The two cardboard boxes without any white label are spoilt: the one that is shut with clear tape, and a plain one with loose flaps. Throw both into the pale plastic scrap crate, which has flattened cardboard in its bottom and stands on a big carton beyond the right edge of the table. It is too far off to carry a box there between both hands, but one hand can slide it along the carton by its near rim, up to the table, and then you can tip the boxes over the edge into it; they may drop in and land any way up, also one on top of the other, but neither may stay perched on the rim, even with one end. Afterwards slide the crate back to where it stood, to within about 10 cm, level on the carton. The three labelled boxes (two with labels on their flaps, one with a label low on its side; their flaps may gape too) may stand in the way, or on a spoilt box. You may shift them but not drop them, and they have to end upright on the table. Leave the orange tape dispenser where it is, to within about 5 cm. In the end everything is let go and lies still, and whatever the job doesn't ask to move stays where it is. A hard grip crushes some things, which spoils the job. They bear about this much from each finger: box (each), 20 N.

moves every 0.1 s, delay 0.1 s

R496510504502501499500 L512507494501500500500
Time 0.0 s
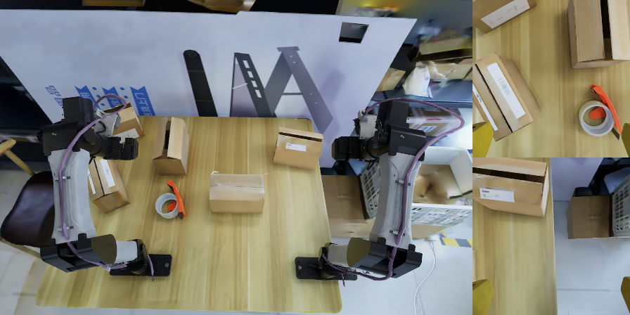C559 R583668361502589546600499498094 L407668363501590544600501496095

R492521509505501499500 L524514488502500501500
R491522510506502499500 L527514486
R490518514510503498500 L527509486506497501500
R490513519514504497500 L525509489508495501500
R490517520514504497500 L528514488507495501500
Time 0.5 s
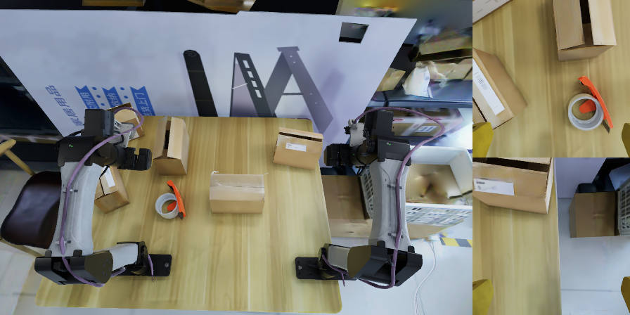C559 R579680362502588547600498498094 L419675357503590544600502491095

R490518522514505497500 L528515487507495500500
R491518524515505497500 L527514488508494500500
R491517524516505498500 L526514489508493499500
R492516524517506498500 L526514489509493499500
R492514524518506498500 L526515489509493498500
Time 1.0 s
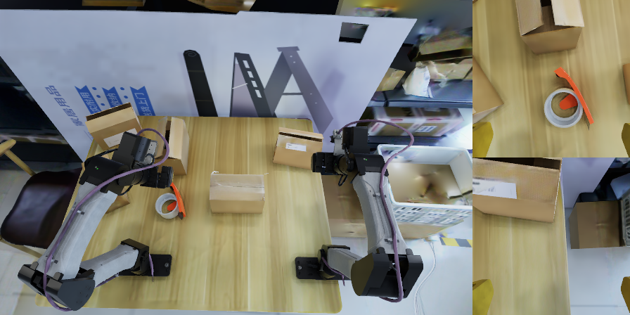C559 R574694366505584554600496496094 L434684350503588548599503487095

R491513525518506498500 L526515489510493498500
R490513524518506498500 L525515490510492498500
R490512525518506498500 L526515491511492497500
R490512524519506498500 L525515491511492497500
R490511524519506499500 L525516491512492496500
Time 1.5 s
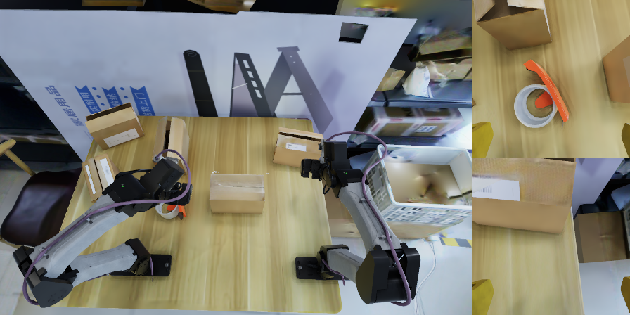C559 R569707370509578562600494493094 L448693342505584553599504484095

R490513523519506499500 L526515492512492496500
R490513524519506499500 L526517493512493496500
R489515523518506499495 L527518493512493496500
R489514523519506500495 L528519493512493496500
R488511523519506500500 L528518494512493496500
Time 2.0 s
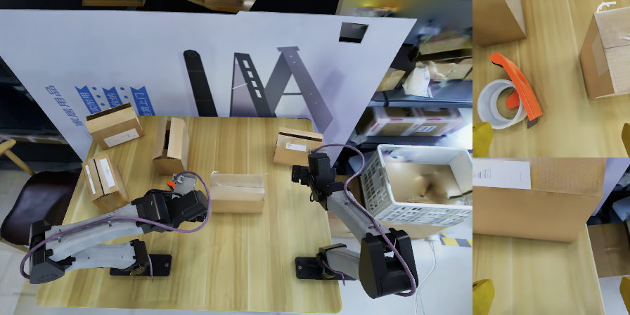C559 R564720374513569571599492490090 L460703335507579561599504483095

R488511523520506501500 L528519495513492496495
R488510524520507501500 L528520496514492495495
R488510523521507501500 L528520496514493495500
R489506524521506502500 L528522498514493495500
R489503524521506503500 L528522500515493495500
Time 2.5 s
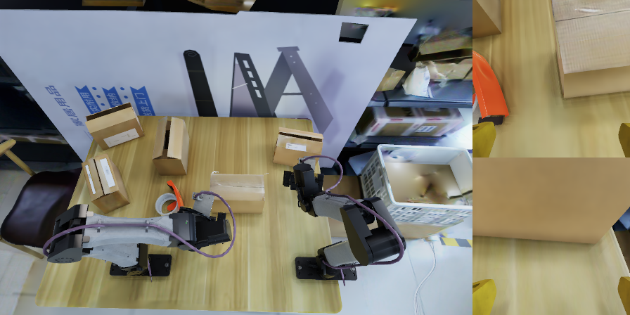C559 R560734378517561577598490486090 L473714330506572569599505487090

R490500524520505503500 L528523501515493495500
R492493520518504503500 L528523504516493495500
R495488515515504503500 L527520506515494494500
R497484512513503503500 L527515507515495494500
R497487509510503503500 L525507506513496493500
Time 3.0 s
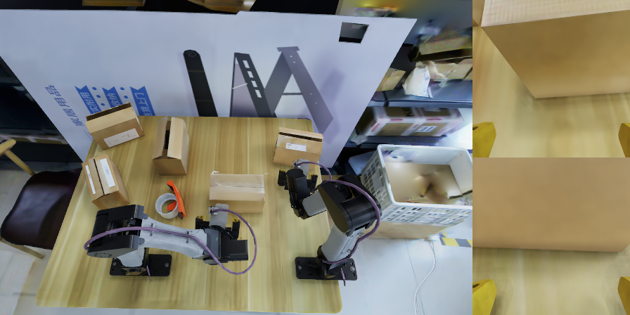C559 R557737383519551584598493482090 L483727330502562578600506493090

R498492505506502502500 L523503506512497494500
R498494503505502501500 L518501507511497495500
R498494502504502501500 L514501507510498497500
R498495502504502501500 L511501506509499498500
R499496501503501501500 L510499505508499499500
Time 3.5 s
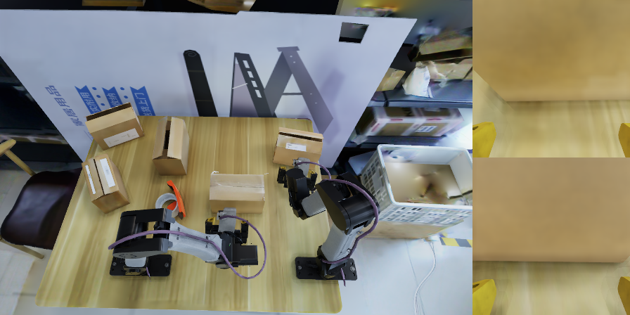C559 R557735384519548586598495481090 L489731331503556583600501495090

R501498501 L509499505507499500500
L509499504507499500500
L507499504507499501500
L505498504507499501500
L504497504506500501500
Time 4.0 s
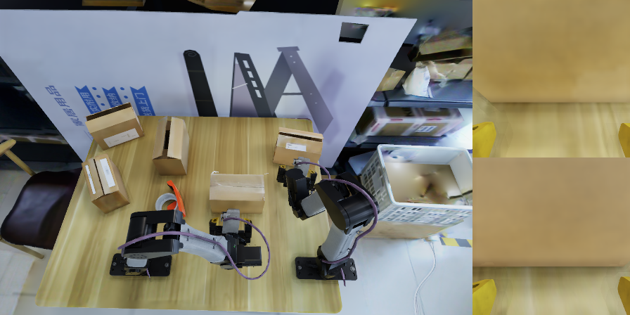C559 R557734384519546587598496480090 L492734332503554584600500496090

L502495503506500501500
L501495503505500502500
L500495503505500502500
L499496503505500503500
L499496502505500503500
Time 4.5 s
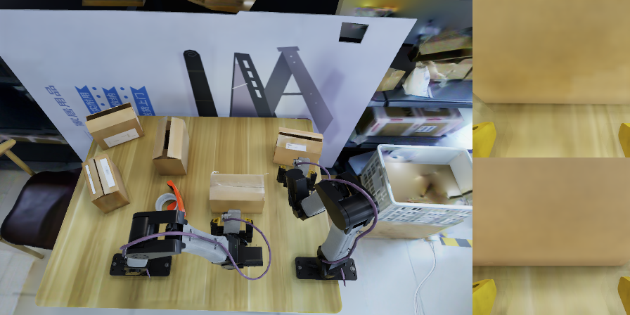C559 R557734384519546587598496480090 L493734332504552585600498497090

L499496502504500503500
L499497501503500502500
L498498501
hold
hold
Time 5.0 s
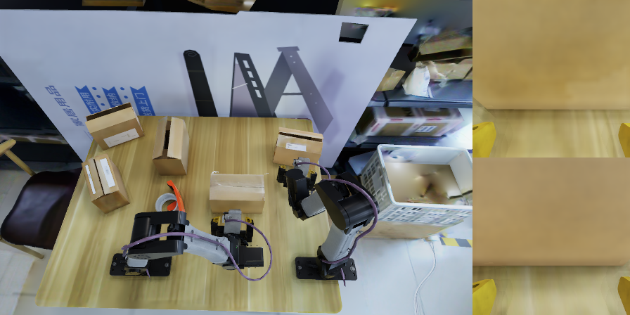C559 R557734384519546587598496480090 L493732333503549587600500496090

hold
hold
hold
R501500508
R503500517
R507499531500496500500 L501498501499500499500
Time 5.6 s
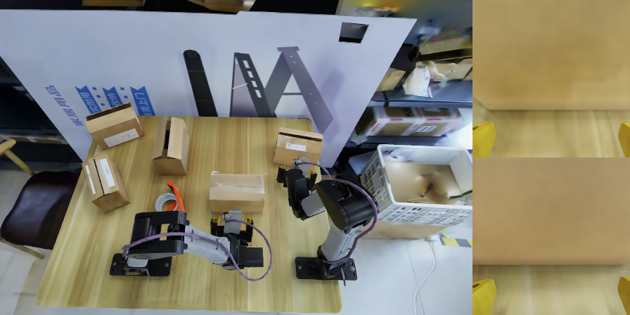C559 R557735384519547586598496480090 L493732333503548587600501496090

R511496542501491500500 L501496502
R507494535501490500500 L502496502499500498500
R504494536501484500500 L502494512
R502492540502480499500 L502493520499501497500
R501492540502480499500 L502493523499501497500
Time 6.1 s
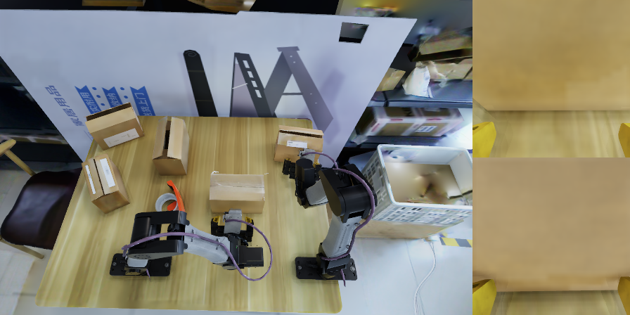C559 R563737397511549587599497488090 L493732335503548588600501496090

R500492543503482499500 L500493523499505497500
R494494544502482499500 L503493521499509496500
R492496540501485499500 L503494517499510497500
R491497541500490499500 L506494518498513496500
R491497541500495499500 L509493519498516495500
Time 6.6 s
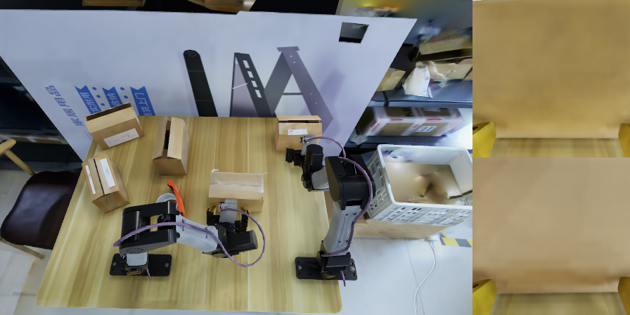C559 R564736412499546589600498502090 L489732342505548588600504493090

R492499538 L508493517498516495500
R493499535499501499500 L512491519499518494500
R494500531498504499500 L515490519500520493500
R493496526499505499500 L514493523499523494500
R493492520500505500500 L514494526499525495500
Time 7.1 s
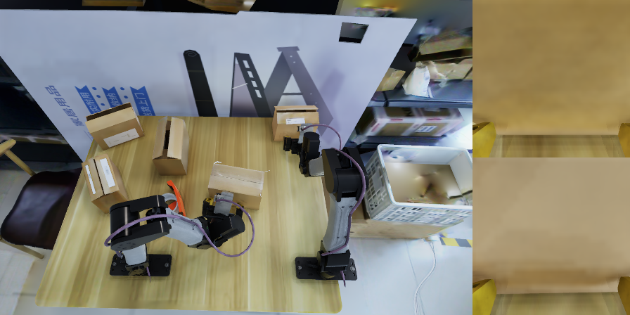C559 R563735427500546589600497502090 L485735351517551584597507477090

R497491506501504500500 L519490528500528494500
R500491497 L523486528501530493500
R508495487499502501500 L527484527502532492500
R515497478498501501500 L528485526502533492500
R526491479498501502500 L529487525503534493500
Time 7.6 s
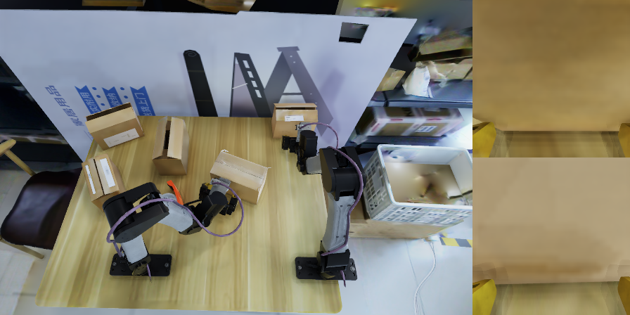C559 R563738425502549587600496499090 L485736363533555577590505457090

R535483485500501502500 L532486526503534493500
R540480492500500502500 L538481527504535492500
R539483492499498502500 L540479528505535491500
R536488491496497502500 L540481526505535492500
R535491491495496502500 L538485523504535493500
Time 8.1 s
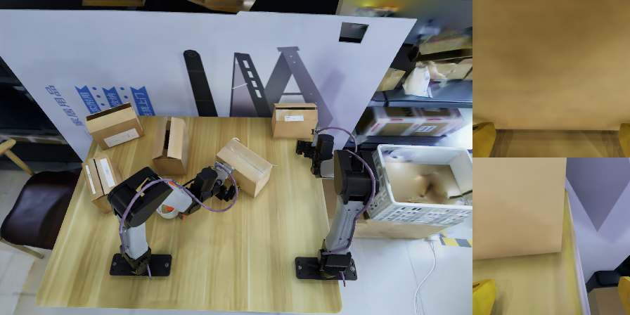C559 R581738418506554584600500493090 L492737378557555561572501431090

R534492492495496501493 L538487520503535494500
R535491494495496501493 L538487518502534495500
R536488498496495501493 L538488515502532495500
R536487500497495500500 L538489513502531495500
R537491500496495500493 L538491510501530495500
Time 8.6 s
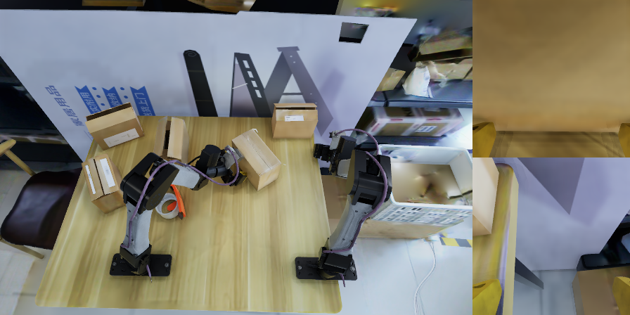C559 R597740414505561579600502492081 L503736389573554542550500414090

R536498497494495500494 L537492509501529495500
R534504497493495501500 L536492508501528495500
R533513494492495501495 L535492505501527496500
R532519492491494501495 L535493504500526496500
R532519492491494501500 L534493502500525496500
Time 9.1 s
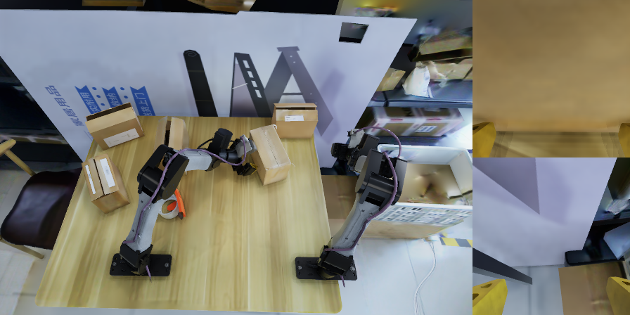C559 R616742413505567574600502491071 L518736398582554520523500403090

R533518493492494501494 L532493499500523495500
R533516493493495501494 L528494496499521495500
R532517492493495501500 L527494493499520495500
R531519491493495501495 L519488491500516495500
R532520491493494501495 L510482489501513494500
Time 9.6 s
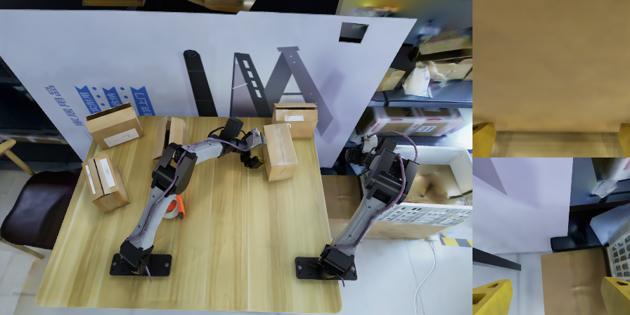C559 R632749409505573568600502491063 L528736403584554505507500400090

R532519491494494501500 L503477489501511493500
R532519490494495501494 L497477493501509493500
R531519490494495501495 L493476496502508492500
R530519490494495501500 L490476497502507492500
R530520490494495501500 L491475499502506492500
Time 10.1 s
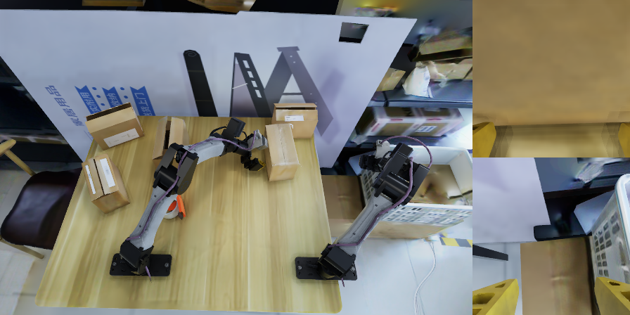C559 R648758406505578563600500492056 L527738399583556499502496400090

R530521489494495501500 L494474498502505492500
R530521488495495501500 L500469498504506491500
R529523488495495501500 L503468497504506490500
R528525487495496502500 L504466498505506490500
R525524489495496502500 L504466498504506490500
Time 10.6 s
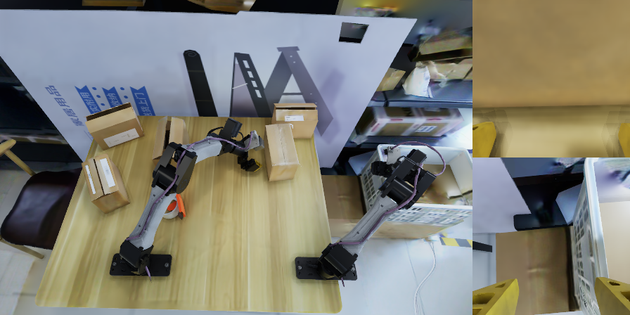C559 R663767402507581558600497492056 L524739399582557498502494400090

R514517492496496503500 L504468499505505491500
R509515493497496503500 L503476501504504492500
R506514494498496503500 L502488500502503495500
R508514495498496503500
R505514496498496503500 L500506498
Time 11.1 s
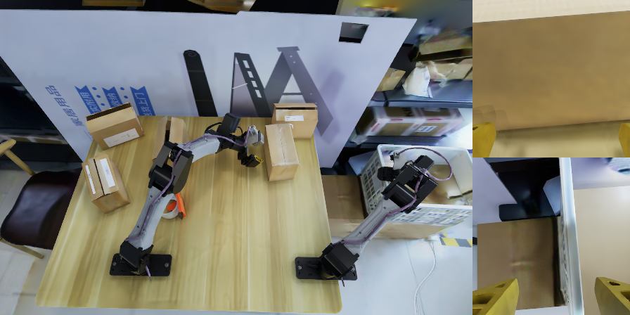C559 R671773399507583556600497493056 L525730399587550497497500400090

R505512495499497503500 L500507499
R503508496499497503500 L499507499
R502507497499498503500 L499507500
R500504499500497503500 L499507500
R499505499500497503500 L499507500
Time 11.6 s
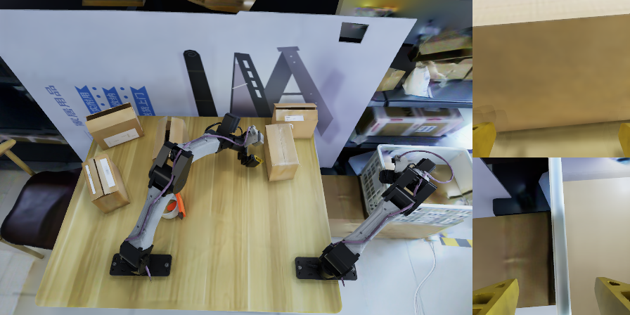C559 R674778398506584554600497494056 L525729399587549497496500400090

R500506498500497503500 L499507500
R501507498500498503500 L500506500
R499505498500498503500 L499506500
R497502498500498503500 L499506500
R496500500500497503500 L499506500
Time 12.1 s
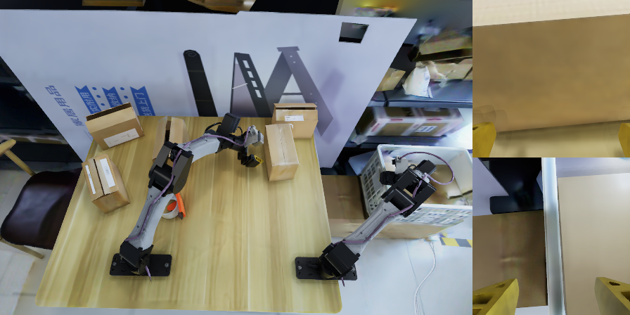C559 R675780397506584554600497493056 L525729399587549497496500400090

R496500500500497503500 L500506500
R497499501500497503500 L500505500
R496500500501498503500 L500503500
R496501500500498503500
R496502499
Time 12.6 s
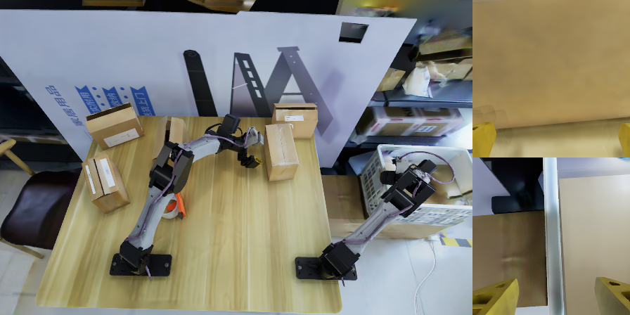C559 R675780398504584554600498495056 L525731399587550496496499400090

R497501499
hold
hold
hold
hold
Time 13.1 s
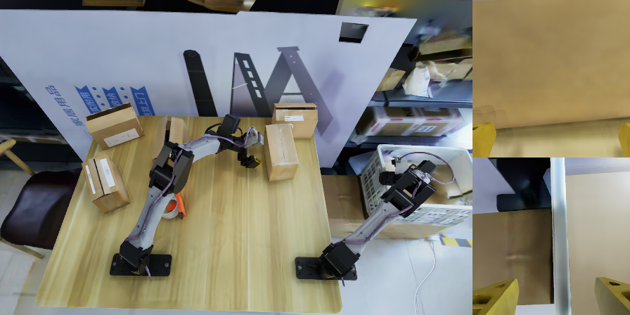C559 R674780397502585553600501496056 L525731399587550496497499400090

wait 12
R502508502 L492494501500499501500
R503517504 L483489501500499502500
R504527507 L471482502500498504500
R502535507 L461473504501498505500
R499533504 L465467505503499503500
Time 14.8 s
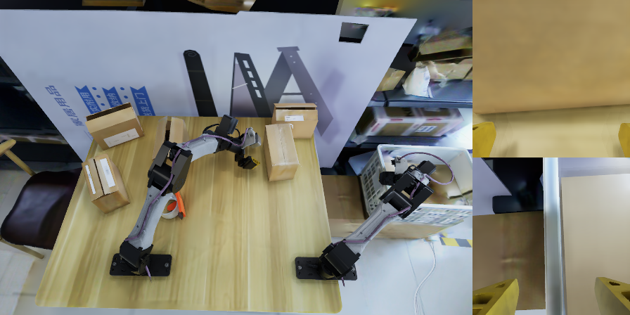C559 R676784399503584554600499496056 L520733399585553496498495400090

R498523502 L465463504504499503500
R497513502 L464468500503500503500
R498505503500500500500 L467476497502500504500
R495504504500499501460 L463476498501499504500
R492505505500499503460 L461474497502499504500
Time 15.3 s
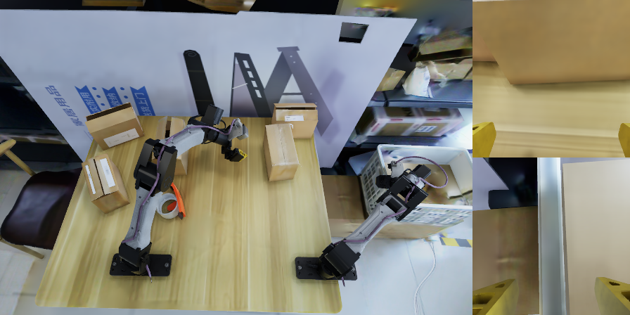C559 R676791398502584554600500496047 L507723402582557500501498400090

R490506505500498503468 L465475496502500503500
R485500508501497504489 L463472496502500503500
R482494512501496504500 L462471495502499503500
R483492513501497504500 L466475494501500503500
R471492512498496505500 L464473494502499503500
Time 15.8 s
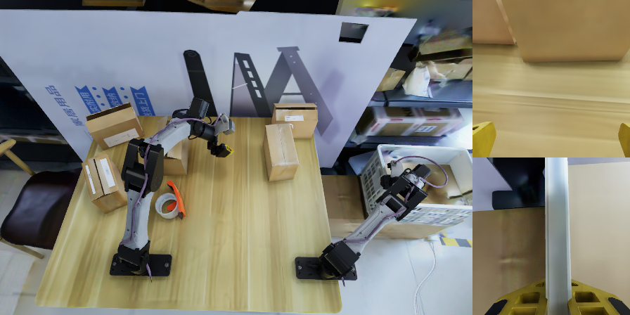C559 R675791399500584554600501497007 L492715403580560503505499400090

R459491512494495506500 L462473493502499503500
R455491511493495507500 L467475493
R443491509490495509500 L464474493502499502500
R433492507488495511500 L462474492501499503500
R432492506488494511507 L466476492
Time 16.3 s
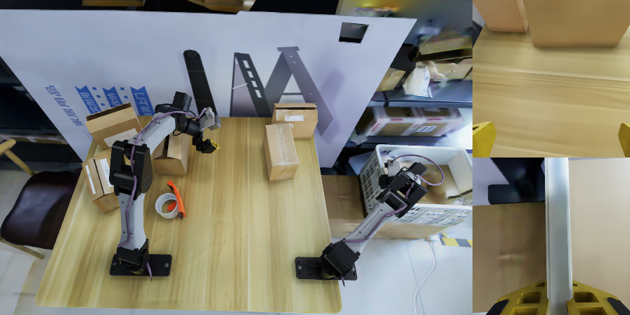C559 R670791398504588548600498497006 L479708402577563506508500400090

R430493506488494511500 L464474494502498503500
R429493504488494511500 L463471495503498502500
R434494502490495511500 L467471494503499502500
R432494502490495511500 L464470495504498502500
R430494501490495510500 L462471494504498503500
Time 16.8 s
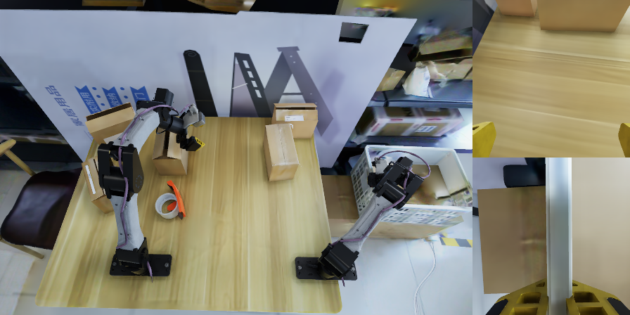C559 R657790398502593538600498498006 L464703403575566509513500401090

R433495500490495510500 L466474493503499502500
R430495499490494511500 L464474494503499503500
R429495499489494511500 L462475493503499503500
R433495497490495511500 L466478492503499503500
R430495496490495510500 L463480491503498503500
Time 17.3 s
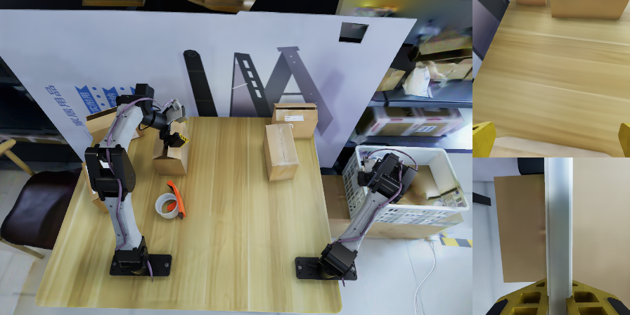C559 R645790397502595530600498499006 L451698403572568514517502401090

R427495495490494510500 L462480490503499503500
R432495494490494510500 L466479491503499502500
R431495495491494510500 L464480491503499502500
R430495494492495510500 L462484490503500503500
R434495493493495510500 L467487490502500502500
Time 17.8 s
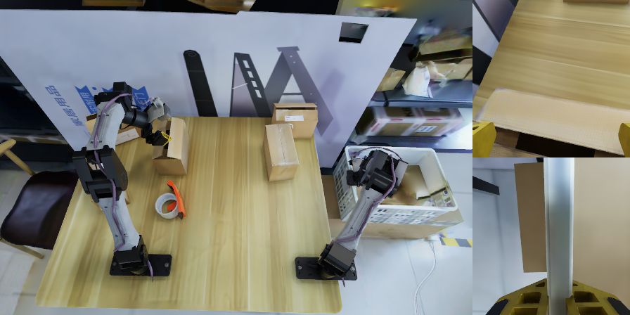C559 R632790396502597523600498499006 L436694403569570519521506402090

R431494494494494510500 L464491491501501502500
R430494494496494510500 L463497491500501502500
R435494494496494510500 L468501491
R433494495497494510500 L466512491498501501500
R432494496498495510500 L466518492497502501500
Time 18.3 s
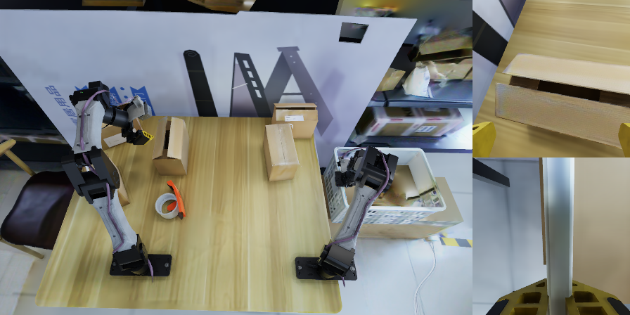C559 R619790394501598520600499501006 L420691402566572524523511403090

R438494496498495509500 L472517494498502500500
R435494496498495509500 L476525497497503500500
R433495496498495509500 L482532498496503499500
R440495495498495509500 L488528499496503499500
R445497494498495510500 L495530500496502498500
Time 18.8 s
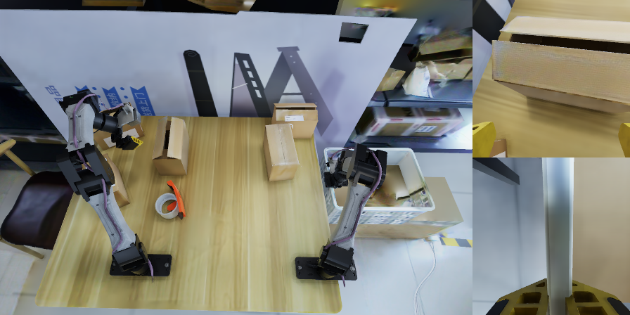C559 R606790393501598520600498502006 L409699402565573522522510403090

R451500493497495510500 L501530501496501498500
R460501492497495509500 L505527500496501498500
R464502491497495509500 L506525500496500498500
R470501492497496507500 L505518499496500498500
R476501494497497505500 L505512498496500498500
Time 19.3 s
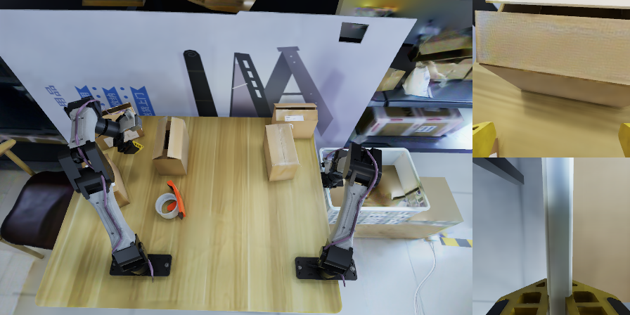C559 R602790393502598520600498502006 L408708403565573521522508403090

R482497497498498503500 L505508497497500498500
R488493500500499501500 L505508496496500498500
R491488500500499501539 L505507495495500498500
R493483499500499500539 L505506495496500498500
R499475496500499500523 L505506495496500498500
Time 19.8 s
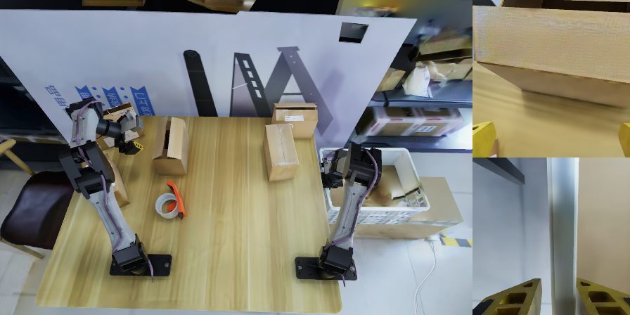C559 R600790392501598519600499502044 L408709403565573521522509403090

R506469493 L504505496496500498500
R516466489500499501500 L502502498
R521469486499499502500 L501500498
R523474483498499503500 L501498499
R514482486497498503500 L500496500
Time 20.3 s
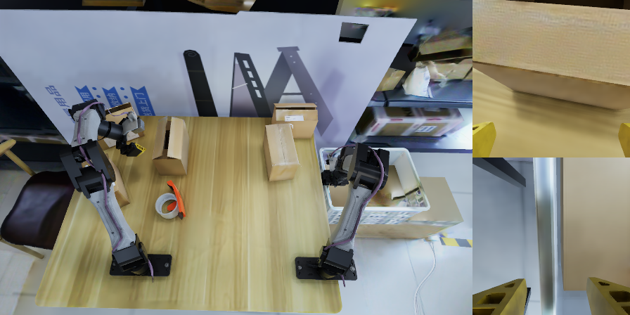C559 R607781390500598521600500501044 L409711402566573518522504402090

R507483491498497502500 L500496501
R505481496500497501500 L500496501
R506478500501497501500 L500497501
R508477503502498500500 L500497502
R510478502 L500497502
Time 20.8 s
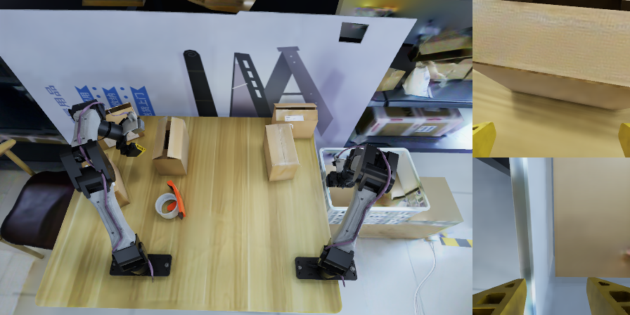C559 R609778387497598519600503503044 L409711402566573518522504402090

R508482502 L500497502
R506482502502499499495 L500497502
R506481503502499499495 L500498501
R507480503 L500498501
R506481503
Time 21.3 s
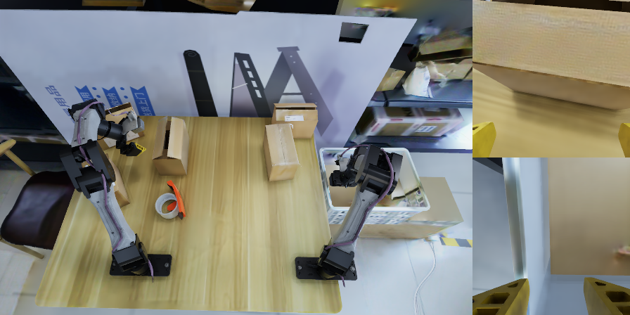C559 R612775387497598520600503503040 L409711402566573518522504403090

R505483503
R503485504
R503486504
R503486504
R503487504
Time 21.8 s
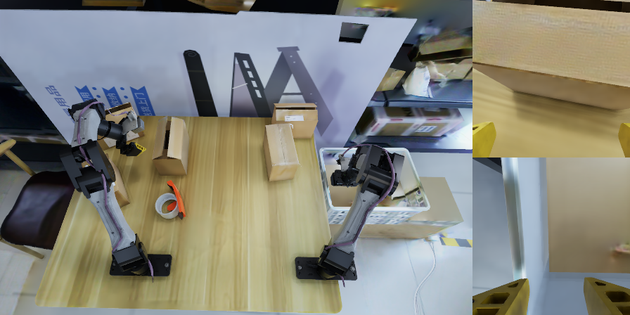C559 R612774387497598520600503503040 L409711402566573518522504403090

R502492503
R501498500
R500502498
R499503498
R499503499
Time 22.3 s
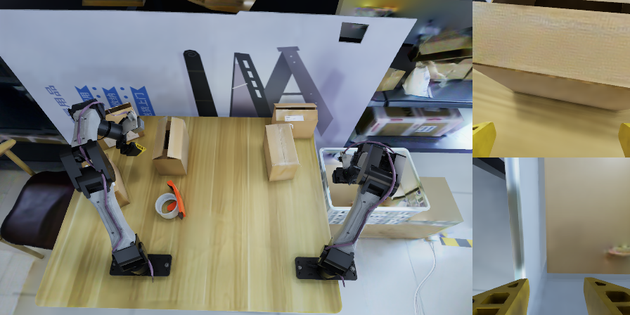C559 R613771388497598522600502503040 L409711402566573518522505403090

R499502499
R499502499
R499502499
R499502499
R499502499
R499502499
R499502499
R499502499
R500502499
R499502499
R500502499
R499502499
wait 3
R508489499502500500495 L503513500500504500500
R517477499504501500495 L505526499500507500500
R519472500504500500500 L506531499500508500500
R524460501505500499486 L509543498498510500500
R525452506507499499486 L511552496496512499500
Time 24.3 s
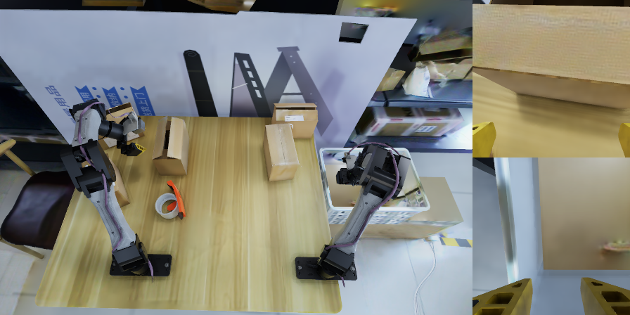C559 R618768386497597523600503501029 L410713403566573518516509402090

R526448507508499498492 L511556495496513499500
R526447506508499498487 L514547495496511500500
R525448503507499499487 L517536494497509500500
R524450502507498499493 L519526494498507501500
R523449502507498499491 L527522495497506500500
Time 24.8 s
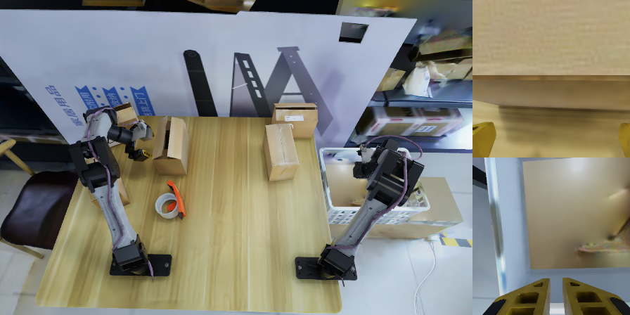C559 R629752388499595531600502499008 L415725403569572510505509401090

R523448501507498498491 L533520495497505499500
R522448501508499498500 L537516496497505498500
R519451501507499498500 L542514496496505496500
R517455501507499499500 L545511497497504494500
R515458501506498499500 L546511496496504493500
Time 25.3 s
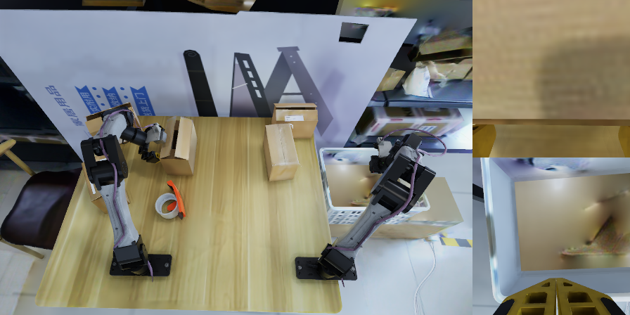C559 R637739388500593537600501498000 L428728403570571505497509400090

R509467501505498499500 L548512494496504491500
R504474501504498499500 L548510495497503490500
R500479502503498499500 L547511494496503490500
R500481503503498498500 L547510494496503490500
R502481504504498498500 L548508495497503490500
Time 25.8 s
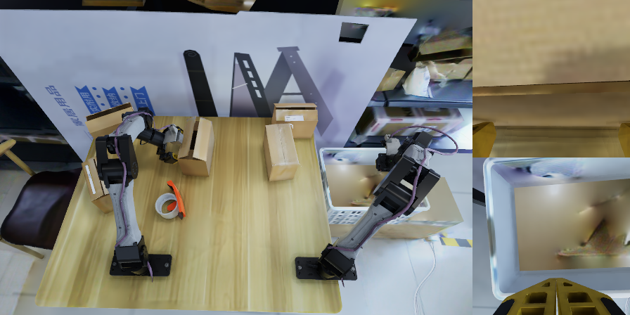C559 R640735388499592539600502498000 L448729403577564500491511401090

R502481504504499497500 L548510493497502490500
R502481504504499497500 L548509492497502490500
R502482504503499497500 L547506493497501491500
R502488503 L546501496499501492500
R501495502 L547500495499500493500
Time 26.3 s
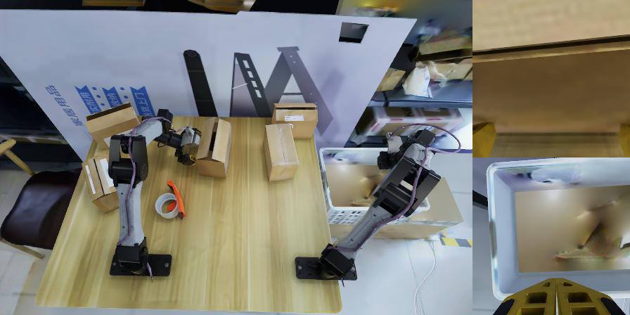C559 R641729389501591542600499500000 L466731401583555495487511401090

L547500495499500495500
R499503499 L546499495499499496500
R500503499 L546499496500499497500
R500503499 L545501495499498498500
R500503500 L544504495499497499500
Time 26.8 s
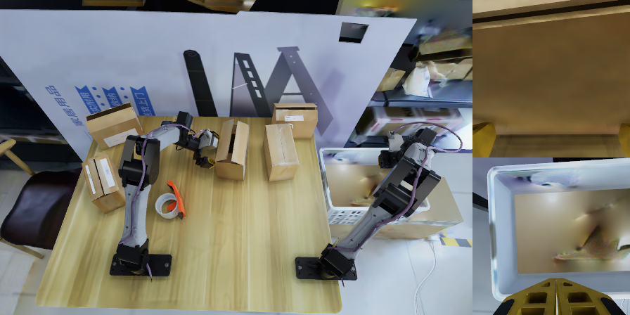C559 R641729389501591542600499500000 L485732398585552492486509401090

R500503500 L545503496499496500500
R500503500 L545503497500496501500
R500502500 L543502499501495501500
R500502500 L543504500502494502500
R500502500 L543506501502493502500
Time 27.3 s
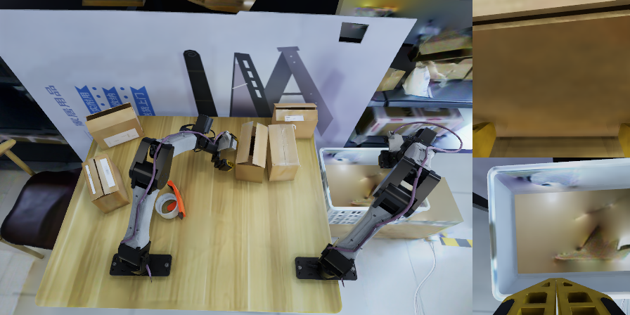C559 R641729389501591542600499500000 L501731395586550491486508401090

R500502499 L543508501501493502500
R500502499 L544509501501493502500
R500502500 L545511503501493502500
R500502500 L545513506501493502500
R500502500 L546516506501492502500
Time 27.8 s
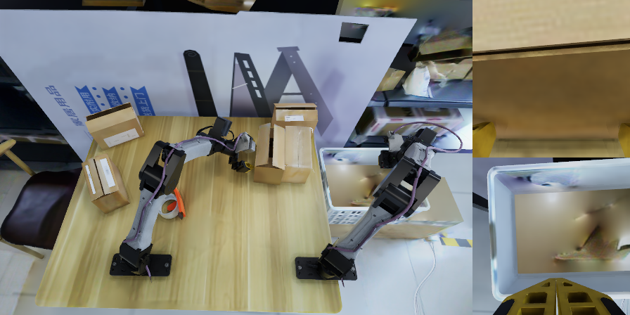C559 R641729389501591542600499500000 L521729392587550494488508401090

R500502499 L546517506501492503500
R500502500 L545517505501492503500
L544516505501492502500
L540517506501492502500
R500502499 L534517507501493502500
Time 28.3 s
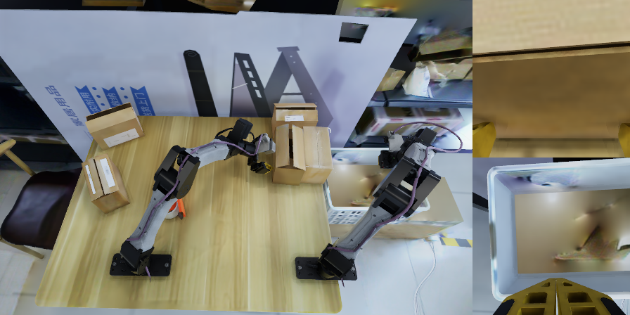C559 R641729389501591542600499500000 L538729391587550496491508401090

R501502499 L528517508501493502500
R500502500 L520518508501494503500
L516519507501494503500
L514519506501495503500
R501502499 L512520505501495503500
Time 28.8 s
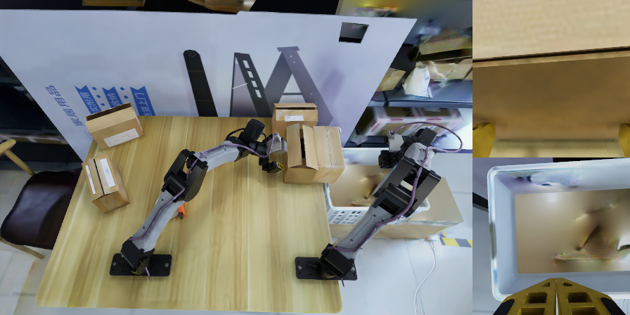C559 R641729389501591542600499500000 L547728392587549499494509401090

L512520504500495503500
L511521504500496503500
L511521504501496503500
L510521504501496503500
L509521503501496503500
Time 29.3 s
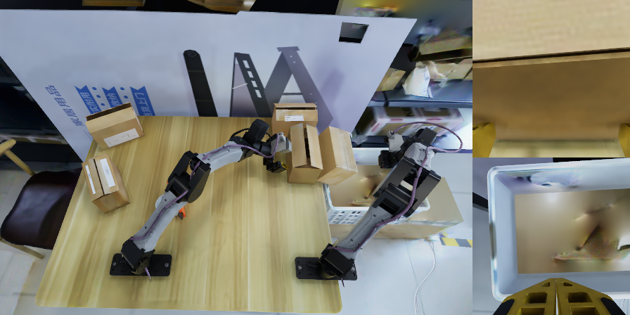C559 R641729389501591542600499500000 L551728392587549500495509401090

L506520504501496503500
L504520504501496503500
L503520505501496503500
L502520505501496503500
L502520505501496503500
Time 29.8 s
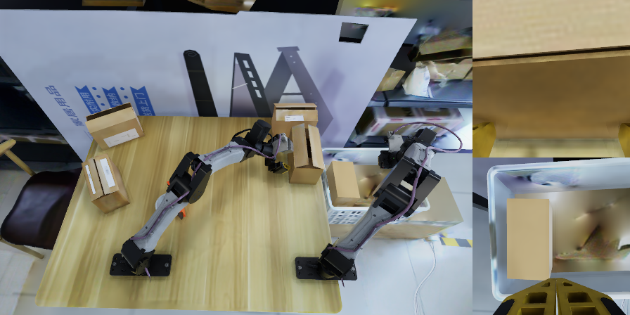C559 R641729389501591542600499500000 L552728392587550500495509401090

L502520505501496503500
L502518504501497502500
L502510504
L502501504
L502494504
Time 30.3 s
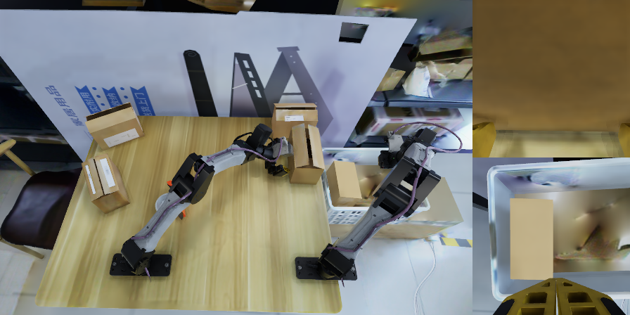C559 R641729389501591542600499500000 L552735392585553502497508400090

L502493503
L501494502
L500496501
hold
hold
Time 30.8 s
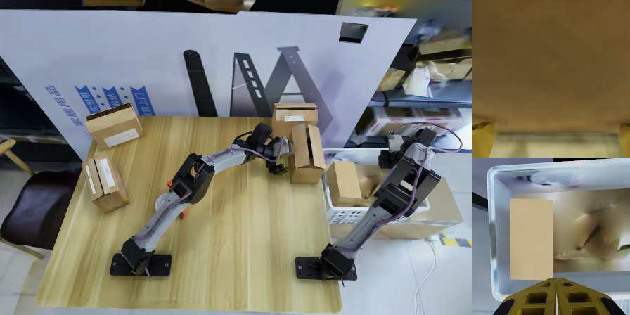C559 R641729389501591542600499500000 L553734393585552503498510400090

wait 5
L500498499
L500499498
hold
hold
R491513502498500501500 L486494499
R483525504495500501500 L471489500
R482529503495500501500 L468486499
R477532507494500501500 L464471504502501499500
R476531510495500500500 L464462505504502497500
R477531510495501499500 L462463499503504498500
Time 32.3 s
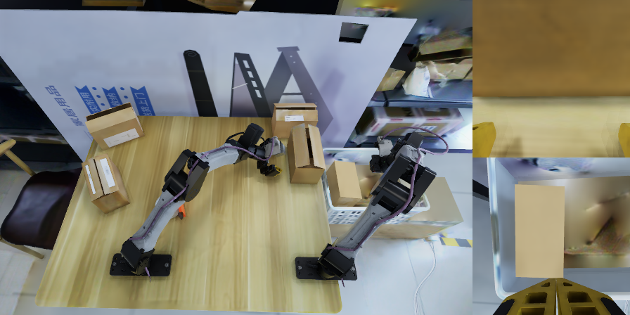C559 R635740388499593536600501501000 L543734393584555502499506400090

R476534510494502499500 L459467495502504499500
R476535509494502499500 L458473493501504500500
R478534509495502499500 L457478490499504501500
R477534508495502499500 L456478489499503501500
R477534508495503499500 L456478488499503501500
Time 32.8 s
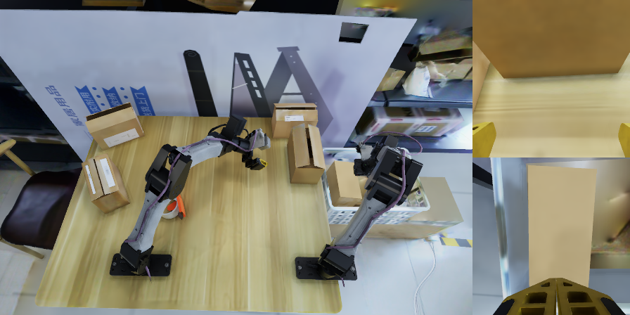C559 R624756390498596527600501502000 L526722393584553502497508400090

R477533508495503499500 L456478487499503501500
R477534508495502499500 L457477488500503500500
R477535507496502499500 L456479487
R478535506496503499500 L456481485499503500500
R482536506497503499500 L456481485
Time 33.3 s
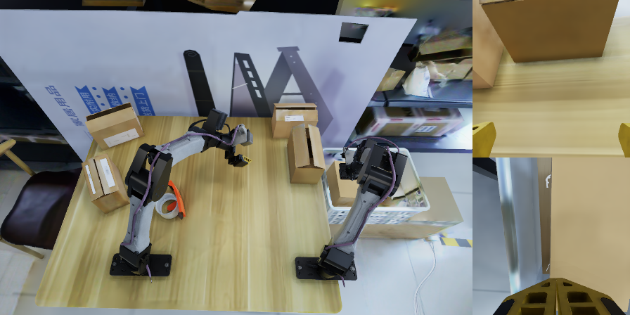C559 R614771391499598519600501502000 L509713392585553503497509400090

R487536507498503498500 L456482484498502500500
R491535508499502498500 L456482483
R496536509 L456483481498502499500
R500536512 L456483481498502499500
R503528515502501498500 L464487481498502499500
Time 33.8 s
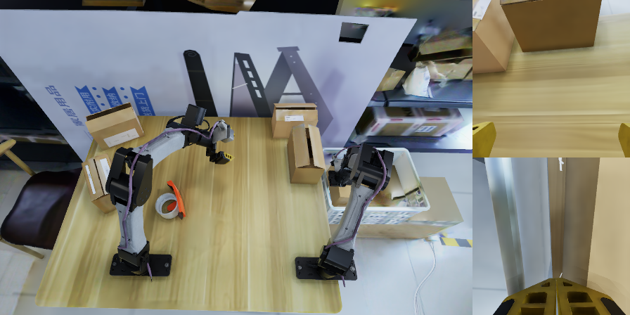C559 R608786391497599514600502502000 L493705390585552505499511401090

R513528514503502497500 L475491483497502499500
R522530510503502497500 L485496484497503499500
R529521502501502498500 L492501485496503500500
R539509503502501497500 L494502486496502500500
R547498507504500495500 L495502488496501500500
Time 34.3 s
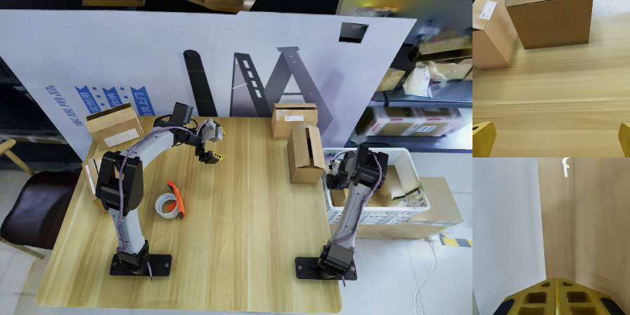C559 R614797392500599515600500499000 L487702388585552504498512401090

R551497507505500491500 L496501489497501500500
R549500504504500488500 L496500489497501499500
R546504502504500486500 L496499490497501499500
R548504503505501484500 L497499492
R552502505506503482500 L498499495
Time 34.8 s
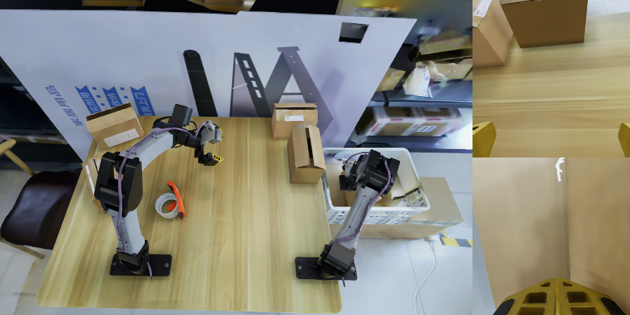C559 R630798392509598520600491497000 L486703386586552503498510400090

R556499506506504481500 L499500497
R559497507506504480500 L499501498
R560495508506504479500
R559493508506504479500
R558492507505504481500
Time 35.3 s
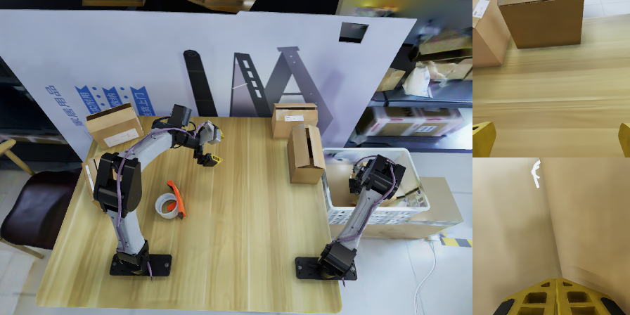C559 R650801392531592525595471490000 L486702385586551502497508400090

R558491506505504483500
R558491506504503484500
R552490505503502488500
R545491505502501491500
R532482508502500493500
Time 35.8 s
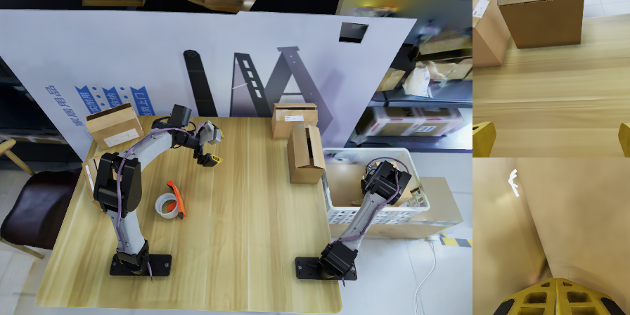C559 R668801393545585527589458485000 L486702385586551502497508400090

R521474510502500494500
R501467509500499496500
R490458508499498497500
R486453510499497497500
R485442518499495496500
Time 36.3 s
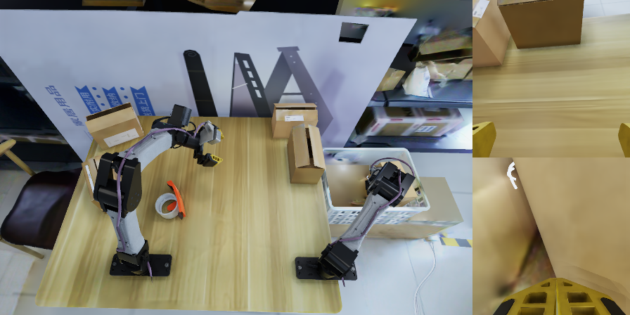C559 R668797390545586524589457486000 L486702385586551502497508400090

R484438521499493496500
R481440516497492497500
R476443511494491498500
R473447508493491499500
R474455505492491500500
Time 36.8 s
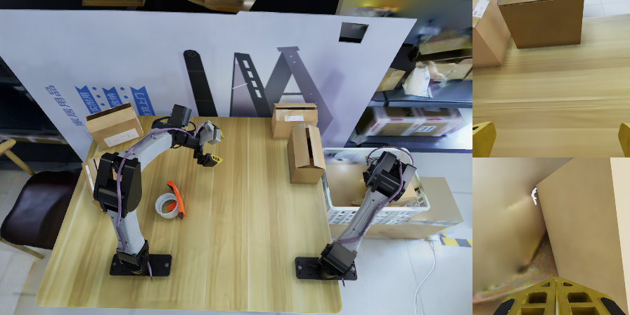C559 R660782394544586525590456495000 L486702385586551502497508400090

R473455505492491500514
R472453504492490500507
R473454502493491499505
R474449503494490499500
R475447504494490498506
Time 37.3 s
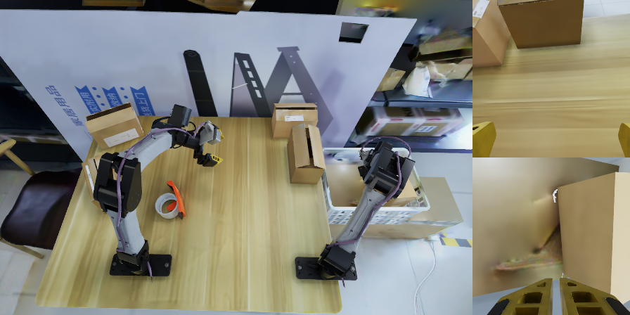C559 R649769395539589522590458511005 L486702385586551502497508400090

R475447503494490498506
R474446501493490498511
R472446499493490499508
R472448498493490499500
R472447497493490499507
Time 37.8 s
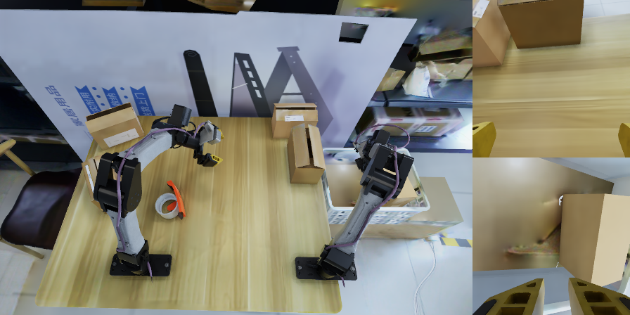C559 R640755396538590521588458523018 L486702385586551502497508400090

R472446497493489498507
R473445498493489498500
R473442500494489497508
R474440501495489497508
R474440500496489497500
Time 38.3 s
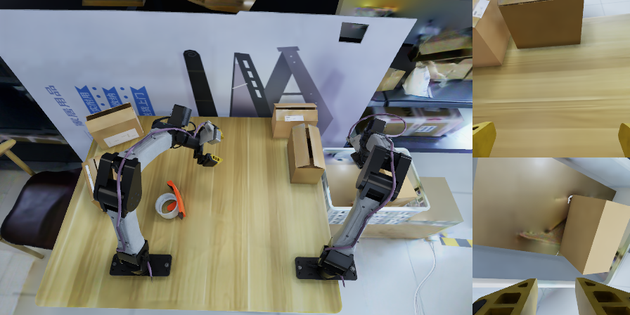C559 R630741395535592517584461538029 L486702385586551502497508400090

R472441499496489497507
R471442497496489497507
R470444497496489497500
R468445497496489497507
R468445496496489497507
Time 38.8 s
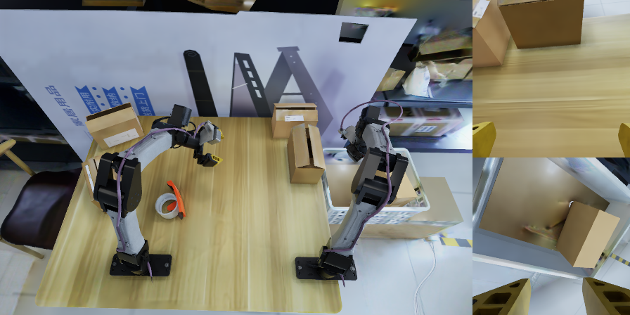C559 R618725396534593516577463552041 L486702385586551502497509400090

R468446495497490497500
R466447494497490497508
R464448493498490497508
R464449493498490497500
R462451493498490497507
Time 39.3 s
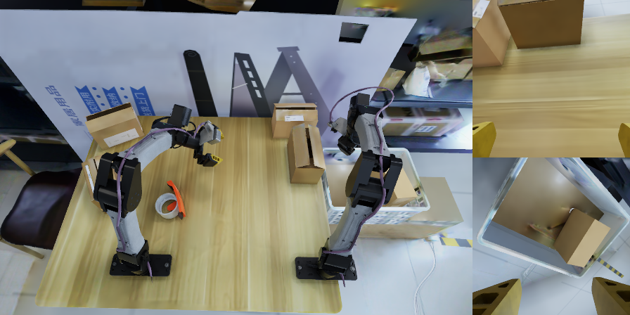C559 R607713396533593517570464562052 L486702385586551502497509400090

R462452493498490497507
R462454492499490497500
R460457491499490497508
R459459490499490497508
R460460490500491496505
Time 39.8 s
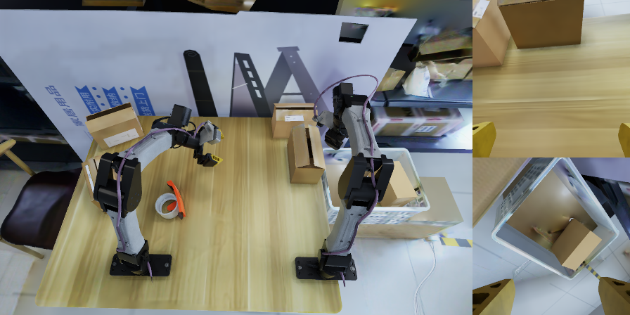C559 R591703397532593519559465572063 L486702385586551502497509400090

R459464490500491496508
R458468490500492496508
R459471490500492497505
R459477491499493497509
R459484492498493496509
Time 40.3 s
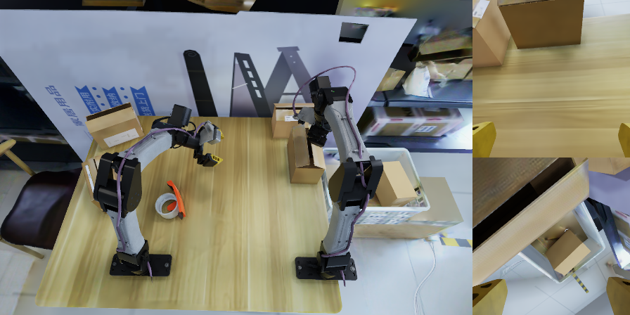C559 R573694397532592524546463581075 L486702385586551502497509400090

R459491493497493496505
R459500493496493494508
R460505493496492494508
R463506494496493493505
R466511496496493492500
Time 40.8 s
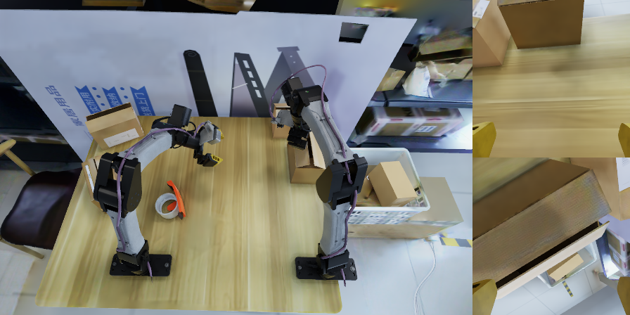C559 R553695396533591525532465588089 L486702385586551502497509400090

R469516498495493491500
R472519497495493490500
R479525497494493489500
R484528498494493488500
R489530498493493488500
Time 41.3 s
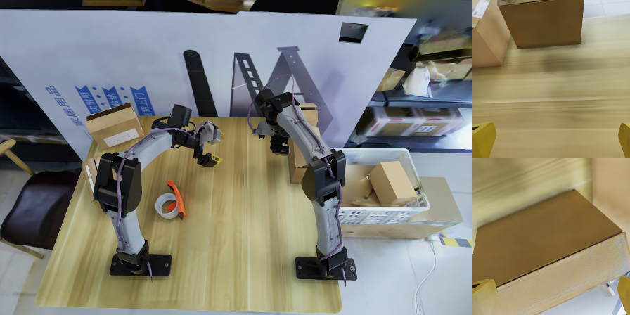C559 R542706395539589522518470594089 L486702385586551502497509400090

R495536499492494487500
R499540499491493486500
R502538499491493486500
R502524499494494489500
R503518499495495491500
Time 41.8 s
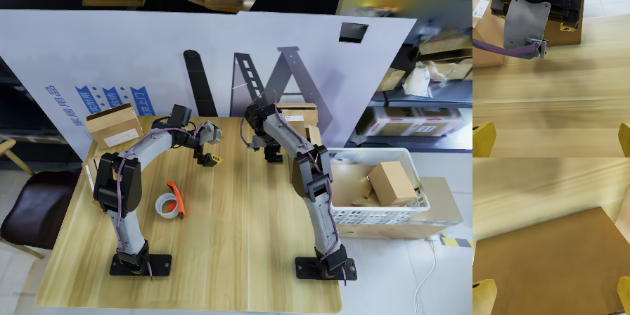C559 R541723395550585514509478597089 L486702385586551502497509400090

R503514499496496492500
R504514498495496492500
R504516497495496492500
R504513496495496493500
R504509496496496493500
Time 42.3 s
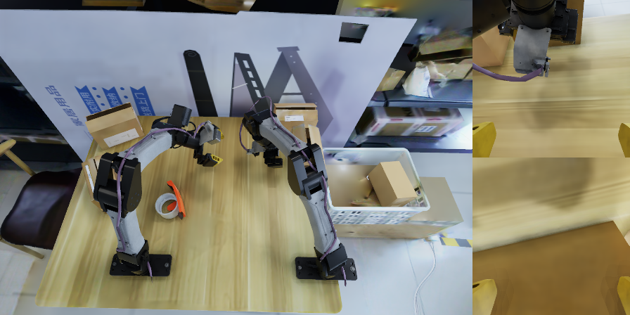C559 R542730395554583513505482598089 L486702385586551502497509400090

R503506497496497494500
R503504496496497494500
R502505496496497494500
R503504497496497495500
R502503497497497495500
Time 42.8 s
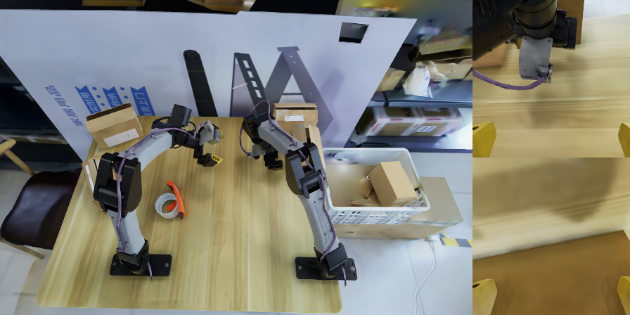C559 R543733395556582511504484599089 L486702385586551502497509400090

R502501497497497495500
R502498497498498496500
R502497496498498496500
R502497496498498496500
R502497496497498496500
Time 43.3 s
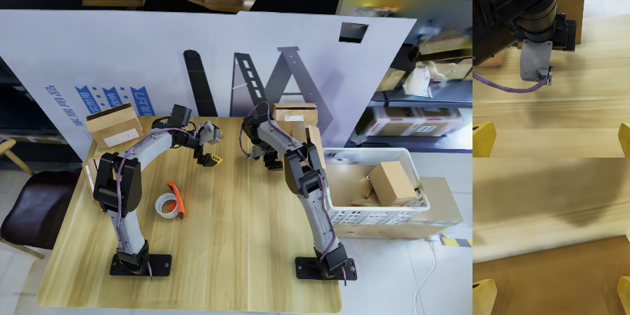C559 R543735396557581511503484599089 L486702385586551502497509400090

R501497495497498496500
R501497495497498497500
R500497497
R500496499
R501497500
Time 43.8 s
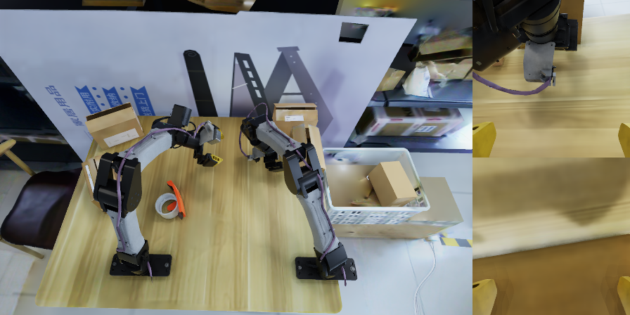C559 R543735394560580511501486599089 L486702385586551502497509400090

R500498501
hold
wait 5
R514495500502500501500
R528489500503500502500
R527489500503500502500
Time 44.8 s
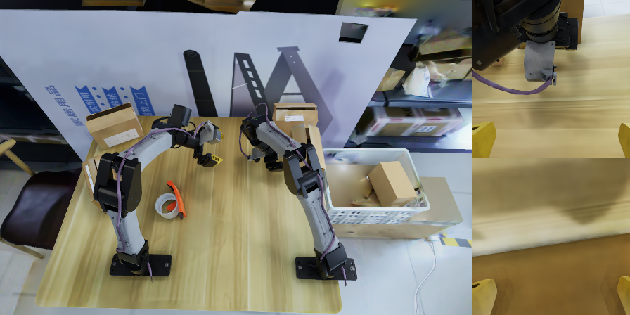C559 R544735393560579510499488599089 L486702385586551502497509400090

R534484505506501502500
R537484508508500503500
R538489504506499502500
R542490504505499501500
R545491506506499501500
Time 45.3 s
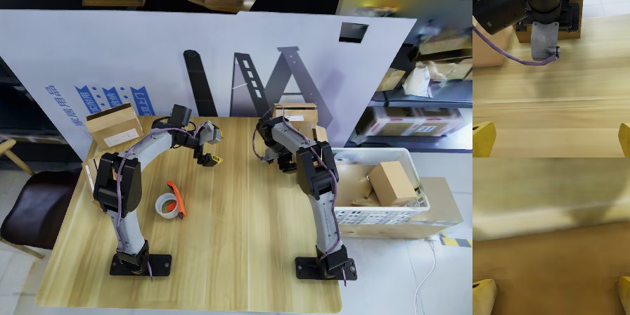C559 R558734392559580509500489599089 L486702385586551502497509400090

R545491505506499501500
R544491505506499500500
R540490507506498500500
R531493506506499501500
R522495505506501502500
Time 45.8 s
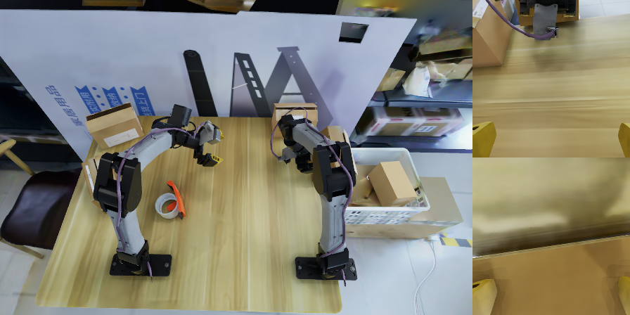C559 R576734392559580509501489599089 L486702385586551502497509400090

R517495503508506505500
R515495501509511507500
R515497497511516511500
R517498495513521513500
R517498494514524515491
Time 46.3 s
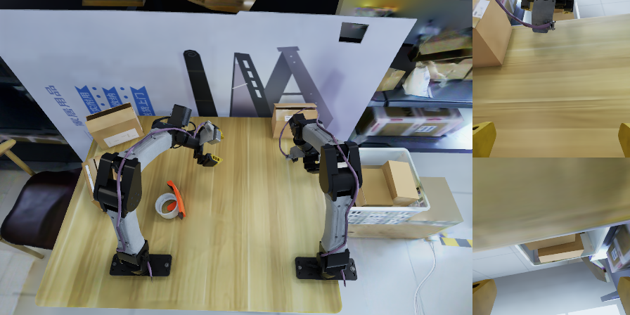C559 R582735392556582506510486598089 L486702385586551502497509400090

R516498495515525515491
R514497496515526516489
R513497496516526516494
R512496497516526516490
R512496497516527516493
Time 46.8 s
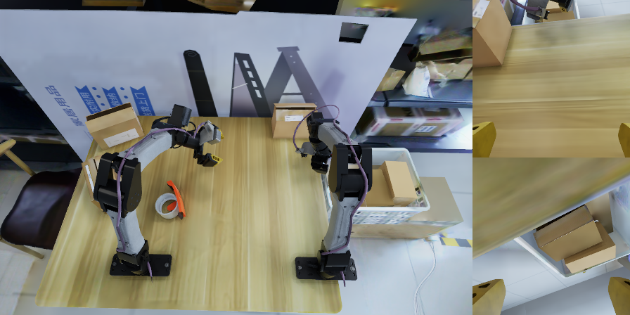C559 R590736390544590500541480589074 L486702385586551502497509400090

R512497498516527515490
R511498499516527515494
R510500499516527515491
R509501500517527515494
R508502501517527515490
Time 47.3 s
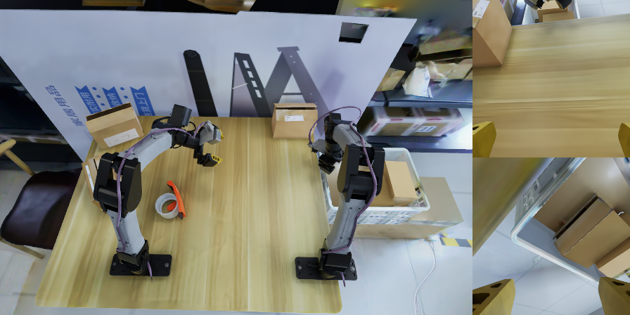C559 R596738387530595498569480569060 L486702385586551502497509400090

R508503502517527514493
R507504505517528514492
R507505505517528514500
R506506506517528514500
R506505507517526513500
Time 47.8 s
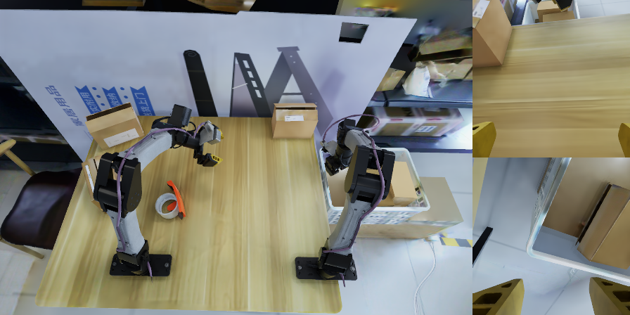C559 R600743385516599500589485542048 L486702385586551502497509400090

R503500509515521510500
R502498511514518509500
R502497511513516508500
R503498508513516508500
R504498507512515507500
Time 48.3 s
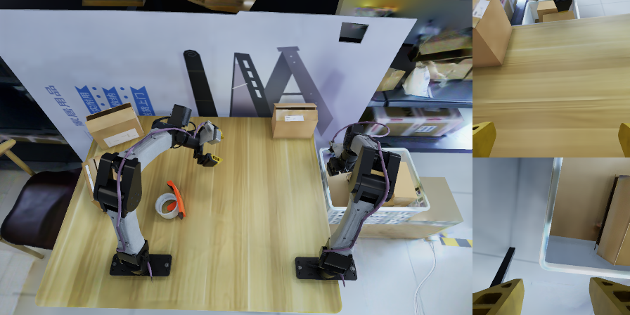C559 R602747384506600506598493519048 L486702385586551502497509400090

R504498507511515507500
R504497509512514506500
R503496509511512505500
R502495507510509504500
R502492508509506503500
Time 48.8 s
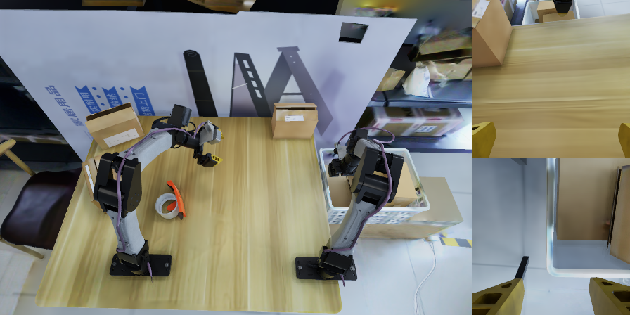C559 R603750384502600509600497506048 L486702385586551502497509400090

R501491509508505502500
R501490508508504502500
R501490508507504501500
R502491507507503501500
R502493505505502501500
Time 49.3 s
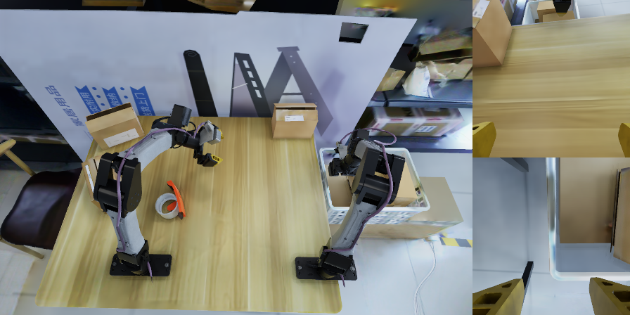C559 R604748385501599514600499502048 L486702385586551502497509400090

R501497503
hold
R499502499
R499502499
R499502499
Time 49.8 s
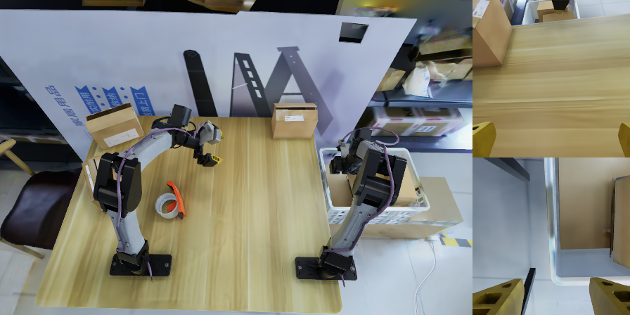C559 R604747386500598517600500501048 L486702385586551502497509400090

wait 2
R500515503
R501530508
R501535509
R501546509
R501548511
R501548515
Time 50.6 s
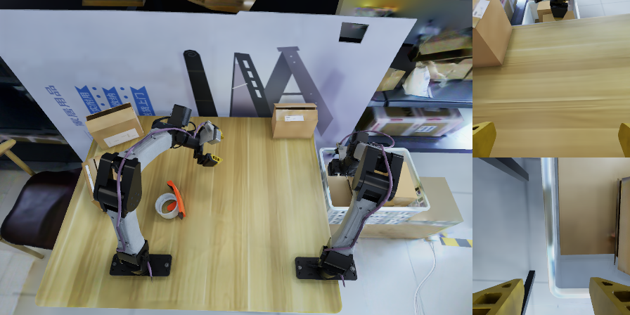C559 R605758388500599516600500500048 L486702385586551502497509400090

R501549518
R501547522
R501544525502499498500
R499544525502499498500
R496546522
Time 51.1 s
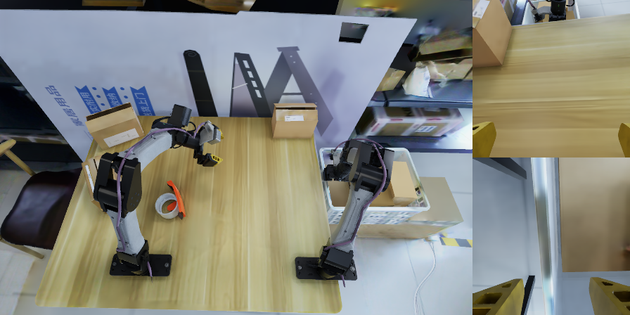C559 R605774392499599515600501500048 L486702385586551502497509400090

R496541518
R495536515
R496531513
R498524512
R498520509
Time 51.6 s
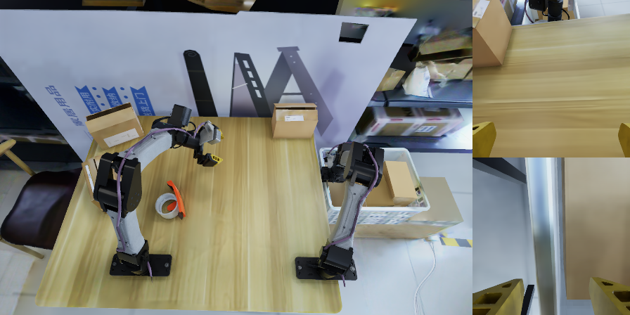C559 R604788397499599517600501500048 L486702385586551502497509400090

R500515505
R501511504500500497500
R503509503500500497460
R505509503500500496460
R508508502500501495477
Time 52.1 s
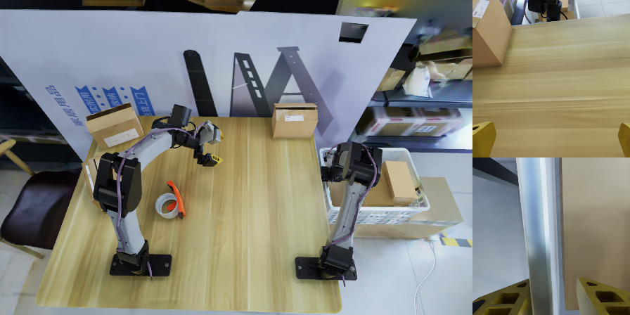C559 R602789399498598518600502501007 L486702385586551502497509400090

R518506503500503492500
R527504504501504491500
R535502506502505489500
R550501506502505489500
R564500507503505488500
R570499507503505488500
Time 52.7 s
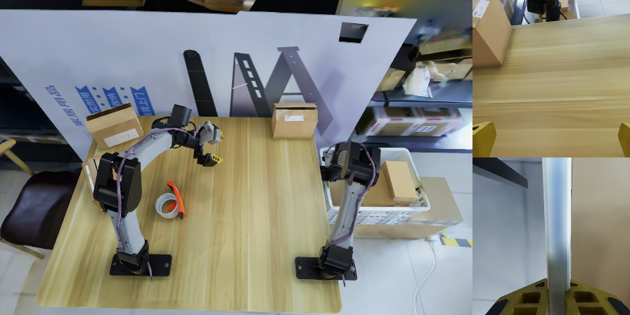C559 R603788400499598518600501502006 L486702385586551502497509400090

R579499505504505487500
R580499502504504487500
R574499502504503488500
R573498502505503489500
R572497503506502489507
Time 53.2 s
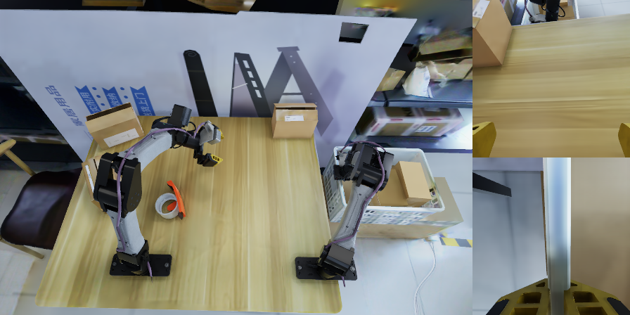C559 R622788401502597522600498498006 L486702385586551502497509400090

R570497504507502489500
R573496504508502489500
R577495504509502488500
R575495504509501488500
R577494503510501488500
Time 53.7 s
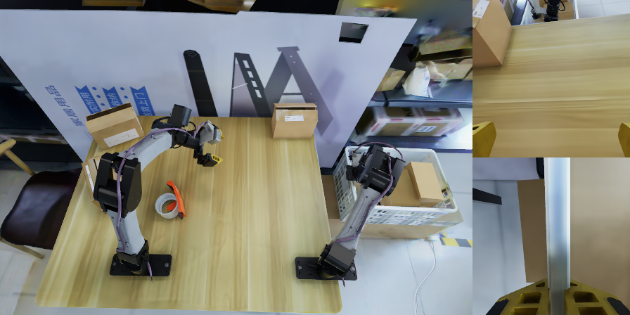C559 R635788402502596528600499498006 L486702385586551502497509400090

R579494503511501488500
R574493503511501488500
R576493502511501487500
R578492501511501487500
R574492502511501487500
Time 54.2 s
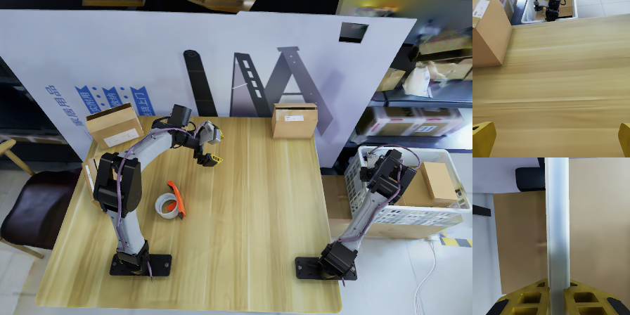C559 R651788403502593536600499498006 L486702385586551502497509400090

R577491501513501487500
R578491499514501486500
R573491499514501486500
R569490497514501486500
R564490496514501486500
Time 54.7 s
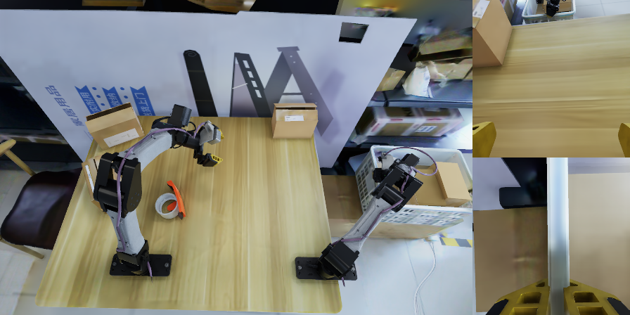C559 R668787404503587548600499497006 L486702385586551502497509400090

R555491498511501487500
R547492498509501487500
R535494498506501489500
R526497499505500491500
R516501501504499494500
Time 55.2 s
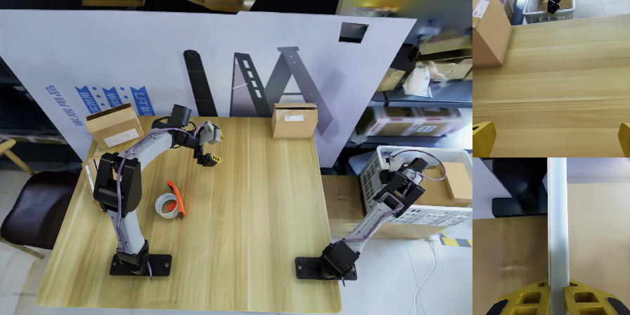C559 R674787404503584554600498497006 L486702385586551502497509400090

R507504502503497497500
R505497504504497497500
R504491506504496497500
R503485502504496498540
R501480499503496498540
R498475492502497499539
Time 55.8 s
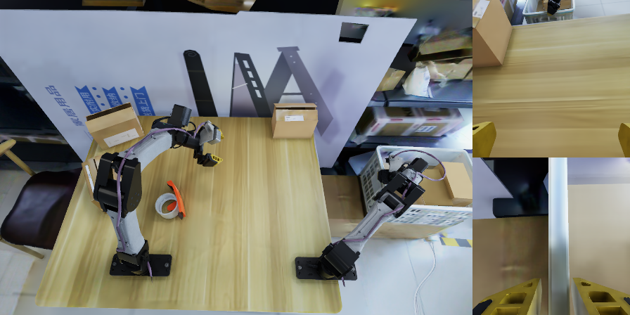C559 R673787403501584554600500498045 L486702385586551502497509400090

R498468489501498499516
R498456484502498498521
R497448480502498498513
R498449481503497497514
R501453487504497496507
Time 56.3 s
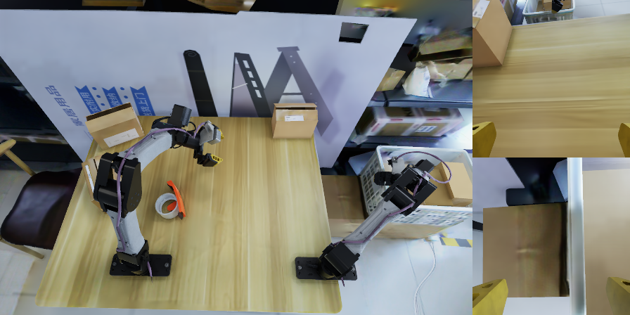C559 R669777395499586551600503498074 L486702385586551502497509400090

R502467494504497497500
R500481498503497498500
R499491500502497499500
R498495500501497499500
R499494501501497499500
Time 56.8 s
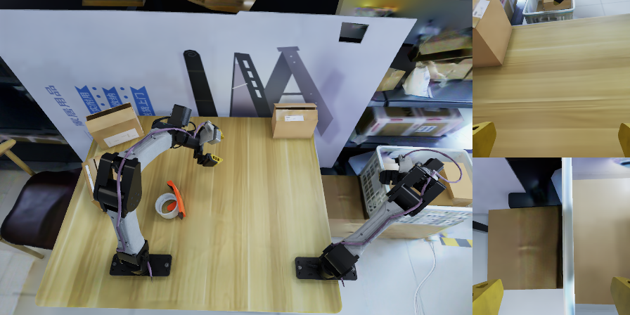C559 R670768392500585553600501498079 L486702385586551502497509400090

R500493502501498499500
R500493502
R500493502
R500493502
R500493502
R500494502
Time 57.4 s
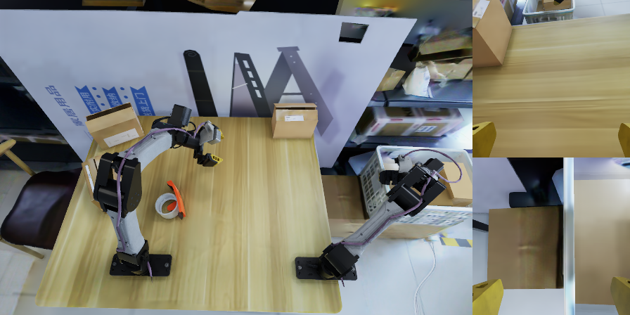C559 R670767392500585553600501500079 L486702385586551502497509400090

R500497501
hold
hold
hold
hold
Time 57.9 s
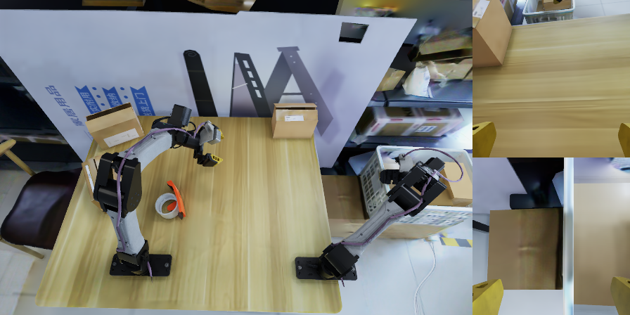C559 R670766392500584554600500500079 L486702385586551502497509400090

hold
hold
hold
hold
hold
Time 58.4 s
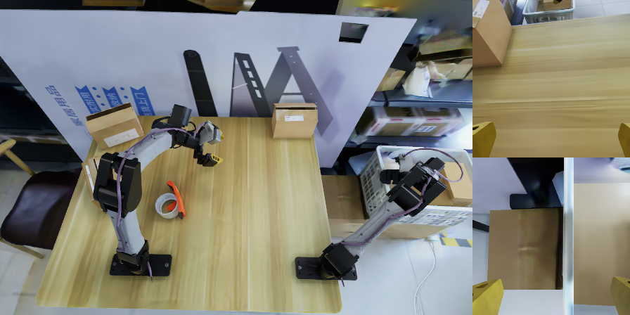C559 R670766392500584554600500500079 L486702385586551502497509400090

hold
hold
hold
hold
hold
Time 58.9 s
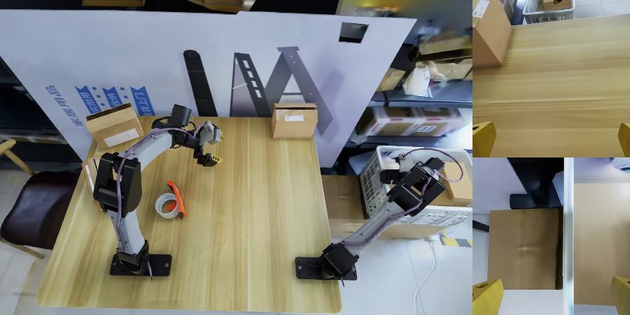C559 R670766392500584554600500500079 L486702385586551502497509400090

done
